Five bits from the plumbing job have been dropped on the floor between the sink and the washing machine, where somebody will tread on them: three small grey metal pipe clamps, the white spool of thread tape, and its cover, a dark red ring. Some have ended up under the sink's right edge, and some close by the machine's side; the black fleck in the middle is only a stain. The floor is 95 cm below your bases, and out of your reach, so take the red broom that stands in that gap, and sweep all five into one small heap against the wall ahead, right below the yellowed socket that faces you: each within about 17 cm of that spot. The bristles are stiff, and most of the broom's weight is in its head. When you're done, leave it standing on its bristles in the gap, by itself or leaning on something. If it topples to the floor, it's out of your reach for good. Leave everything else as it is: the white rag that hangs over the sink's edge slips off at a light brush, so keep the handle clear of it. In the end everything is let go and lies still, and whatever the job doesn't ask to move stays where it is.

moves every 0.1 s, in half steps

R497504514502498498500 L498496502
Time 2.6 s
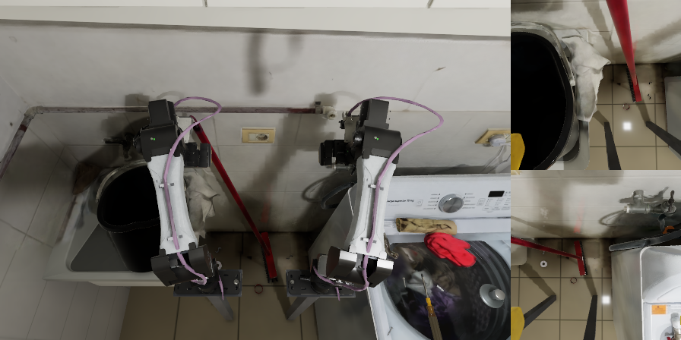C558 R561673369499588548600500502094 L452674369499589546600501500095

R495506526504496494500 L494494504502500500500
R488514553508494490500 L490488508504500500500
R481520575509492484500 L485480515508500500500
R474522589513492481500 L483472517510500500500
R472520593517494481500 L483470519512502499500
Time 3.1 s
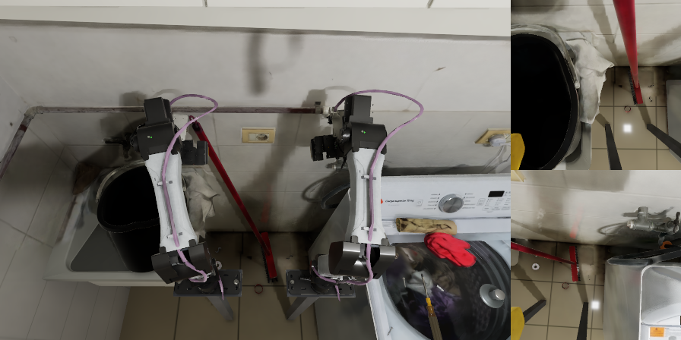C558 R556678379501587550599494510094 L450673371498588547600501502095

R476512583519498483500 L487472519512504499500
R470508579521498483500 L487472519512504499500
R464508580523498483500 L485470521512504499500
R463508572521500485500 L487470521512504499500
R455510570521500487500 L485470519512506501500
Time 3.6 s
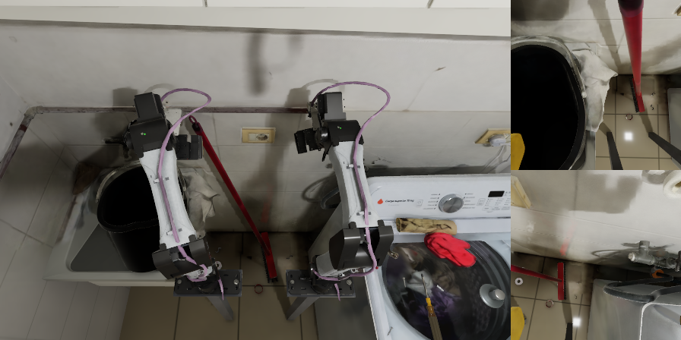C558 R548682391505581558597483515094 L446669373498586551600501503095

R449508568524500489500 L485470519512506501500
R451506560524500489500 L485472517512504501500
R444506553526500491500 L485472517512504501500
R438504549528502491500 L485472517514504501500
R442502543526502493500 L485470519514506501500
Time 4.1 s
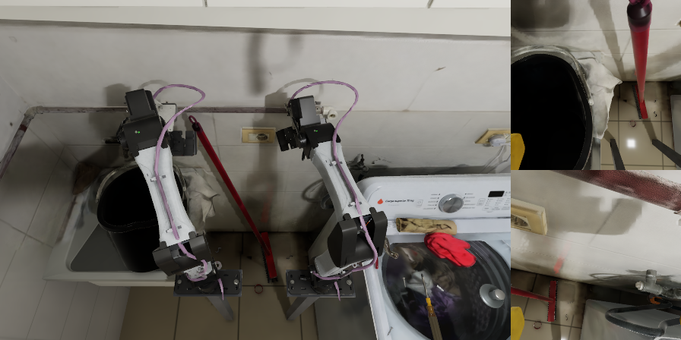C558 R535686399506574567595475519094 L443666375497584555600502503095

R436502539526502495500 L483470519514506501500
R433502533528504497500 L483468521514506501500
R433502527526504497500 L485470519514504501500
R427502519526504499500 L485470519512504501500
R427500515528504499500 L487472517512506501500
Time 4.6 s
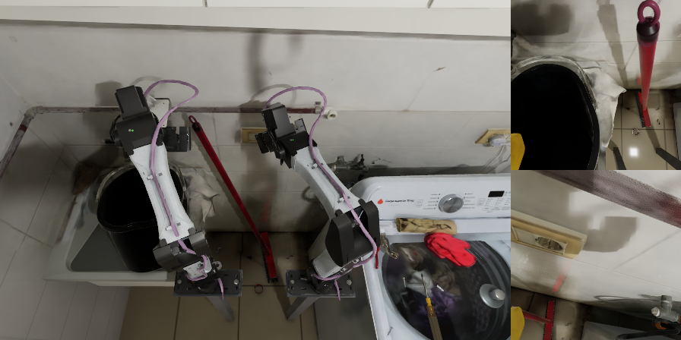C558 R519689402505566575593469520094 L439662377496581559600503503095

R430500509528504501500 L487474517512506501500
R426500503528504503500 L491480512510506502500
R426498499528506503500 L493480512510504502500
R424498497528506505500 L493478512510504502500
R424500493528506507500 L494480510510504502500
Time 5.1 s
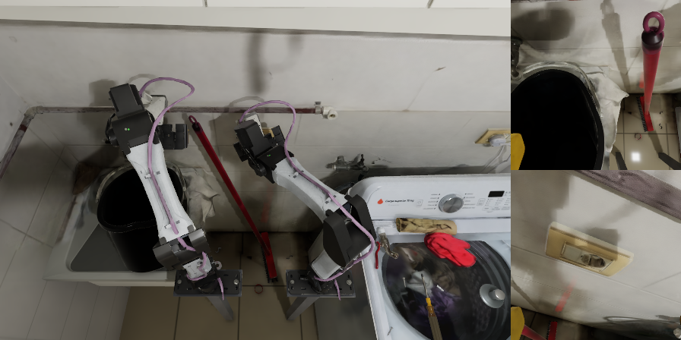C558 R502692399502556583592466521094 L438661378496579561600503502095

R426502491526506509500 L496484510508504502500
R425502487526506509500 L498486510506504502500
R423504487527506511500 L498486510508504502500
R421506488527506511500 L498486508508504500500
R425508489527508513500 L500490506506504500500
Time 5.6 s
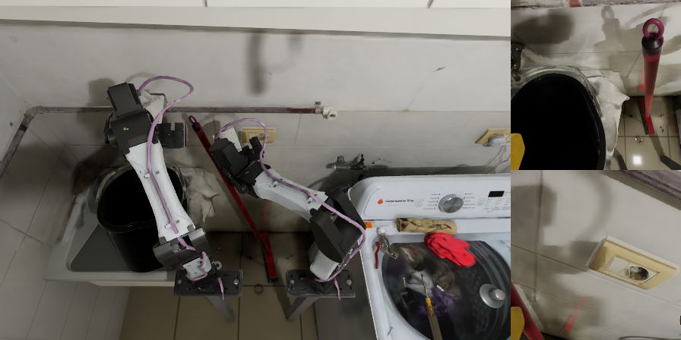C558 R485695394497546589592466521094 L437660378497578562600504501095

R426510495527508515500 L500492504
R428512497527506517500 L500494504
R432510501525506517500
R454502502521508515500
R462498506519508515500
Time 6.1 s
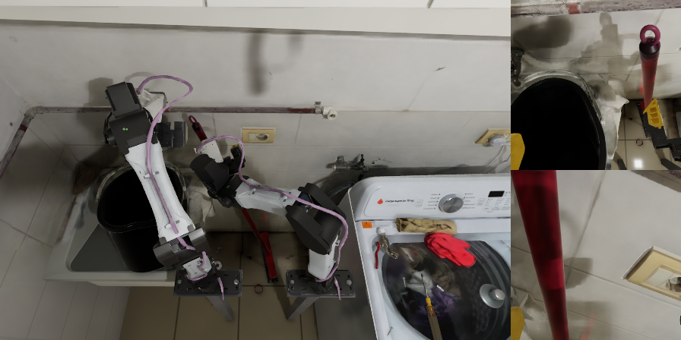C558 R471701392493536593593468519094 L437659379497577564600504500095

R468496507517508515500
R466500508515506513500
R466504506513504511500
R470500505511504512500
R480492507510504510500
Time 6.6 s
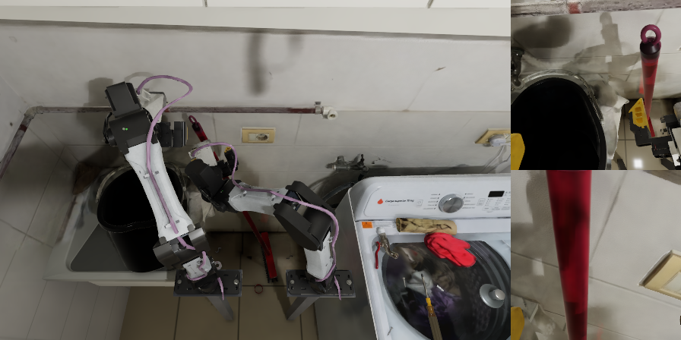C558 R466704393492532595594471518094 L437659379497577564600504500095

R482490507510504510500
R482490507510504510500
R480494505508504508500
R478498505508504508500
R480496505508504506500
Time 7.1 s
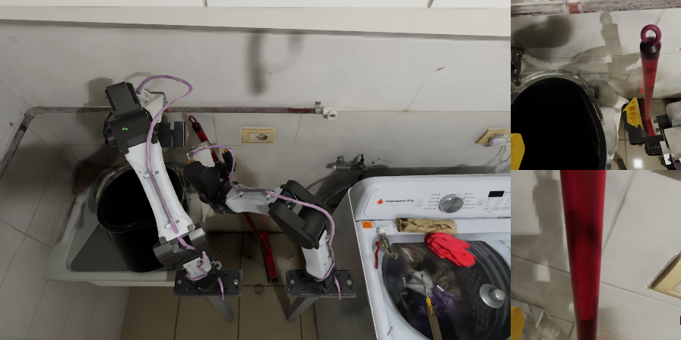C558 R464705394491529595595473517094 L437659379497577563600504500095

R484490505508504506500
R488484505508504506500
R490480504506504506500
R490482504506504506500
R492484504506504506500
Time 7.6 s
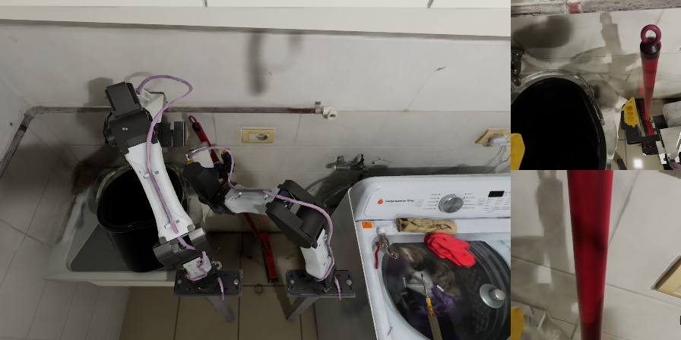C558 R463706394491528596595474517094 L437659379497577563600504500095

R492484504506504504500
R492486502504504504500
R496490502
R498496500
hold
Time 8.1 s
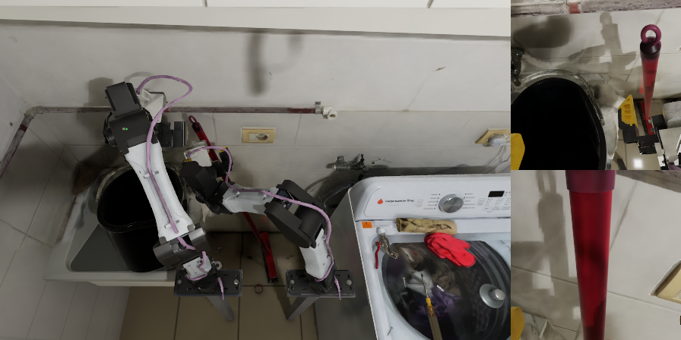C558 R462703394492525596596475514094 L437659379497577563600504500095

hold
hold
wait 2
R497512522502498500500
R492520544504498500500
R489526565506496502486
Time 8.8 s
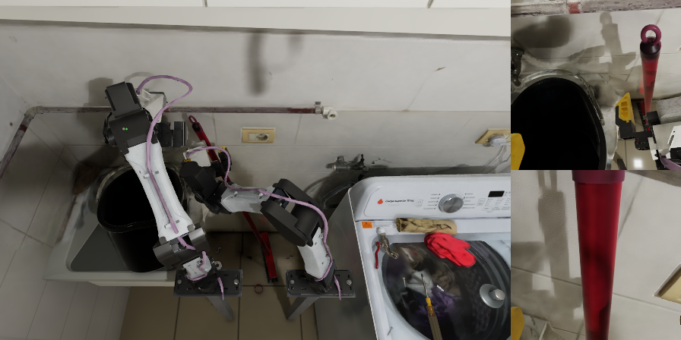C558 R460706397493525597596475514092 L437659379497577563600504500095

R491524570506496502486
R491512566508494504492
R488496543508492506500
R485492533508492506485
R489492531506492504485
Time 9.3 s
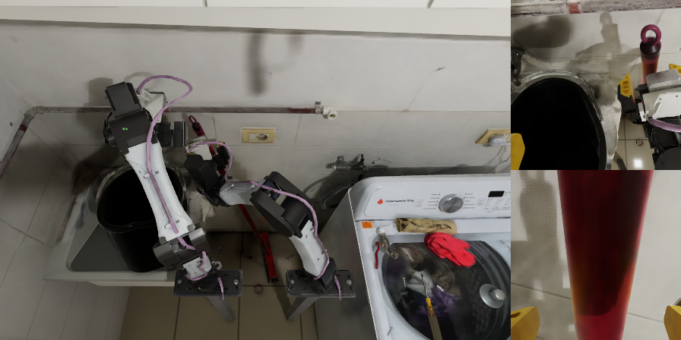C558 R460710406492522597596475513071 L437659379497577563600504500095

R491496532506494504491
R495502532504494502500
R497502524
R495500520502494500485
R495498520502494502485
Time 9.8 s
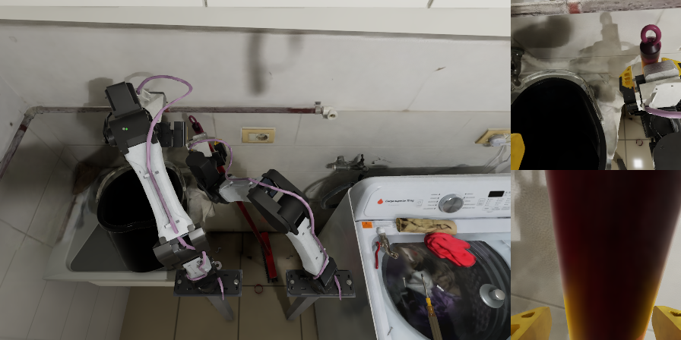C558 R459711410492520598596475513061 L437659379497577563600504500095

R497498518502494502492
R499500516502496502460
R499500512502496500460
R496498508502496500465
R498498508500496498479
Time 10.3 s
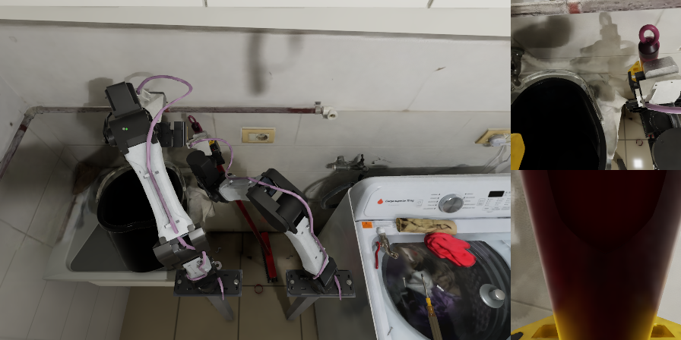C558 R459711411491519598596477514021 L437659379497577563600504500095

R500498508500496498480
R500498508500496498480
R500504506
R500510502
R500510500
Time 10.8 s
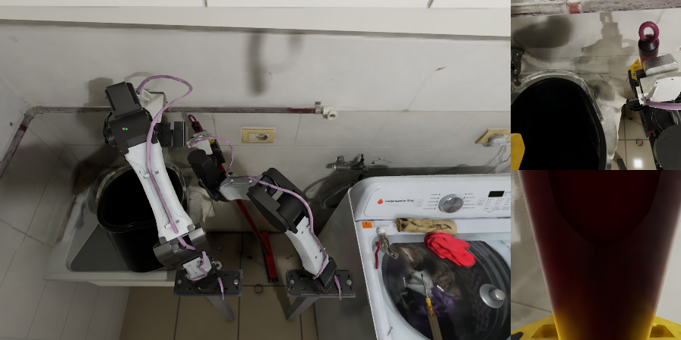C558 R459711412489519598596477515021 L437659379497577563600504500095

R500510500
R502510500
R502510500
R502510500
R502510500
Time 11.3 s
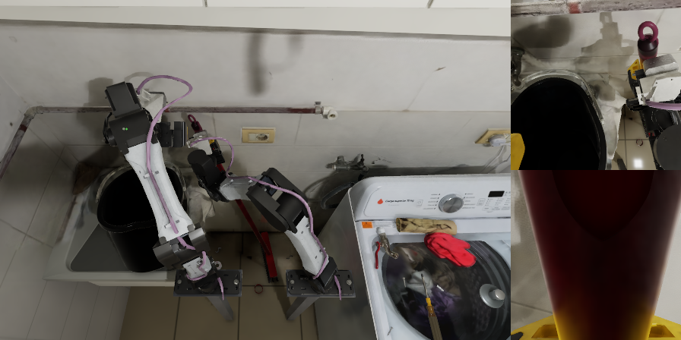C558 R458711412489519598596477515021 L437659379497577563600504500095

R502510500
R504510500
R504510500
R504510498
R504510498
R504510498
R504510498
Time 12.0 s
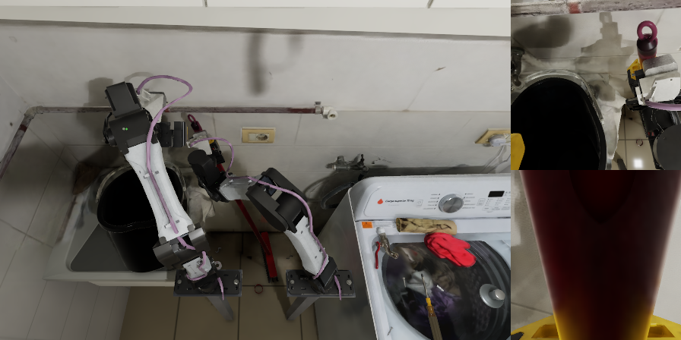C558 R458711412489518598596477515021 L437659379497577563600504500095

R504510498
R504508498
R504510498
R504510498
R504508500
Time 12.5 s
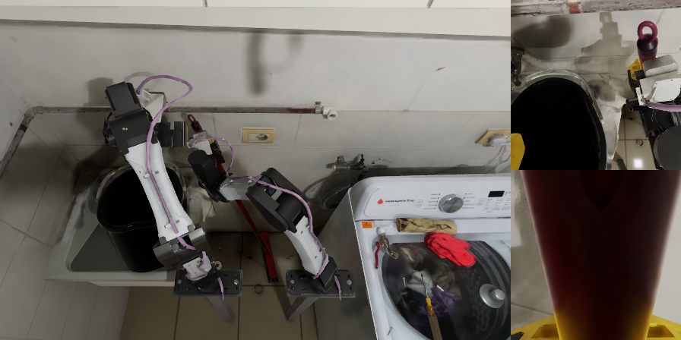C558 R458711412489518598596477515021 L437659379497577563600504500095

R504508500
R502508500
R502508500
R504508500
R502508500
R502508498
R502508498
R502508500
R518506501
R534504504496502500490
R560496509496502502490
R581488512494502506490
R571490511494502506490
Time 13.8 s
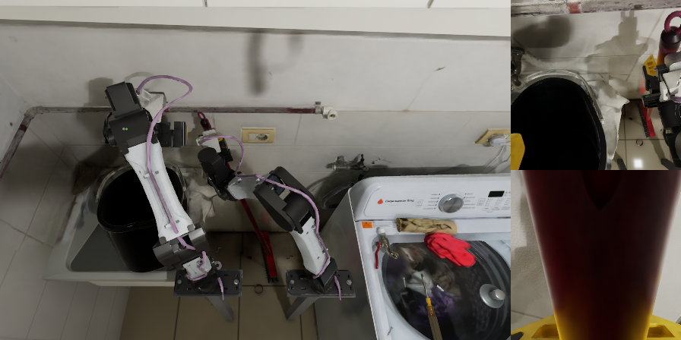C558 R467709414489518598597481514021 L437659379497577563600504500095

R571488511494500504490
R568488507494498502490
R554490502494496500490
R548490502496498496490
R540492500496498492490
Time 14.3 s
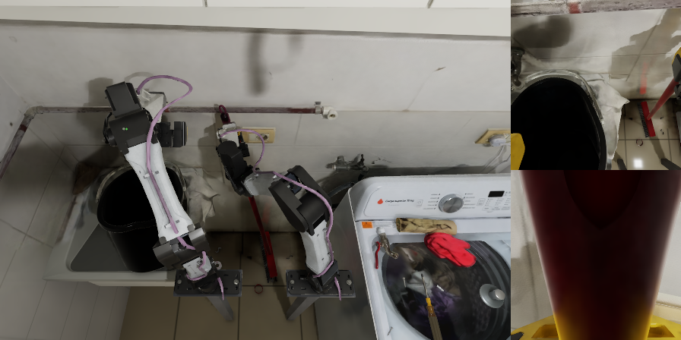C558 R480707417490519598598485513021 L437659379497577563600504500095

R526456493497496488490
R517420487497498486490
R513392475499498488490
R510366465504498490490
R508368458508498496490
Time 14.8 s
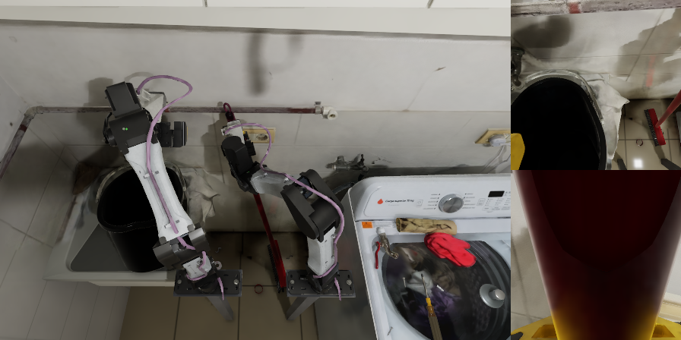C558 R485704414491529595597481515021 L437659379497577563600504500095

R506372458512498501490
R499376468519500513490
R493374476523500521490
R489376486527502525490
R488382491527502525490
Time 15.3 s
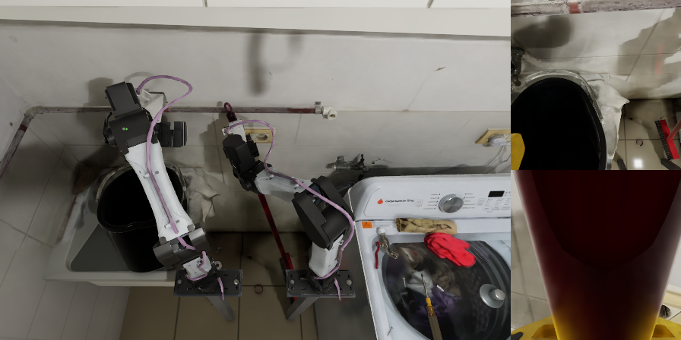C558 R488701410492534594596478517021 L437659379497577563600504500095

R488390493527500523490
R488394493527500519490
R490396492527500515490
R490398492525498511490
R494406494522500509490
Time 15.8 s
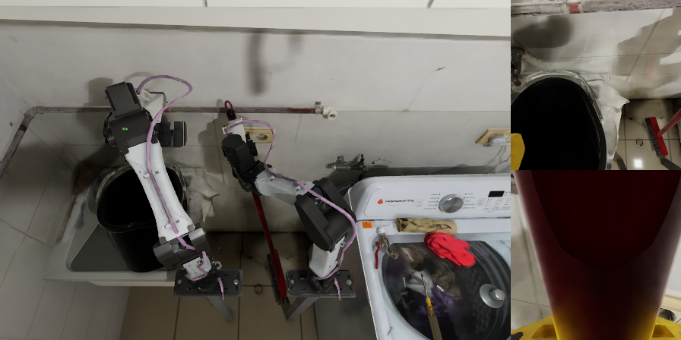C558 R486698409489531594597484516021 L437659379497577563600504500095

R498422500520502507490
R500444506516502507490
R498464508510502506490
R496478506506500506490
R496490504
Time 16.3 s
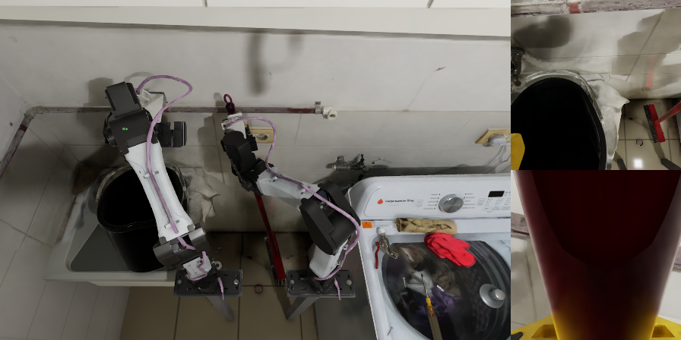C558 R486688409490522597598484514021 L437659379497577563600504500095

hold
R498504500
R498506500
R498504500
R498504500
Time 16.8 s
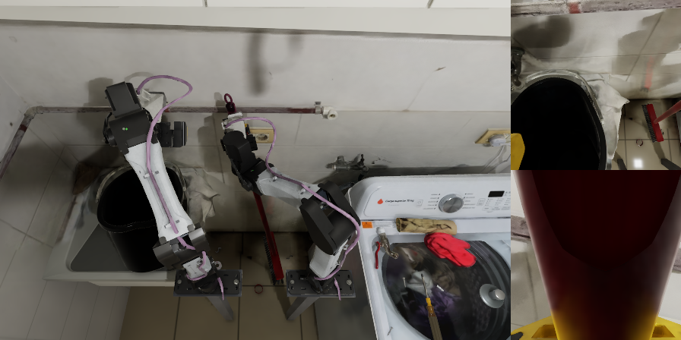C558 R486688409490522597598485514021 L437659379497577563600504500095

R498504500
hold
hold
hold
hold
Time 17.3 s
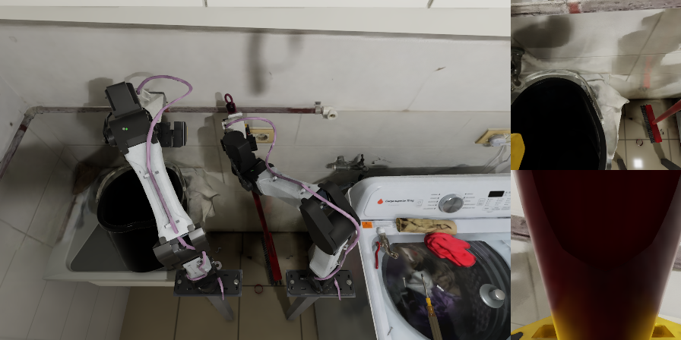C558 R486688409489522597598486514021 L437659379497577563600504500095

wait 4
R506500500
R510502500500502500490
R522502499
R536502498500506500490
R560502497500508500490
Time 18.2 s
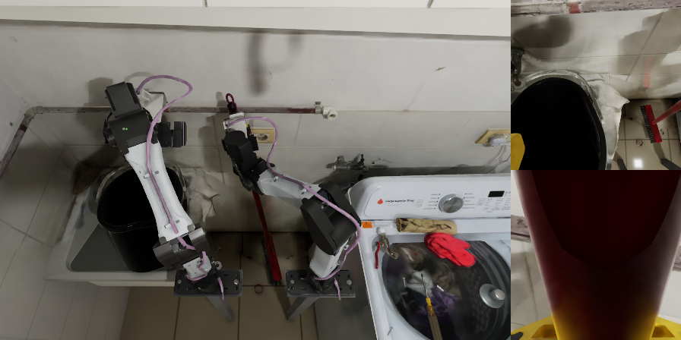C558 R488688409489522597598486514021 L437659379497577563600504500095

R580502494500510500490
R594504492500510498490
R598506492500510498490
R578508490502508498490
R574508491502506496490
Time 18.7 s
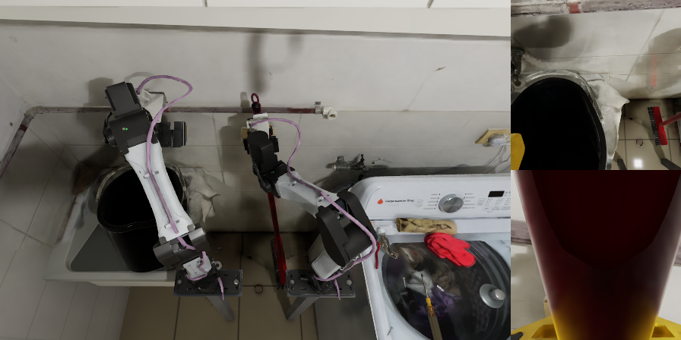C558 R505688408497523597599487506021 L437659379497577563600504500095

R576510493502506496490
R574506493502506496490
R582506492502508496490
R574508493502506496490
R564510491502504496490
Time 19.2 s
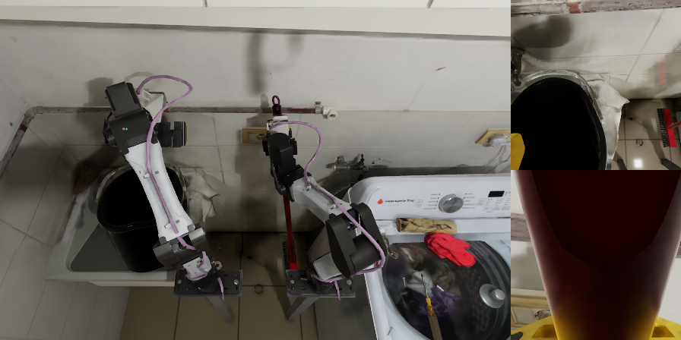C558 R521689408504523597599485499021 L437659379497577563600504500095

R554512494502504496490
R542512494
R534512494502502496490
R530510495
R518506495
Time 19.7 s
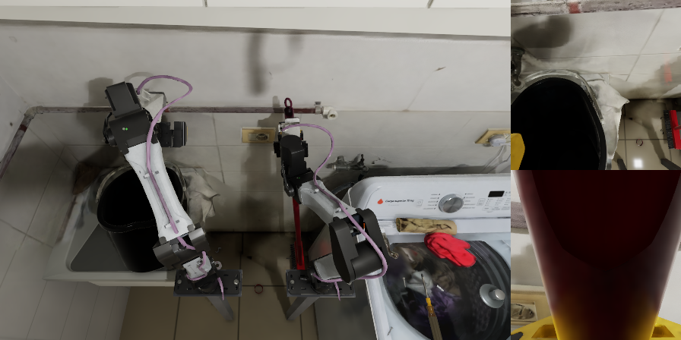C558 R530692407508523597599484496021 L437659379497577563600504500095

R516504495
R516502495504500498490
R518504495504502498490
R520504497
R518504497
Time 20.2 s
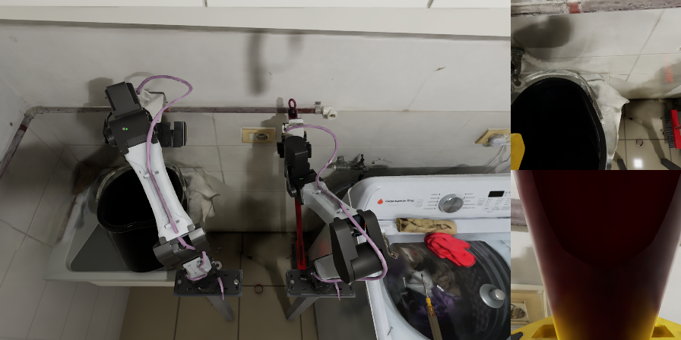C558 R532692407508523597599485495021 L437659379497577563600504500095

R518506495504502496490
R512506495
R508504494
R506502496
R506502496
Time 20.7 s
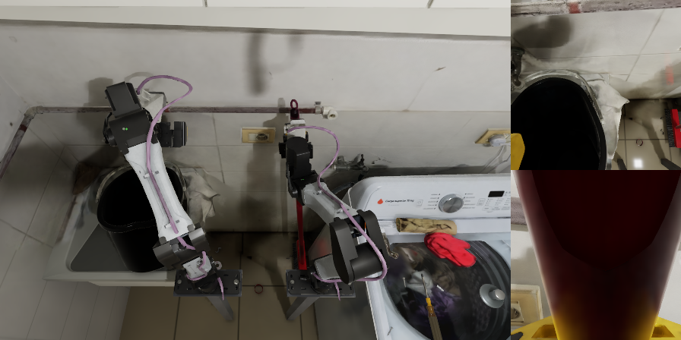C558 R534693407509522597599484494021 L437659379497577563600504500095

R506502496
R506502496
R506500496
R504498498
hold
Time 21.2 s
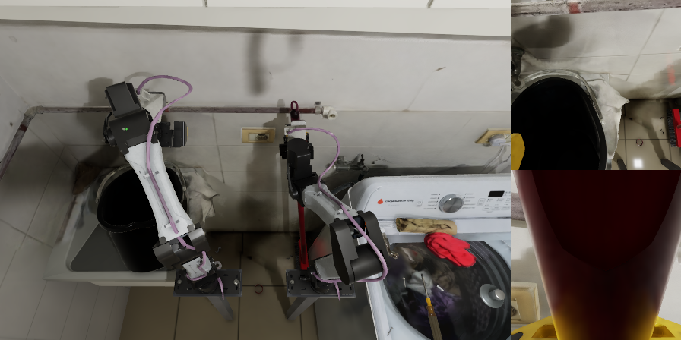C558 R534693407509522597598483494021 L437659379497577563600504500095

hold
hold
hold
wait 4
R500506500
R500508500
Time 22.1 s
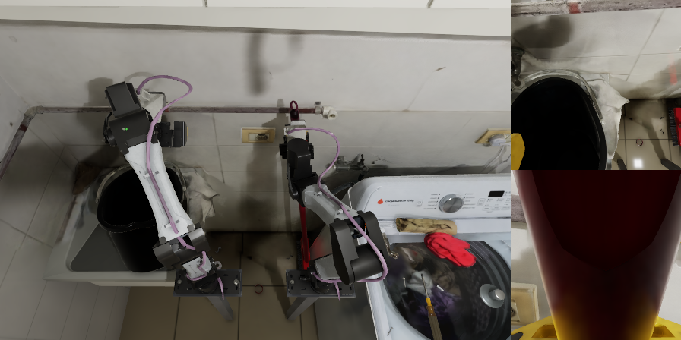C558 R534693407509521597598482494021 L437659379497577563600504500095

R498514500
R496520502498502500490
R492532502
R490542504
R484556507
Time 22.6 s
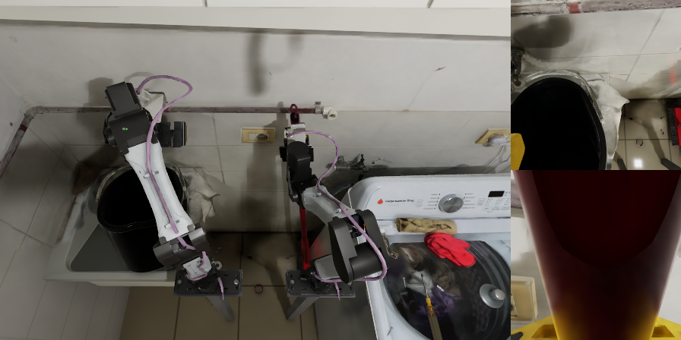C558 R534696406510521597598482494021 L437659379497577563600504500095

R474564505496502498490
R464566504
R458562504
R450554502498504498490
R442544503498506498490
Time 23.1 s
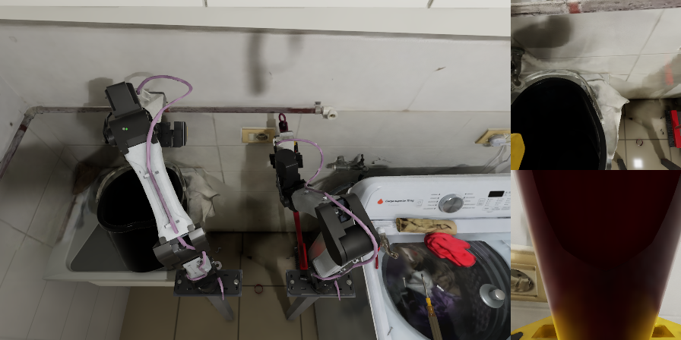C558 R527706406508523597598481496021 L437659379497577563600504500095

R434532501498506498490
R428524503498508498490
R424514507498508498490
R422510508498508498490
R422510506496508498490
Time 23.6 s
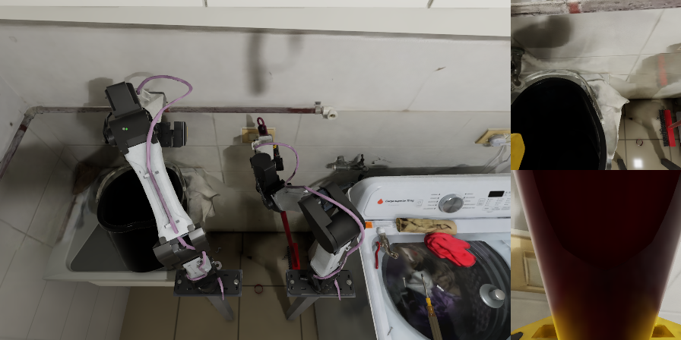C558 R510709406507522597598480497021 L437659379497577563600504500095

R424514503496510498490
R428518503494510496490
R434522501492510494490
R446516500490510494490
R456512498490510492490
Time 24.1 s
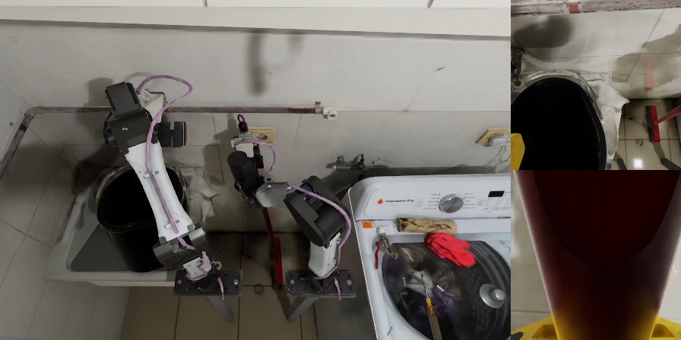C558 R494705407507519598599484496021 L437659379497577563600504500095

R474502497488508493490
R486494499488508493490
R506480500488508493490
R518464497490506494490
R532448495492504498490
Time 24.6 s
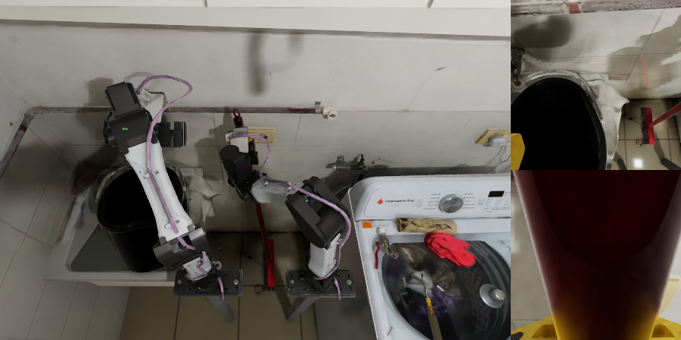C558 R491701407508521597599486495021 L437659379497577563600504500095

R538434494494504504490
R540434502496502510490
R534438504499500516490
R524450505499498522490
R514454505501498526490
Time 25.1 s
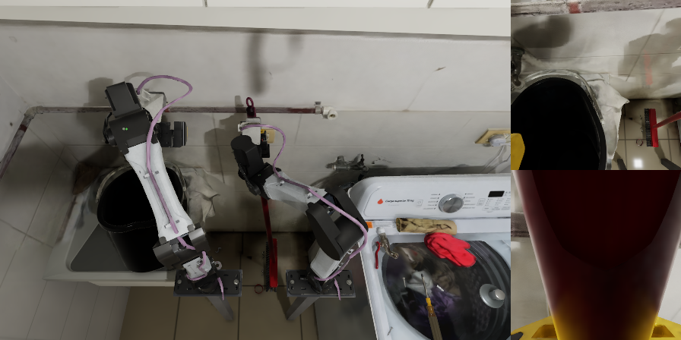C558 R501689407511522597599489492021 L437659379497577563600504500095

R504460508501496530490
R500462508502496534490
R496462508504496536490
R494460508504496536490
R492462508506498536490
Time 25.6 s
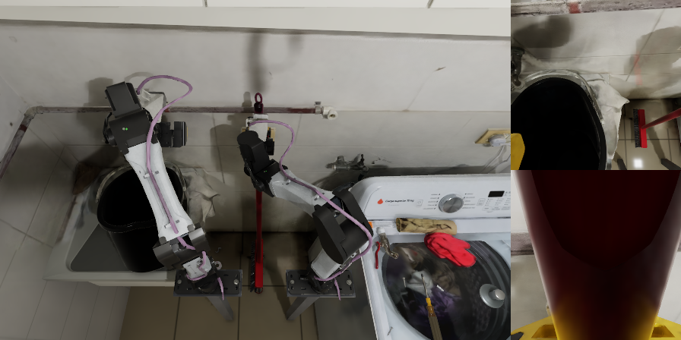C558 R504687408508523597600498492021 L437659379497577563600504500095

R490460508506498538490
R492462508506498538490
R494462508506498540490
R498466508508498540490
R502468508508498542490
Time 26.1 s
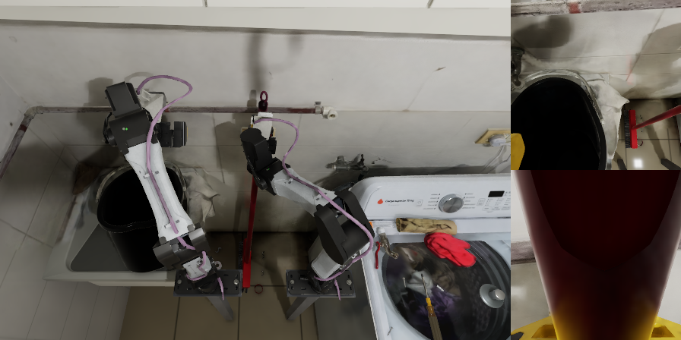C558 R505687409506525597600505492021 L437659379497577563600504500095

R506472508508498544490
R512480505508498544490
R516490503508498546490
R516500501508498546490
R512506503508496546490
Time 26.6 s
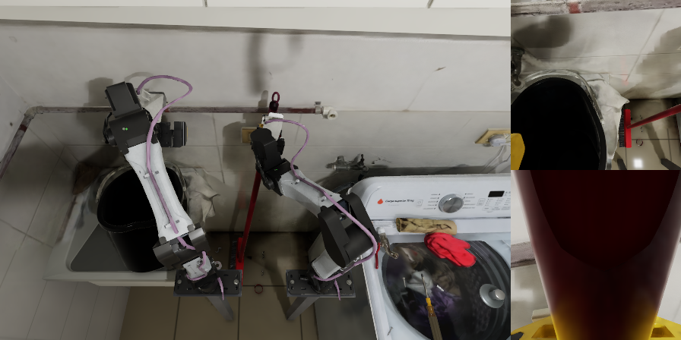C558 R512689409507525597599511490021 L437659379497577563600504500095

R508508504508494548490
R500506504510494548490
R492500504512496547490
R482486505512496545490
R476480509514496545490
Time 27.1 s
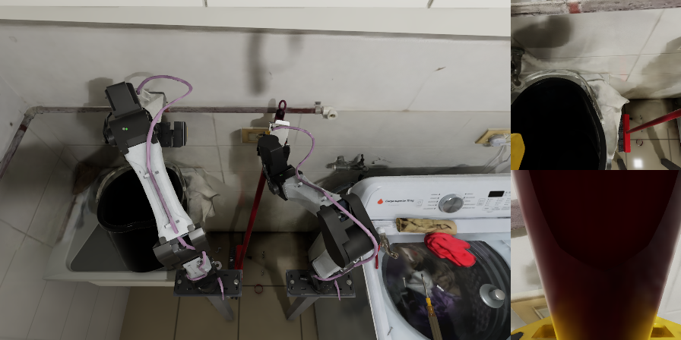C558 R516696409506528596599513490021 L437659379497577563600504500095

R476480511514498545490
R476484511514498545490
R474488511512498545490
R472494511510498544490
R472498511508498540490
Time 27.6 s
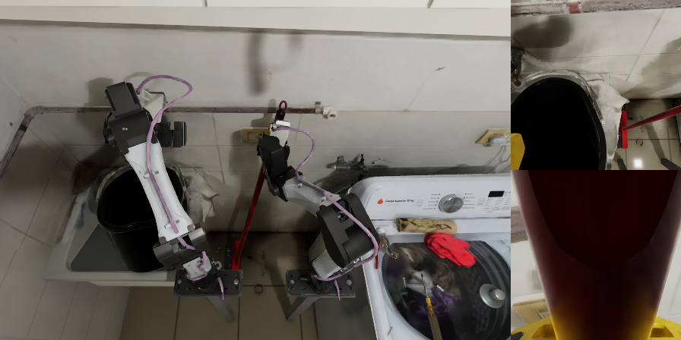C558 R515696409505526597598515491021 L437659379497577563600504500095

R472502511506498538490
R474504509506498536490
R476502509504498536490
R478502509504498536490
R478500509504498536490
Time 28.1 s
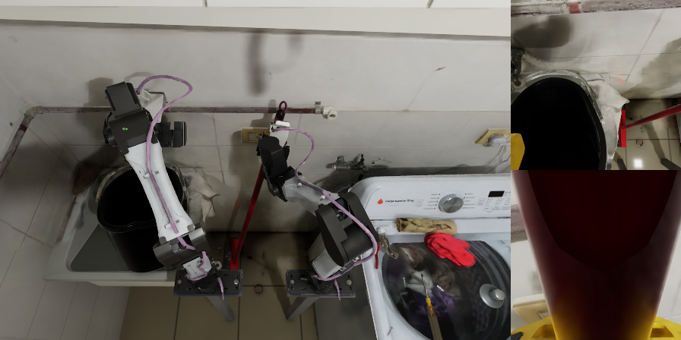C558 R515697409505525597598516491021 L437659379497577563600504500095

R476498509506498536490
R478498509506500536490
R482492507506500536490
R486486503506502534490
R488482503505502532490
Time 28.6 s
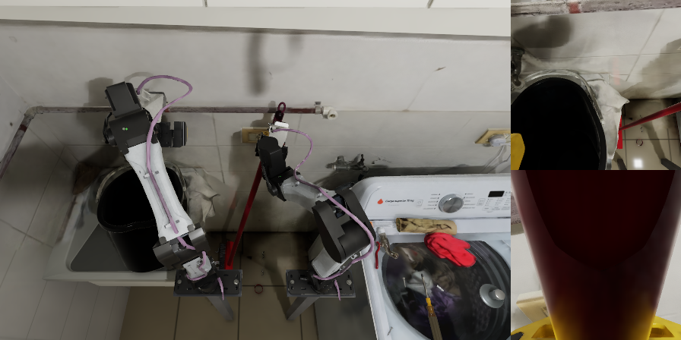C558 R513699410502526596598520492021 L437659379497577563600504500095

R492482502505504528490
R496482502505504524490
R498484502505504520490
R500486502505504514490
R500488502502502510490
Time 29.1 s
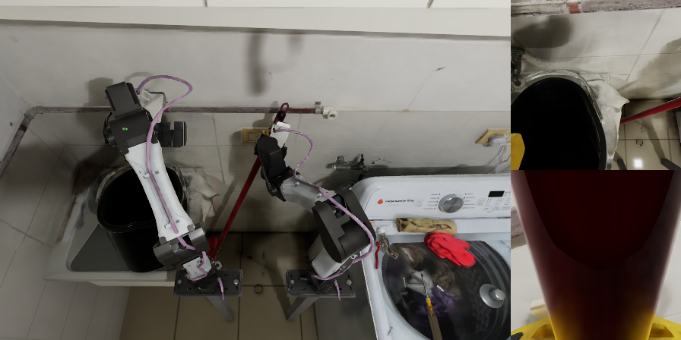C558 R512698410501524597595529492021 L437659379497577563600504500095

R500490502502502506490
R502492500
R502494500
R502494500
R502494500
R502494500
R502494500
R502494500
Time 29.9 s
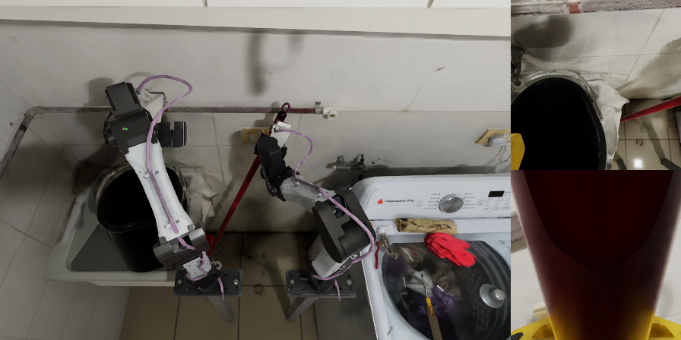C558 R512697410501524597595531491021 L437659379497577563600504500095

R502494500
R502496500
R502496500
R502496500
R500496500
R500496500
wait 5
R500500500
R500504500
R500512500
R500522500
R498538500500498500490
R498554500
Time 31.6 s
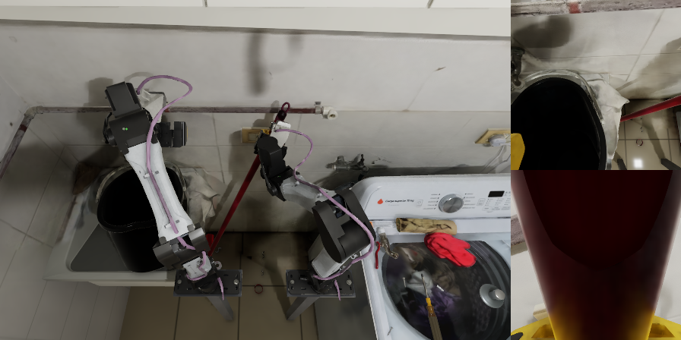C558 R512697410501523597595531491021 L437659379497577563600504500095

R498574500
R496592500
R498598500496496496490
R500598498496496494490
R502586496496496492490
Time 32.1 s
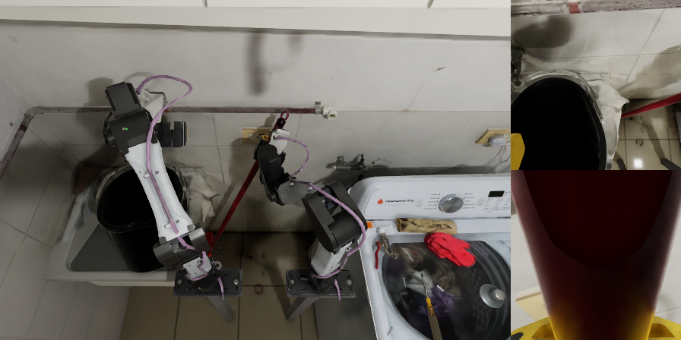C558 R512707411501522598594532492021 L437659379497577563600504500095

R506572496496496490490
R510552498495498488490
R512540499495498486490
R512532499495498484490
R516528501493498482490
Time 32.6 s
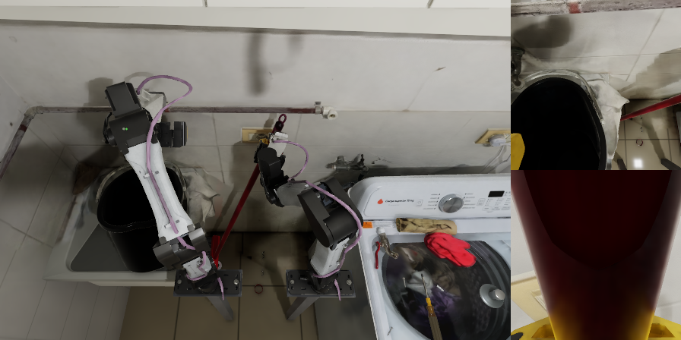C558 R512710411501522597596528493021 L437659379497577563600504500095

R518526501493498480490
R520522501493498476490
R526520501491498474490
R530518503491498470490
R542518502491498468490
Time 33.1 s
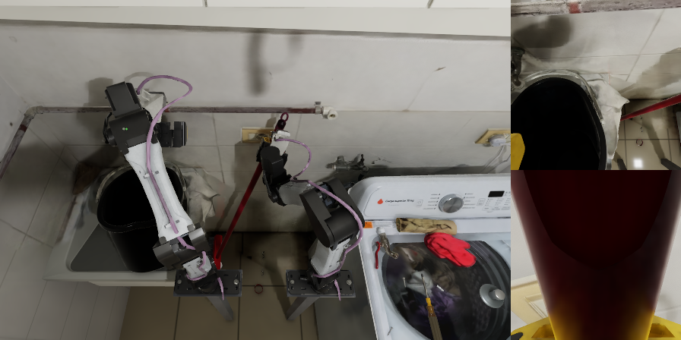C558 R514709412500522598596527493021 L437659379497577563600504500095

R548520502490498466490
R558526499489498468490
R566532495487498469490
R574538493485498471490
R580546488483498473490
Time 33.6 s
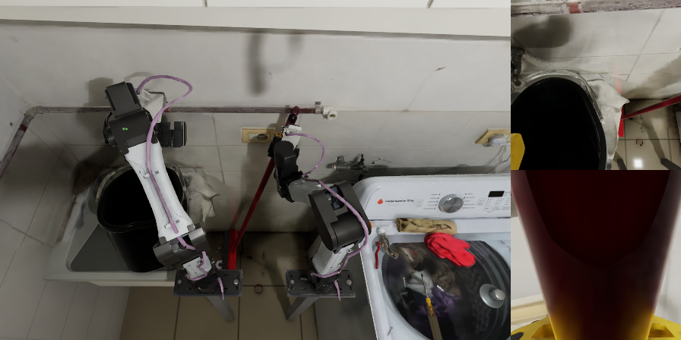C558 R524705415503520598597522492021 L437659379497577563600504500095

R575552485481494475490
R569556483481492479490
R557550481481490481490
R545540480481490481490
R525524477481490481490
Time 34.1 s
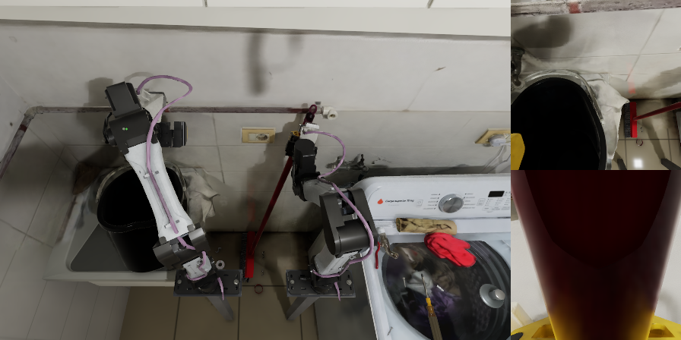C558 R539704415506521598598517490021 L437659379497577563600504500095

R511512475481490481490
R489500476481488481490
R475492479481488479490
R455488484481486475490
R439488487481482473490
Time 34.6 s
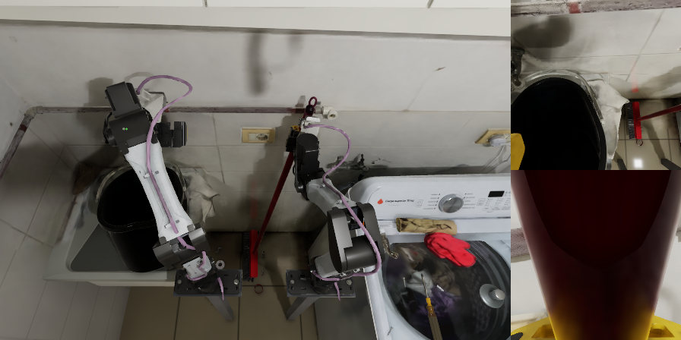C558 R536692412501520598599515496021 L437659379497577563600504500095

R429500487481478471490
R427510487481476469490
R451530488481482469490
R447540484480476467490
R439544481482470465490
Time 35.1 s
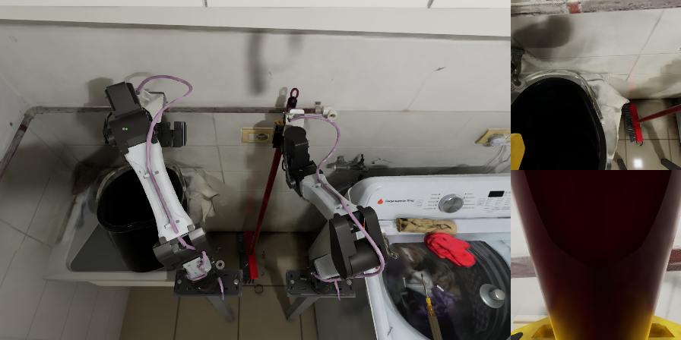C558 R522685411489520597599512509021 L437659379497577563600504500095

R447544482484474465490
R437542475488468464490
R432540467490464464490
R447536472492468466490
R442534463495464468490
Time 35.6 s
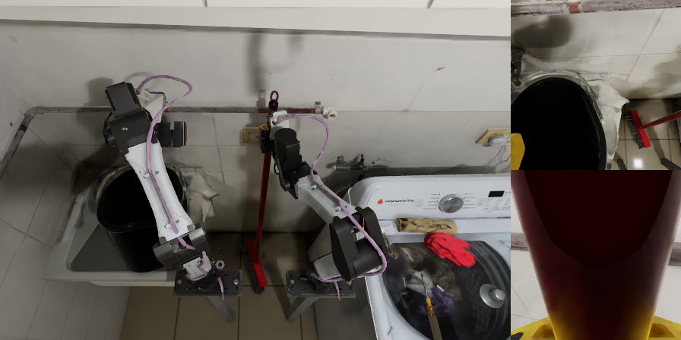C558 R509685407472522593596508527021 L437659379497577563600504500095

R442536455497460468490
R435536441497454468490
R437542431499450468490
R447552426497450470490
R454566422497448468490
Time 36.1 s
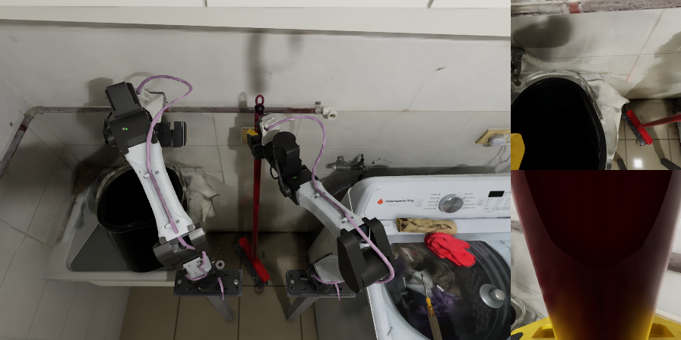C558 R499679398452518586588506548021 L437659379497577563600504500095

R460576422495448468490
R462582418493446468490
R464584416493446468490
R466584411493446468490
R468584409495446470490
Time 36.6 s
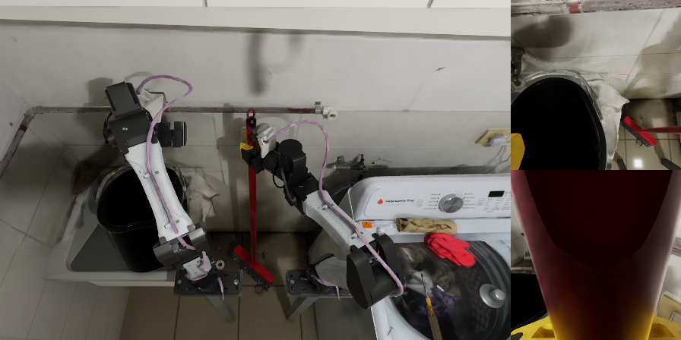C558 R492677383428516567569505573021 L437659379497577563600504500095

R470584407497446472490
R470582403497446472490
R469578399499444474490
R473576395501444474490
R475578395501444476490
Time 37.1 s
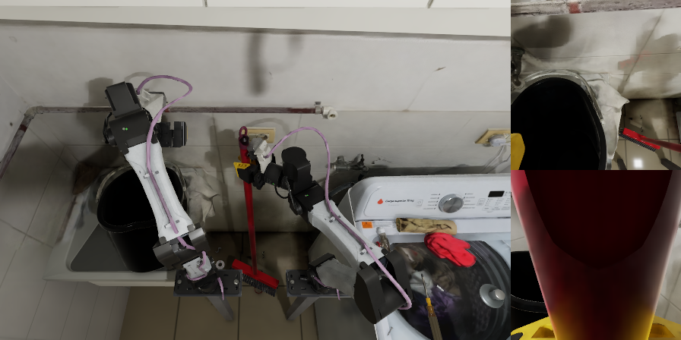C558 R487677368413516546547505588021 L437659379497577563600504500095

R479580393501444476490
R481582391501446478490
R488584420501458478490
R492586420499460478490
R494586416499458478490
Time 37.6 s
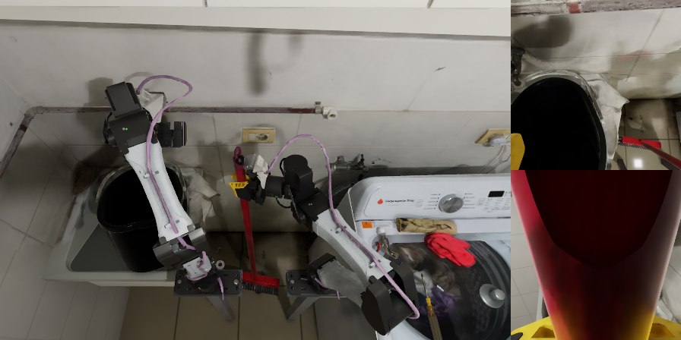C558 R483677350403515521521503598021 L437659379497577563600504500095

R497586432499464478490
R499586428499464478490
R501588434499466480490
R501588434501468480490
R503586440501470480490
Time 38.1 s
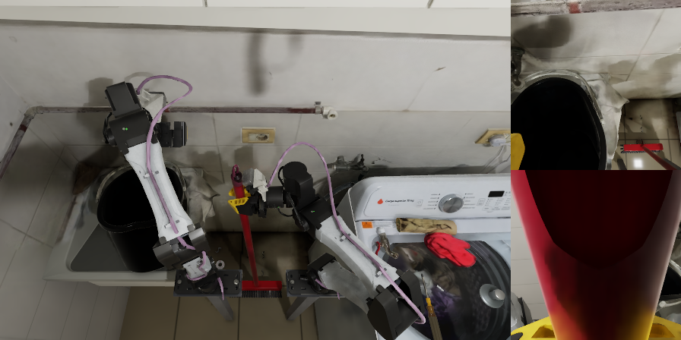C558 R483678339401516505505502600021 L437659379497577563600504500095

R504582448501472482490
R504580454501474482490
R502580460501476482490
R502578464501480482490
R505578468501482482490
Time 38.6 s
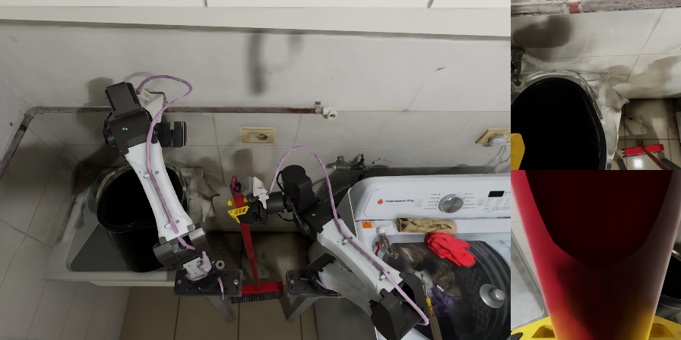C558 R483679332401516494495502600021 L437659379497577563600504500095

R505576468501482484490
R505576472499484484490
R503576476499484484490
R503576478499484484490
R503576482499486484490
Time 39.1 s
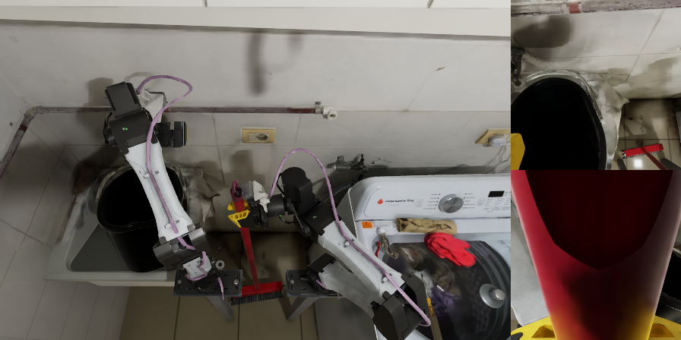C558 R483679329402516491491501600021 L437659379497577563600504500095

R503576484499488482490
R503576486499490482490
R503576488499490482490
R504574490499492484490
R504572490499492484490
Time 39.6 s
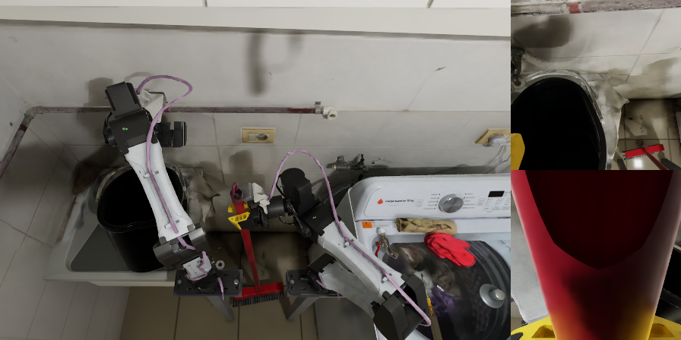C558 R483681328402517488488502599021 L437659379497577563600504500095

R504566492499492484490
R502552494501494486490
R502536496502496490490
R504522494504496494490
R502510498
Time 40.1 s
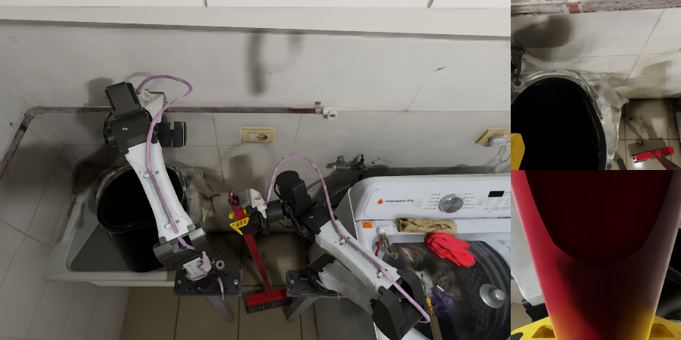C558 R484689327404523485486505599021 L437659379497577563600504500095

hold
R500496502506498502490
R498492502506500504490
R498492502
R498492502
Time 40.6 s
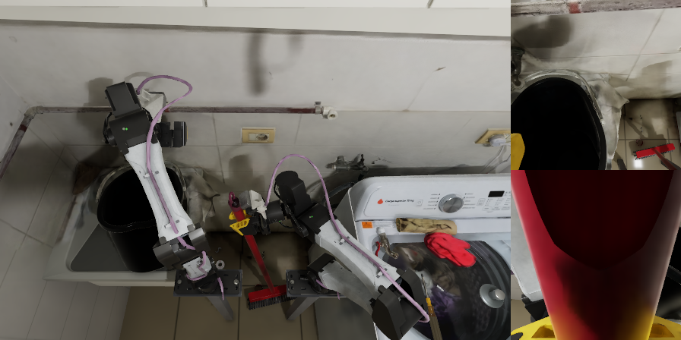C558 R484690327404524485485503599021 L437659379497577563600504500095

R500494502
hold
hold
hold
hold
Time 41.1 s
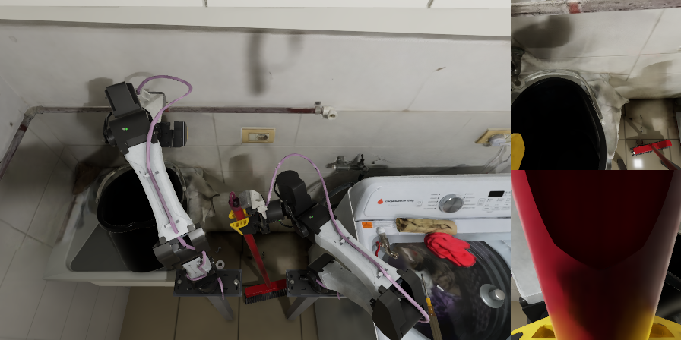C558 R483688327404522485485500599021 L437659379497577563600504500095

hold
hold
hold
hold
hold
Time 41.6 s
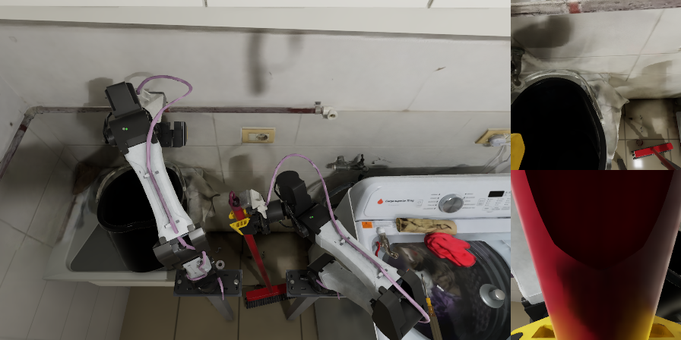C558 R484689327404523485485503599021 L437659379497577563600504500095

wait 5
R498498504
R498498506500502500490
R497498516500506502490
R493496524500510502490
R490494541500516502490
R489494557500522502490
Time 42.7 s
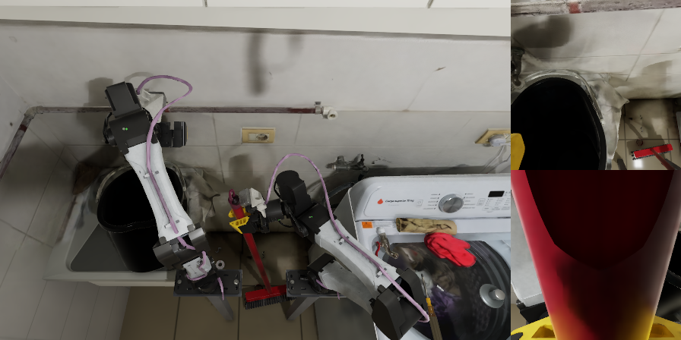C558 R483689329403522488488503599021 L437659379497577563600504500095

R488492579500532502490
R488488593500538502490
R489484603502542502490
R489478611502546502490
R492472584502536504490
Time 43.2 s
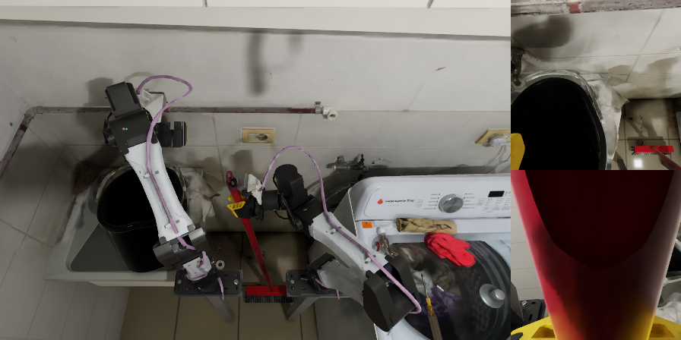C558 R481691343403525507509505600021 L437659379497577563600504500095

R494464588504538504490
R496458596504540506490
R496458582504534506490
R498460590506538506490
R502460596506542506490
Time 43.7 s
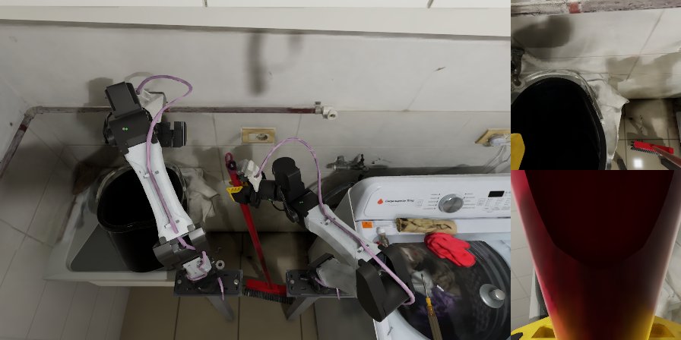C558 R481690356407526525527505596021 L437659379497577563600504500095

R502462582506536506490
R506462590506540508490
R508460596506542508490
R513458610504548508490
R517456617504552508490
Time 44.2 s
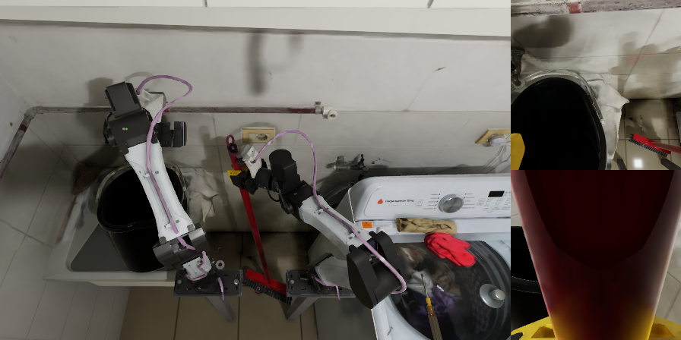C558 R482689371415526545548504588021 L437659379497577563600504500095

R523456615506554508490
R527456613506556508490
R529456609506556508490
R531454607506556510490
R531456599506556510490
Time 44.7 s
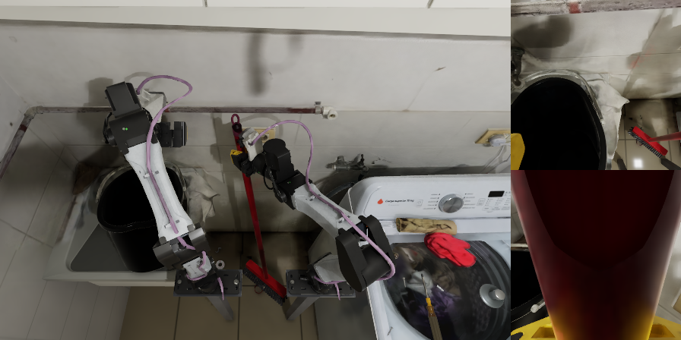C558 R485688388431528567570504571021 L437659379497577563600504500095

R530456595506556510490
R530458585507556512490
R530458581507556512490
R533462571507556512490
R537460564507556514490
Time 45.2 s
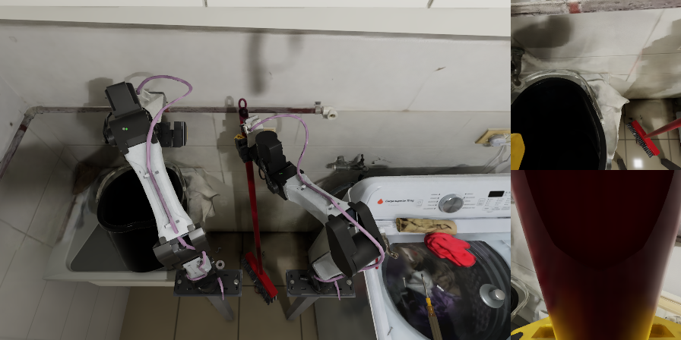C558 R490687401454528584588504547021 L437659379497577563600504500095

R549462558507556516490
R558464553507556516490
R568466545507552518490
R574468539507550520490
R571472529507546522490
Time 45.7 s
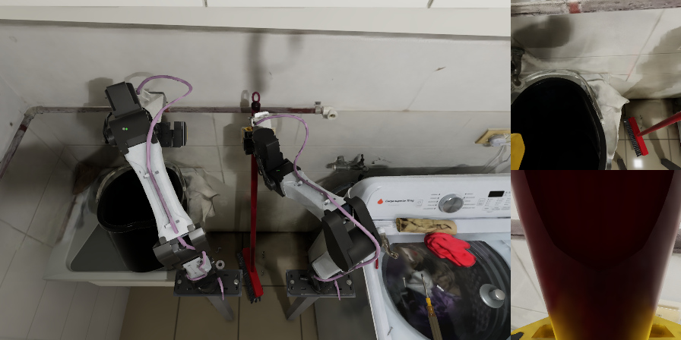C558 R498687407476527593597506524021 L437659379497577563600504500095

R573476523507544524490
R565482515507538524490
R556488509505534526490
R546496506505528528490
R536498502507522530490
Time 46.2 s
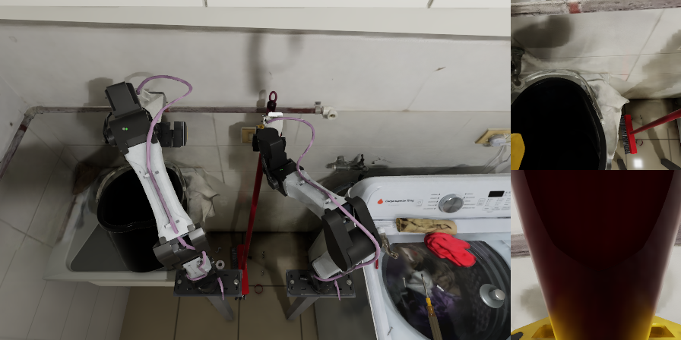C558 R510690409494528596599512503021 L437659379497577563600504500095

R528500503509518530490
R522498503511516532490
R514494507514516533490
R510490510516514533490
R507480514516514533490
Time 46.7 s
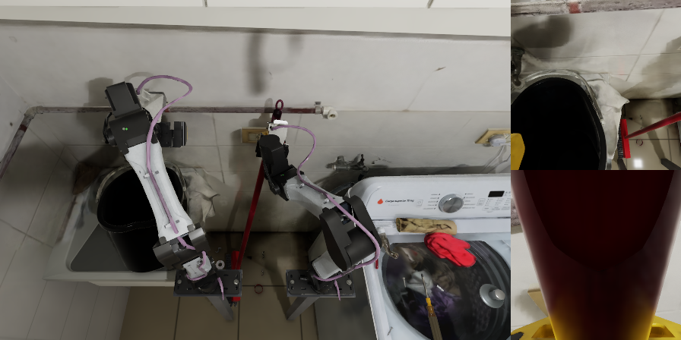C558 R513697408498530595599516497021 L437659379497577563600504500095

R501478516518512533490
R499478516518510533490
R497482514515510531490
R495484514515510531490
R493484514513508529490
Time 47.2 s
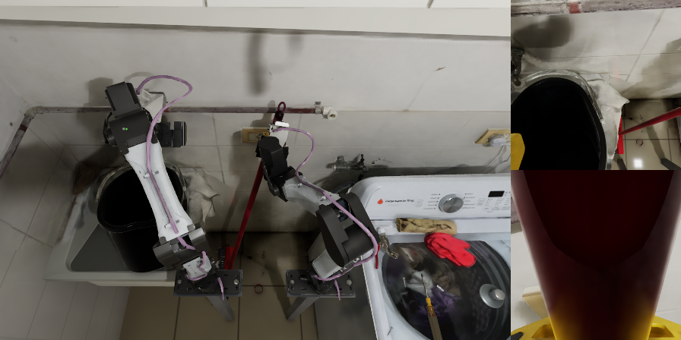C558 R513698409500528596598520494021 L437659379497577563600504500095

R493484512513508529490
R493482512513506527490
R492480510513506527490
R492476510513506527490
R492474508513506527490
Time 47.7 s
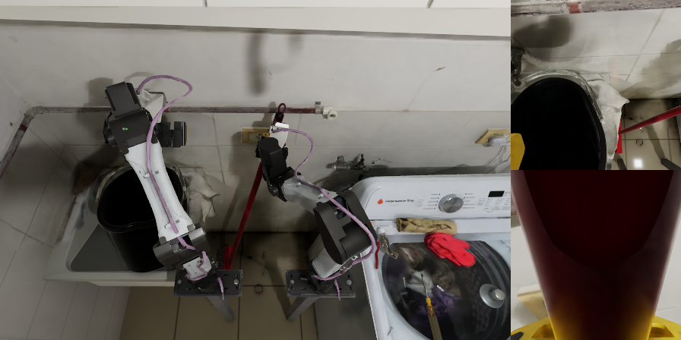C558 R513700409501529596598520493021 L437659379497577563600504500095

R492470508513506527490
R492470508513506527490
R492470508513504527490
R490470508513504527490
R492470506513502525490
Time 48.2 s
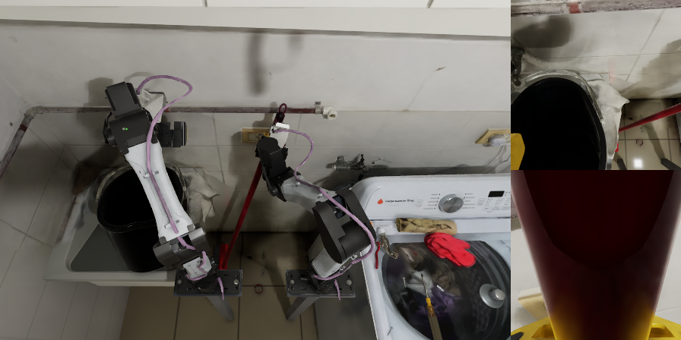C558 R513700409502527596597523492021 L437659379497577563600504500095

R494472506511502522490
R496476504509502518490
R498482504507500512490
R498488502504500506490
R498494500
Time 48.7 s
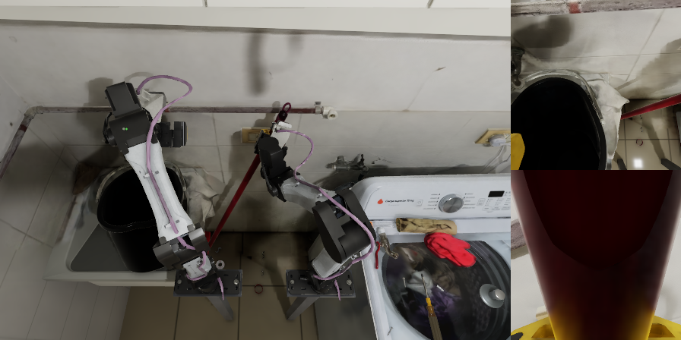C558 R513696410501522598594534492021 L437659379497577563600504500095

hold
R500504498498498494490
R500506498496498494490
R500504498498498494490
hold
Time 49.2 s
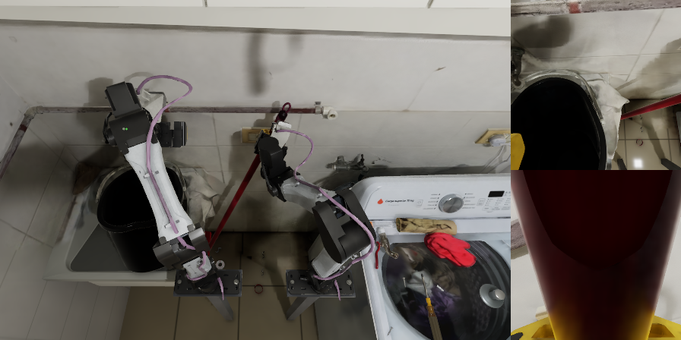C558 R513696410501522597594533492021 L437659379497577563600504500095

hold
hold
R500496500
R498494502
R500492502502500506490
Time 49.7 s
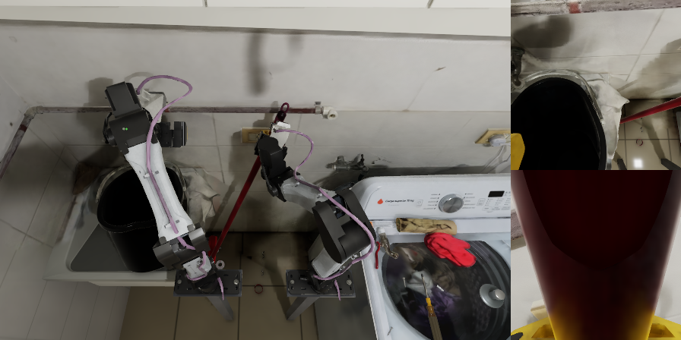C558 R513698410501524597595529492021 L437659379497577563600504500095

R500492502502502506490
R500492502502502506490
R500492502502502506490
R500492502
R500492502
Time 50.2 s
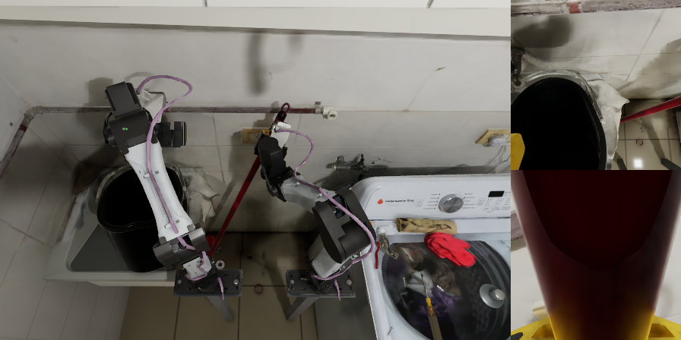C558 R512698410500524597595531492021 L437659379497577563600504500095

R500492502
R500494502
R500494502
R502494502
R502496500
R500496500
R500496500
R500500500
R500504500
R500516500
R500528500
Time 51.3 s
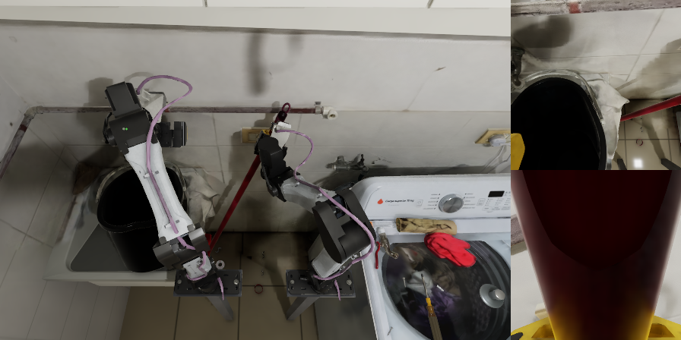C558 R512697410500523597594532492021 L437659379497577563600504500095

R498546502500498498490
R498566500
R498586498
R498598496496498494490
R500600496494498492490
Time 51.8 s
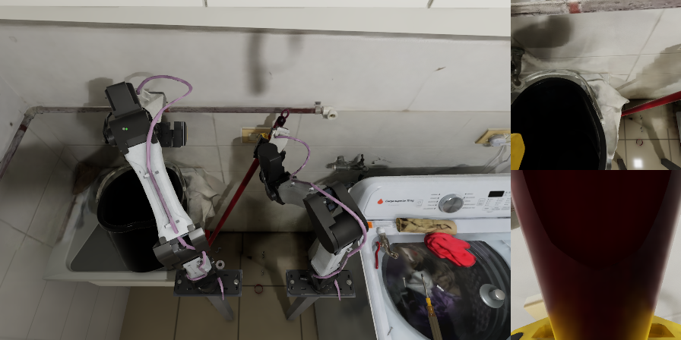C558 R512705411500521598594534493021 L437659379497577563600504500095

R500596494494498492490
R504578494494498492490
R506564494496496490490
R508546494498496490490
R510534494498498490490
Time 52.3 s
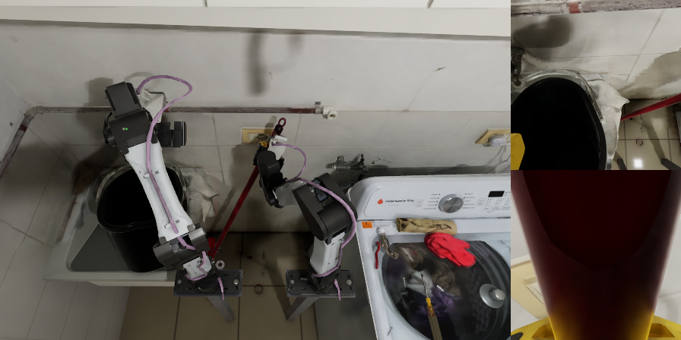C558 R511715412499523597595530493021 L437659379497577563600504500095

R514524495497498488490
R518520495497498486490
R522518495495498484490
R524516495493498480490
R528514493493498476490
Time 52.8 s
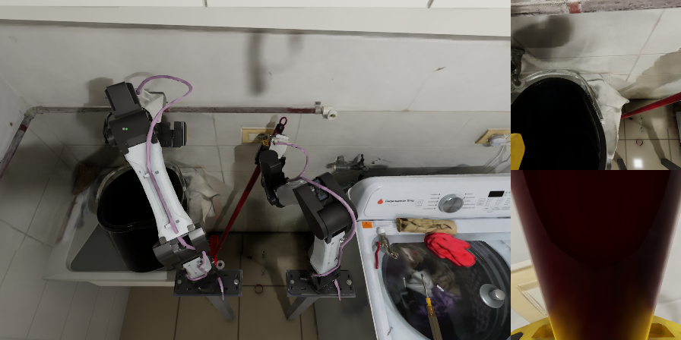C558 R513714413500522598595530494021 L437659379497577563600504500095

R530512493491498474490
R536510492491498472490
R544512492491498470490
R552518492489498468490
R558522489487498469490
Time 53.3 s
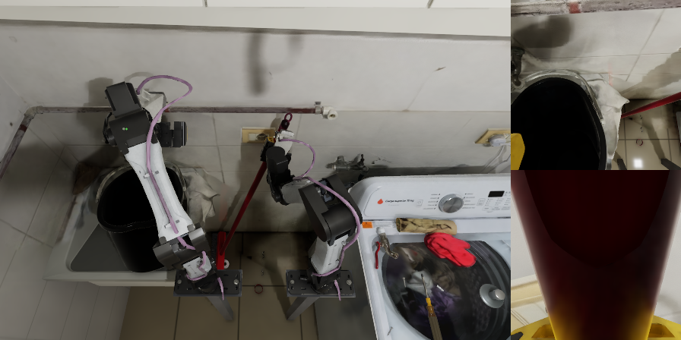C558 R518711414500520598596527494021 L437659379497577563600504500095

R563530485485498471490
R567536483483498471490
R569542481481496471490
R567546481481494473490
R565544479481494473490
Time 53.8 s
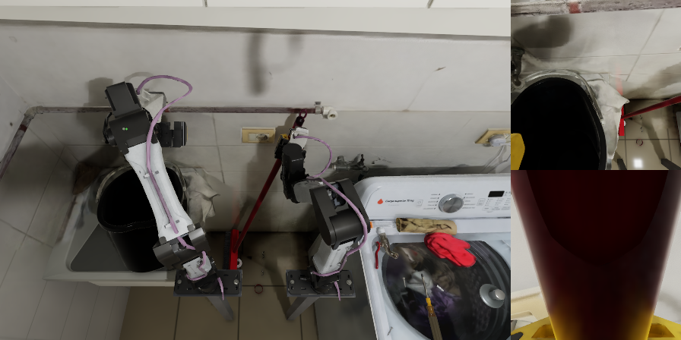C558 R531709416503520598597524492021 L437659379497577563600504500095

R563544479481494473490
R553538478481492473490
R547532476479492473490
R529520473479492473490
R517510469479492473490
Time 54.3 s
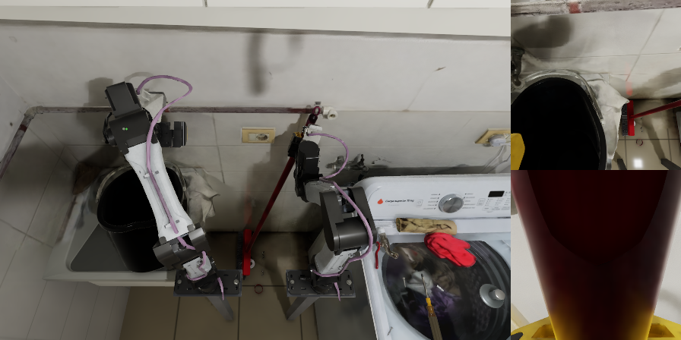C558 R541705415504520598598519492021 L437659379497577563600504500095

R495498470479490473490
R479488473479490473490
R459482478479486473490
R443478481479484471490
R431488481479480471490
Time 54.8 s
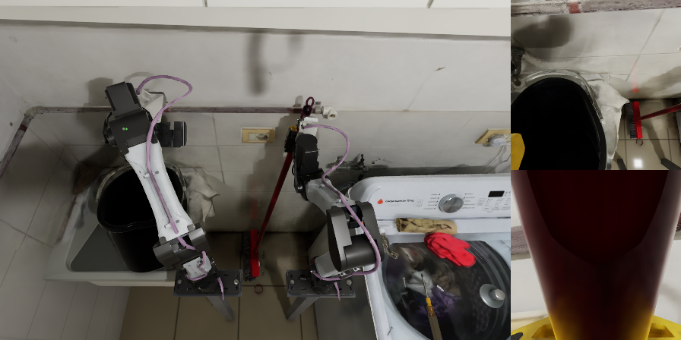C558 R535694413499519598599515499021 L437659379497577563600504500095

R429498483481478469490
R455520484481484471490
R451530480480480467490
R443532477482472465490
R451534478482476465490
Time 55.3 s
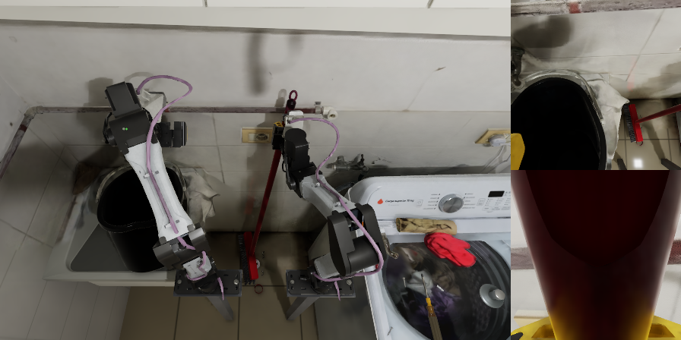C558 R521687412485520597598512512021 L437659379497577563600504500095

R443534469486468465490
R436534463488464464490
R430530451492456464490
R425528445494452466490
R437530439495450468490
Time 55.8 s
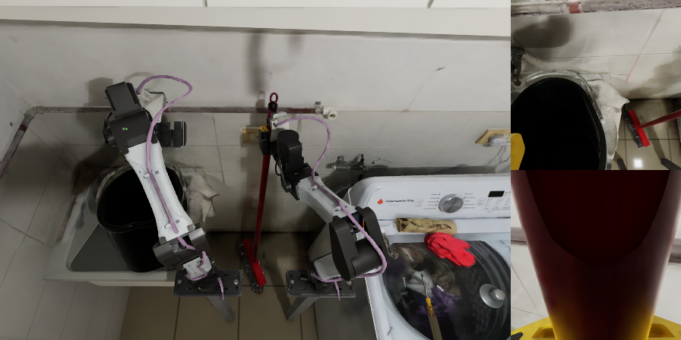C558 R508685406465520592594509534021 L437659379497577563600504500095

R443536435497450468490
R453544428495448470490
R456554424495446468490
R460564420493446468490
R464574420493446468490
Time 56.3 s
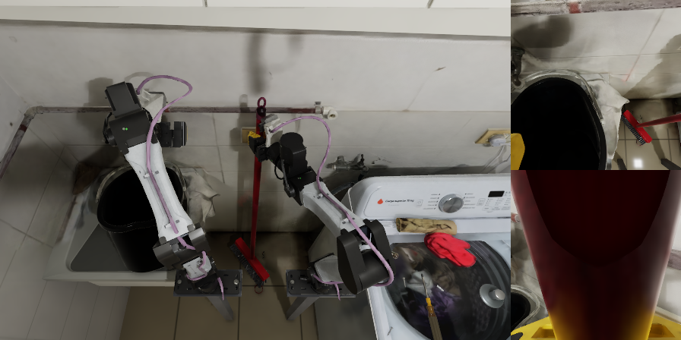C558 R498679395440515579580507559021 L437659379497577563600504500095

R466582415491446468490
R468584411491446468490
R470582407491448470490
R472580405493448472490
R471578401495446472490
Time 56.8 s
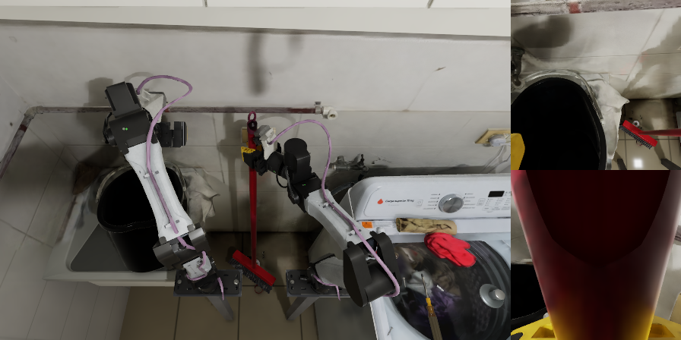C558 R492680381420516558560507580021 L437659379497577563600504500095

R471574397497446474490
R473572393497446476490
R473572389499446476490
R475572385499444476490
R479576385499446476490
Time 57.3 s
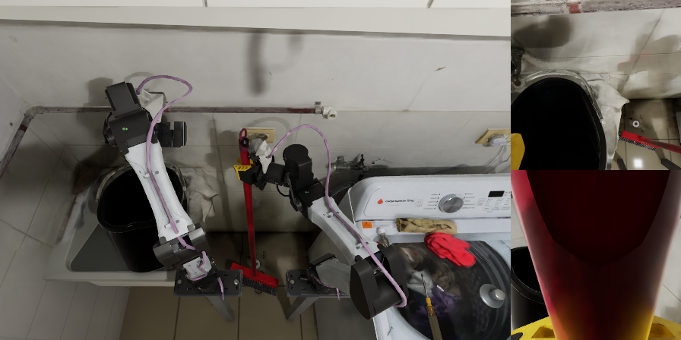C558 R486679365407515533534505594021 L437659379497577563600504500095

R485580383499446478490
R487586380499446478490
R494586412497460478490
R496584416497462478490
R500584420497464478490
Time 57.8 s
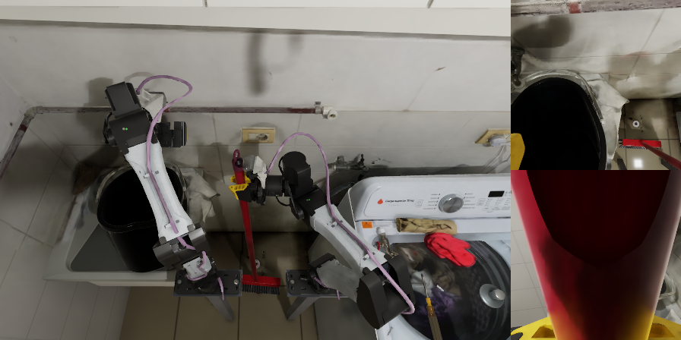C558 R483679350402515512513503599021 L437659379497577563600504500095

R503584424497466480490
R505582428497468480490
R505580436497472482490
R505578440499474482490
R508576448499478482490
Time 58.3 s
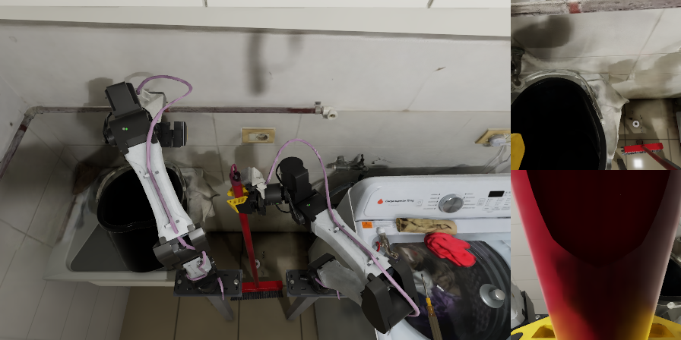C558 R482681340401516497498504600021 L437659379497577563600504500095

R508574454499480482490
R508574458499482482490
R508574460499482484490
R508574460499482484490
R508572464499482484490
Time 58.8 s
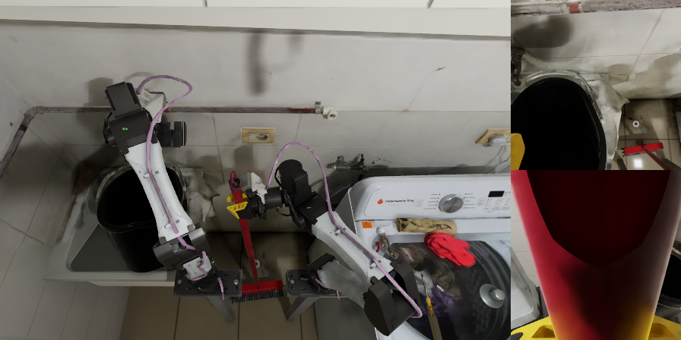C558 R482681336402516492492503600021 L437659379497577563600504500095

R508570464497484484490
R509570468497486484490
R509570472497488484490
R509572476497488484490
R509572478497490482490
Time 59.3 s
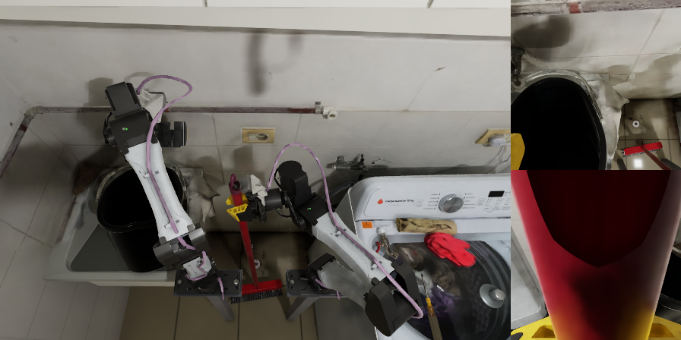C558 R482681334402516489489502599021 L437659379497577563600504500095

R509572480497490482490
R509572480497490482490
R509566482497492484490
R507556486497494486490
R506540490497496488490
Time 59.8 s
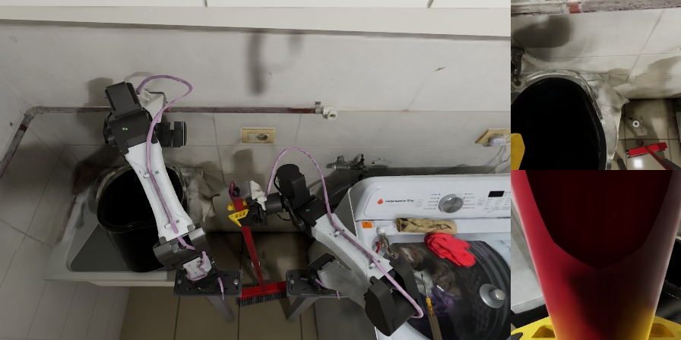C558 R483687332403519487487503599021 L437659379497577563600504500095

R504528492498496490490
R504518494500498494490
R502510498
hold
hold
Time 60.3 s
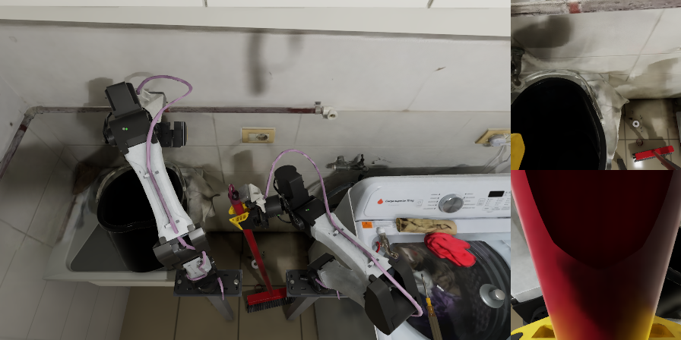C558 R483691331404523485485506599021 L437659379497577563600504500095

hold
hold
hold
hold
hold
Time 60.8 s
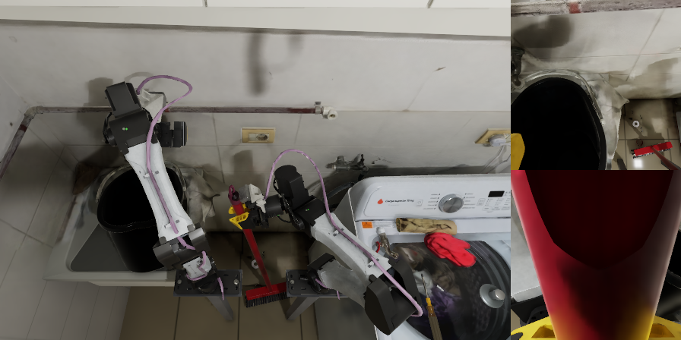C558 R483690331404523485485503599021 L437659379497577563600504500095

hold
hold
hold
hold
hold
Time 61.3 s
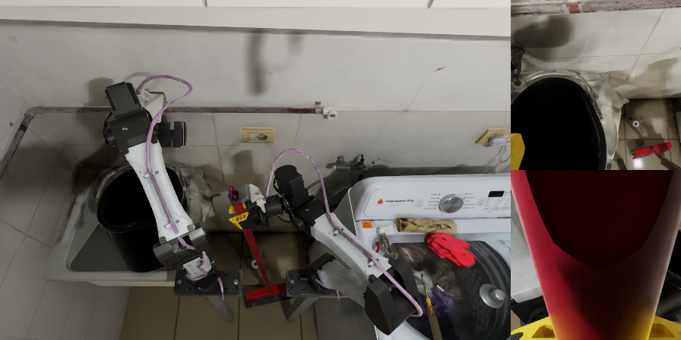C558 R483690331404522485485504599021 L437659379497577563600504500095

hold
hold
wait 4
R502500498
R502502496
R502506494
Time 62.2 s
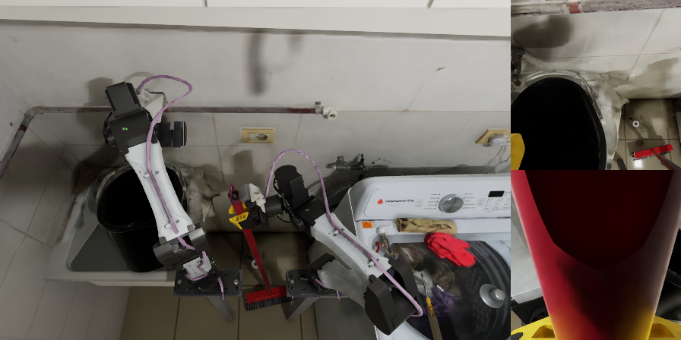C558 R483690331404523485486505599021 L437659379497577563600504500095

R502510490
R503518488
R503522488
R504530492
R502534496
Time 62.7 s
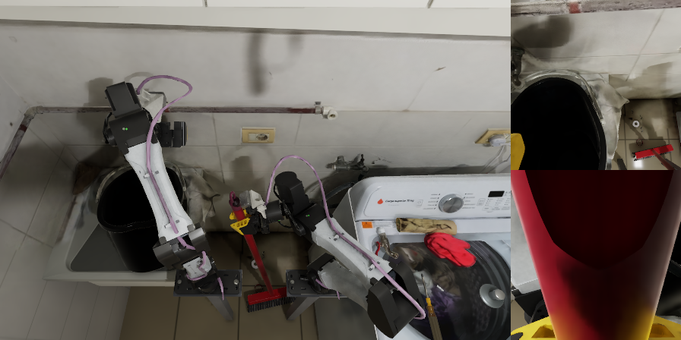C558 R484694329404523484485505599021 L437659379497577563600504500095

R500538504
R498536510
R495530520504502504490
R493524530506502504490
R494514536510502506490
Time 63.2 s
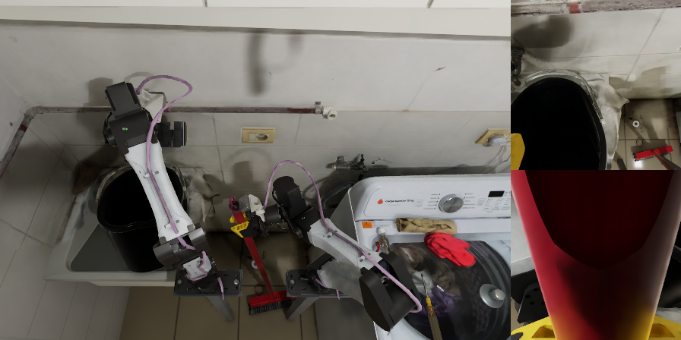C558 R483703330404524485486506599021 L437659379497577563600504500095

R494506544512502505490
R494498546514500507490
R492492550516500507490
R491492558520500507490
R489490563522500507490
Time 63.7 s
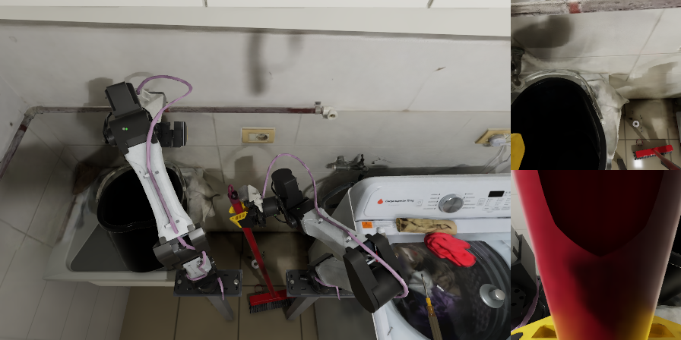C558 R482705339404523487488508599021 L437659379497577563600504500095

R489488573526500507490
R489486577528500507490
R490484581532502509490
R490482583536502508490
R490480581540502508490
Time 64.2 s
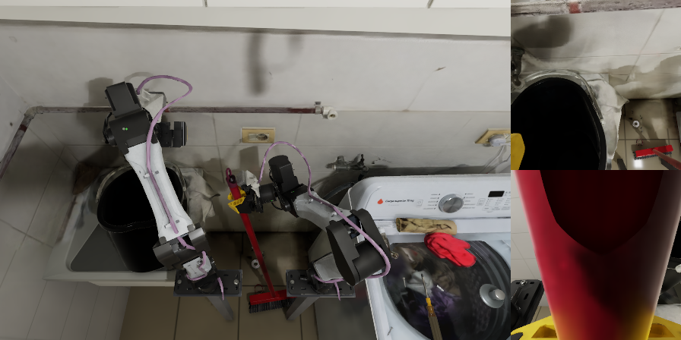C558 R480706351404524488491512599021 L437659379497577563600504500095

R488478581545502510490
R490474581548504510490
R490472583552504510490
R490470589554506510490
R488468597558506509490
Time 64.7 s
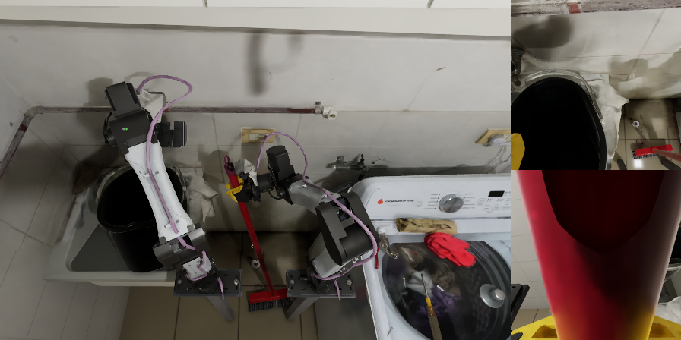C558 R478707361403524490493514599021 L437659379497577563600504500095

R489466609560508509490
R487466617560508509490
R490466625558508509490
R490466629558510507490
R492468627556510505490
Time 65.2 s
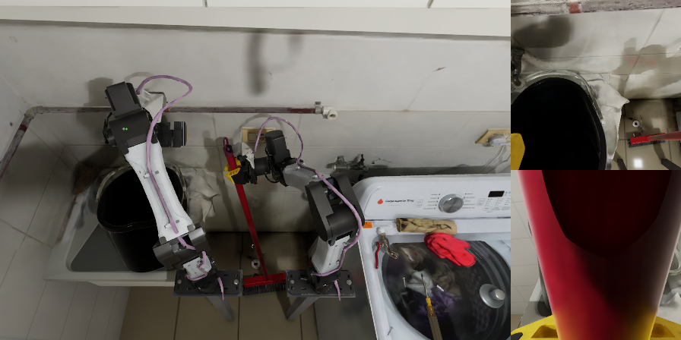C558 R476705377403522494496511599021 L437659379497577563600504500095

R494470622554512504490
R497474610552510504490
R500476598548508504490
R502480580544506502490
R503482564542506502490
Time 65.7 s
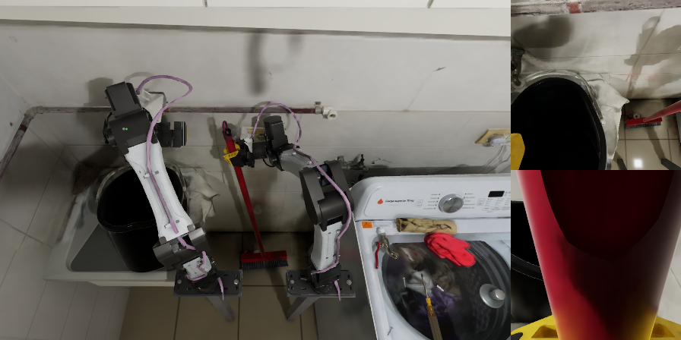C558 R474704392402522500501503600021 L437659379497577563600504500095

R504484540538504500490
R505484524534504500490
R504482508530504501490
R506482492528504501490
R509484472522504501490
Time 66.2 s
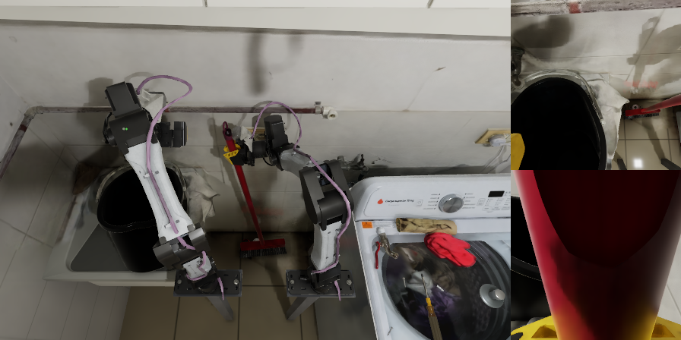C558 R475704392402522503502497600021 L437659379497577563600504500095

R510484463518504501490
R507482472518504501490
R505482478514504501490
R505484482512504499490
R505484482510504500490
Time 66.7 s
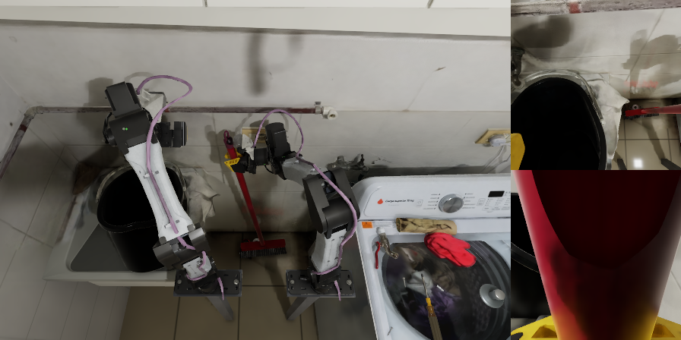C558 R476704386402522503502495600021 L437659379497577563600504500095

R505484486510504500490
R505484486508504500490
R505486486506504500490
R505486484
R505488484502502500490
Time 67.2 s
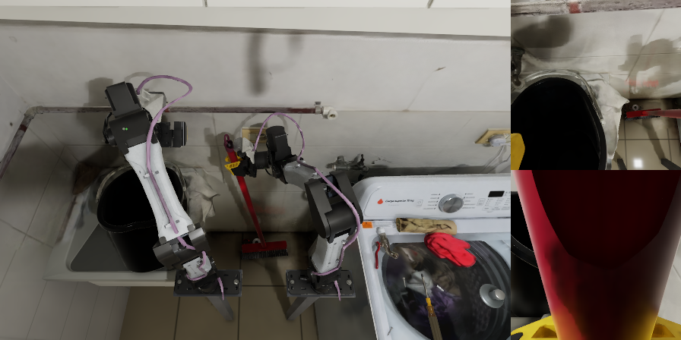C558 R476704383403522504502494600021 L437659379497577563600504500095

R505488486
R504488492
R504488494
R502488494
R502488494
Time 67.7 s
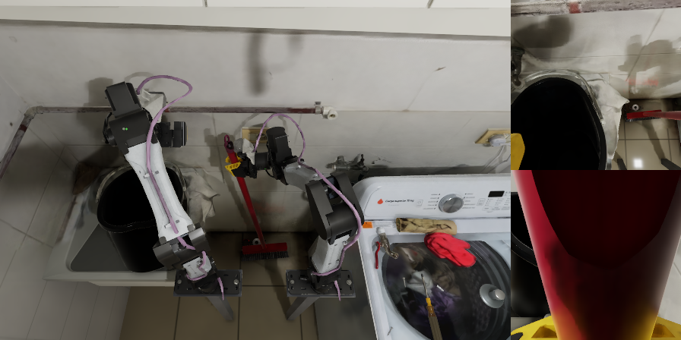C558 R476704382403522504503495600021 L437659379497577563600504500095

R502488494
R502490496
R502490500
R502492502
R500492502
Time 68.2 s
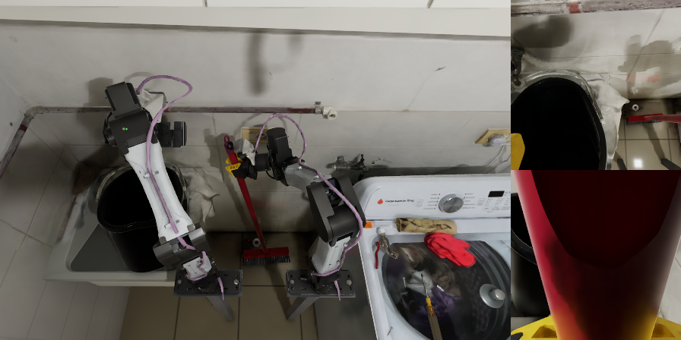C558 R477704381403523504504497600021 L437659379497577563600504500095

R500492504
R500492504506500502490
R500492504506500502490
R500492504506500502490
R500494502
R500494502
R500496502
hold
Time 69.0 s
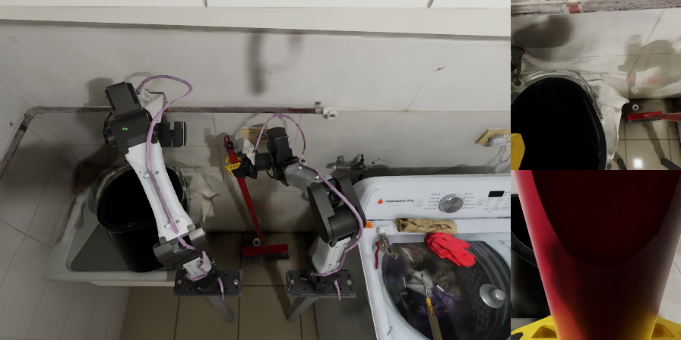C558 R477703381403522504504495600021 L437659379497577563600504500095

hold
hold
hold
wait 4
R500512500
R500522500
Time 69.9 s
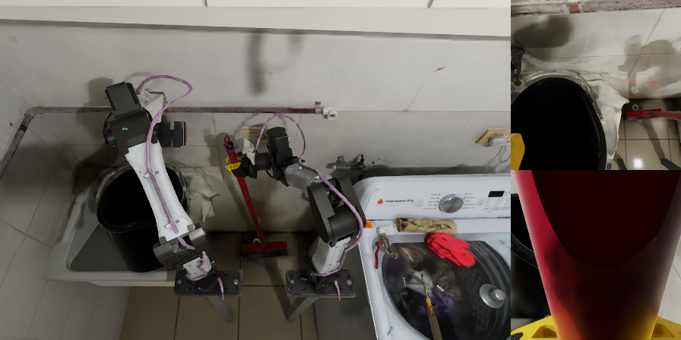C558 R477703381403522505503494600021 L437659379497577563600504500095

R500532500500504500490
R500538502
R498538506502506502490
R498542504
R498544492
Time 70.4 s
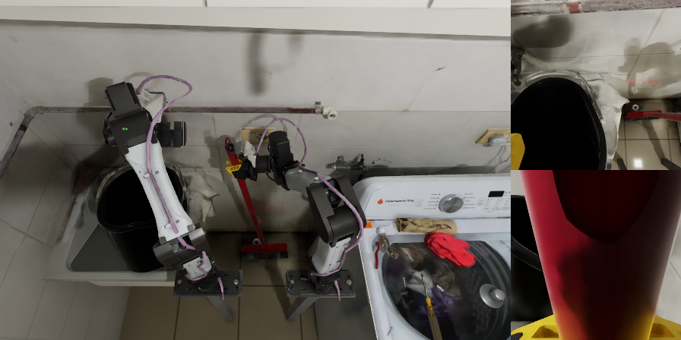C558 R477704381402520507506494600021 L437659379497577563600504500095

R497546480504502496490
R500548454506502496490
R499550432508500494490
R498552420510502494490
R498552418510502494490
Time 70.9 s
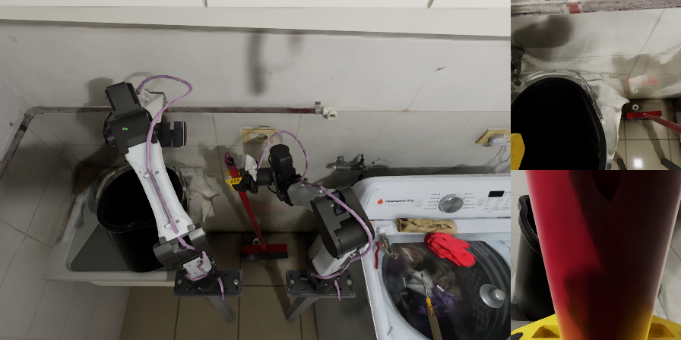C558 R477705368402517506504490599021 L437659379497577563600504500095

R500550446508504492490
R502550450508506492490
R502550446508506492490
R502548456506506492490
R504548450508508492490
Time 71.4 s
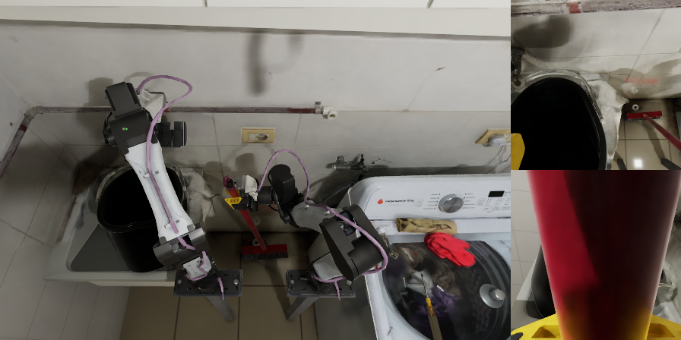C558 R477706354401516506503485599021 L437659379497577563600504500095

R504546450508508492490
R504546454508508490490
R502542462506508490490
R503540472506508490490
R503538474506510492490
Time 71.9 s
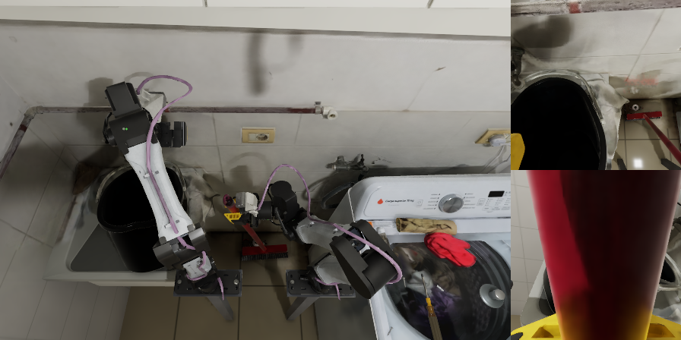C558 R478708342401516506502481598021 L437659379497577563600504500095

R505536480504510492490
R504532494504510492490
R502530498502510492490
R502530500502510490490
R502530496504508492490
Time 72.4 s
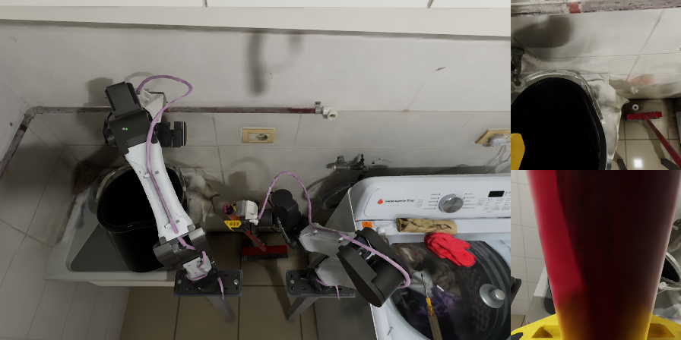C558 R478709338401516507503479598021 L437659379497577563600504500095

R504528496504508492490
R502528500502508492490
R502526506502508492490
R504524510502508492540
R506524510502506492540
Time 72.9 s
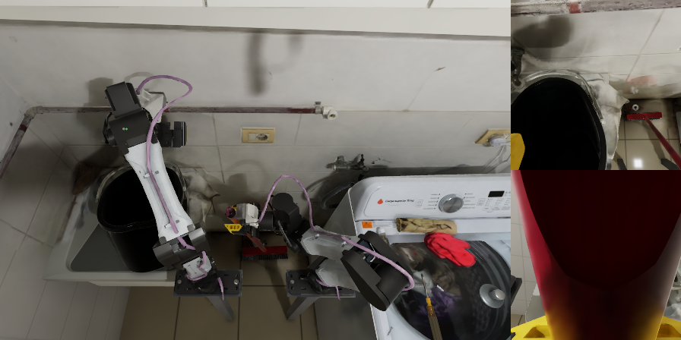C558 R478709337402516508504477597027 L437659379497577563600504500095

R508526508500506490533
R510536504491504488500
R508542504485504487500
R508550504481504485500
R506552502479504485500
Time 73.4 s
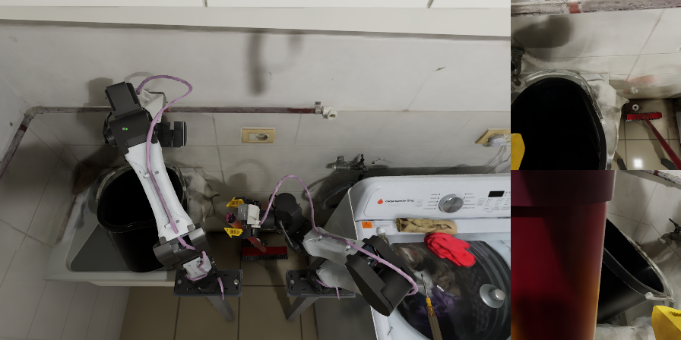C558 R479706337401512510506469595060 L437659379497577563600504500095

R506552502479504485500
R506554502479504485500
R506554502479504485500
R506552500481502485500
R504542500483502487500
R502524500490502492500
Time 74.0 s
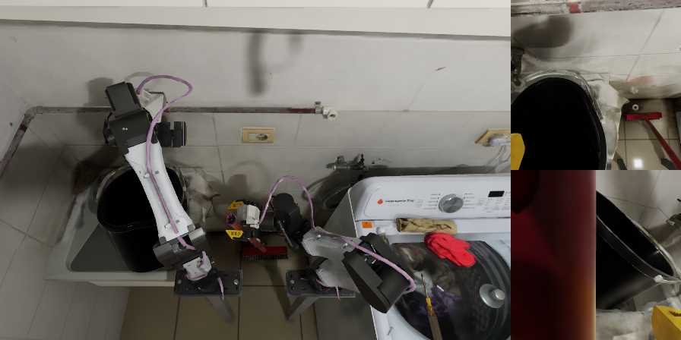C558 R479712337402519510505476597060 L437659379497577563600504500095

R500510500
hold
hold
R500496498
R500496498
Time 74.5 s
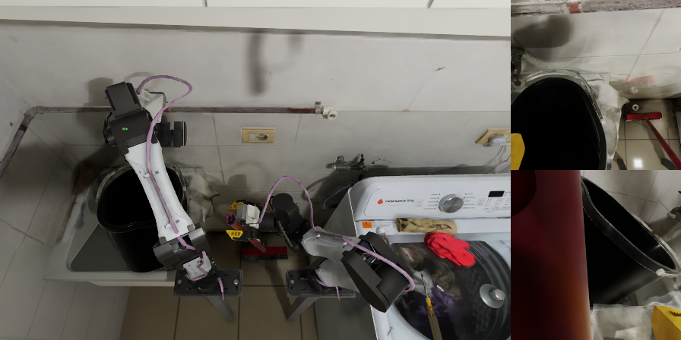C558 R480713338403520511506477597060 L437659379497577563600504500095

R500496498
R500496498
R500496498
R500496498
R500496500
R500496500
R500496500
R498496500
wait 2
R510494494502500502534
R519492485502500502534
R545484478500498500519
R567484477
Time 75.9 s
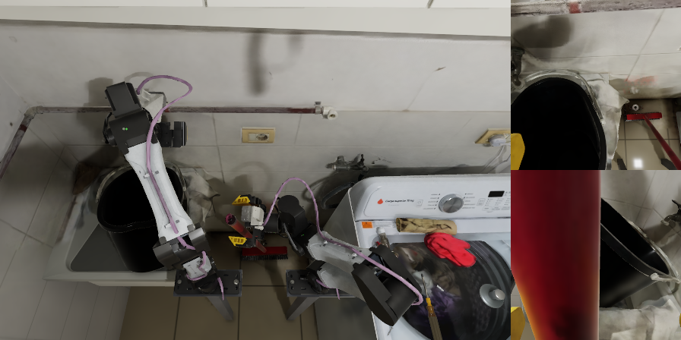C558 R482710336402517512508475597094 L437659379497577563600504500095

R561494479494496494500
R561508471490492490500
R559516467485490489500
R559514471485490489500
R549504472488488493500
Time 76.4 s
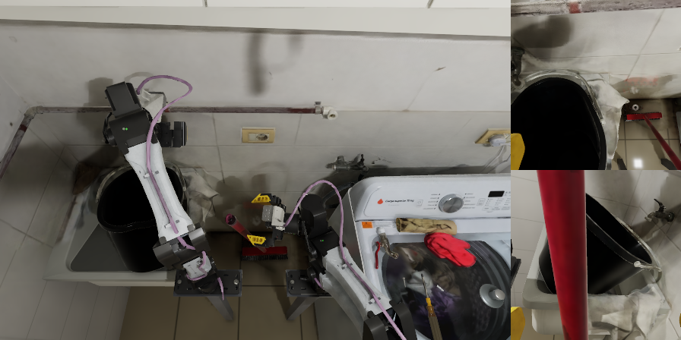C558 R496706336403517518513473596094 L437659379497577563600504500095

R531494471492486496500
R525494473492486498500
R521492473494488498500
R519486479498488500500
R517484479500490500500
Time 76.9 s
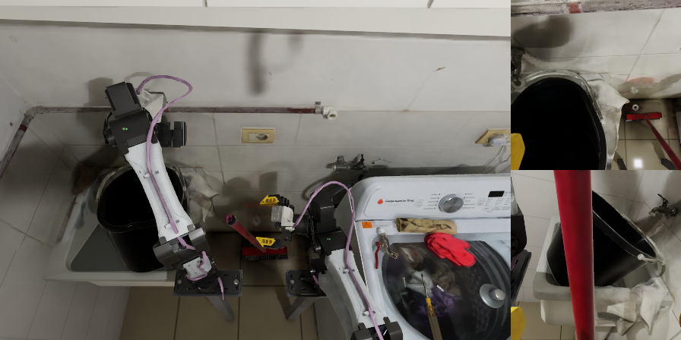C558 R503705334403519515510475596094 L437659379497577563600504500095

R515486481498490502500
R515486481498490502500
R515486483498490502500
R511486483498490502500
R505490484496490502500
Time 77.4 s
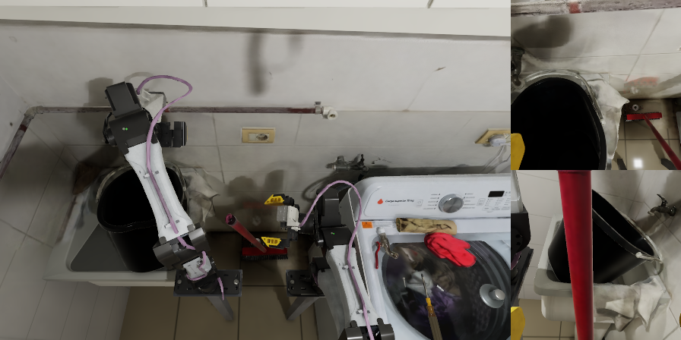C558 R506704334403520514509475596094 L437659379497577563600504500095

R499490482498492502500
R497490486498492504500
R497488488498494504500
R498488490498494504500
R498488492
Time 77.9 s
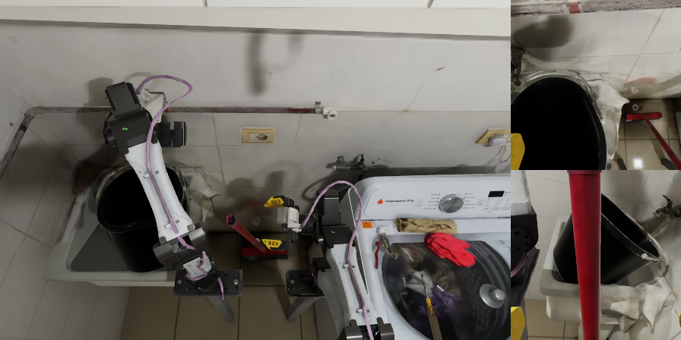C558 R506703332403519512507476597094 L437659379497577563600504500095

R498490496
R500496498
hold
hold
hold
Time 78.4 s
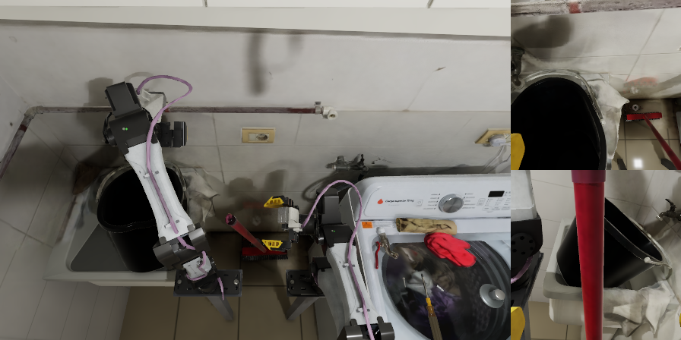C558 R506702331402518510506476597094 L437659379497577563600504500095

hold
hold
hold
hold
hold
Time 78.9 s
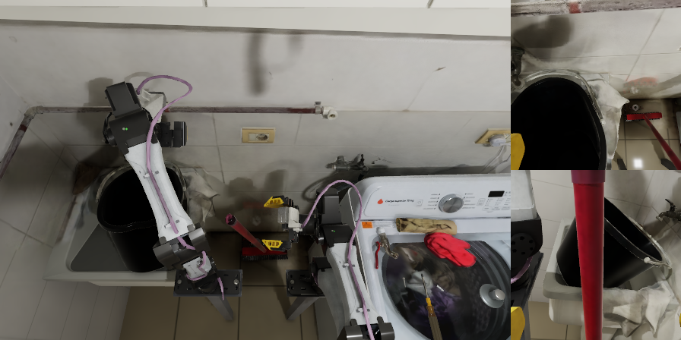C558 R506702331402518510506476597094 L437659379497577563600504500095

hold
hold
hold
hold
hold
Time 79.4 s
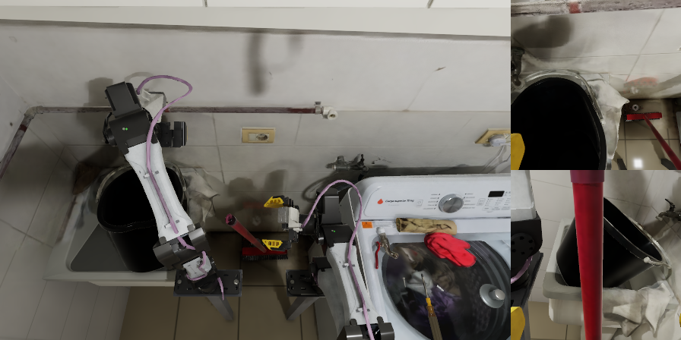C558 R506702331402518510506476597094 L437659379497577563600504500095

hold
hold
hold
hold
hold
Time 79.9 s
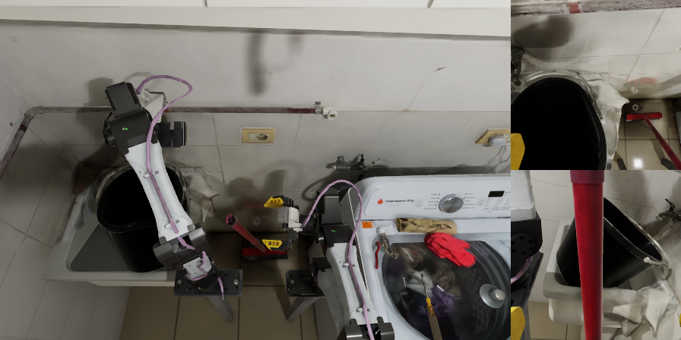C558 R506702331402518510506476597094 L437659379497577563600504500095

done
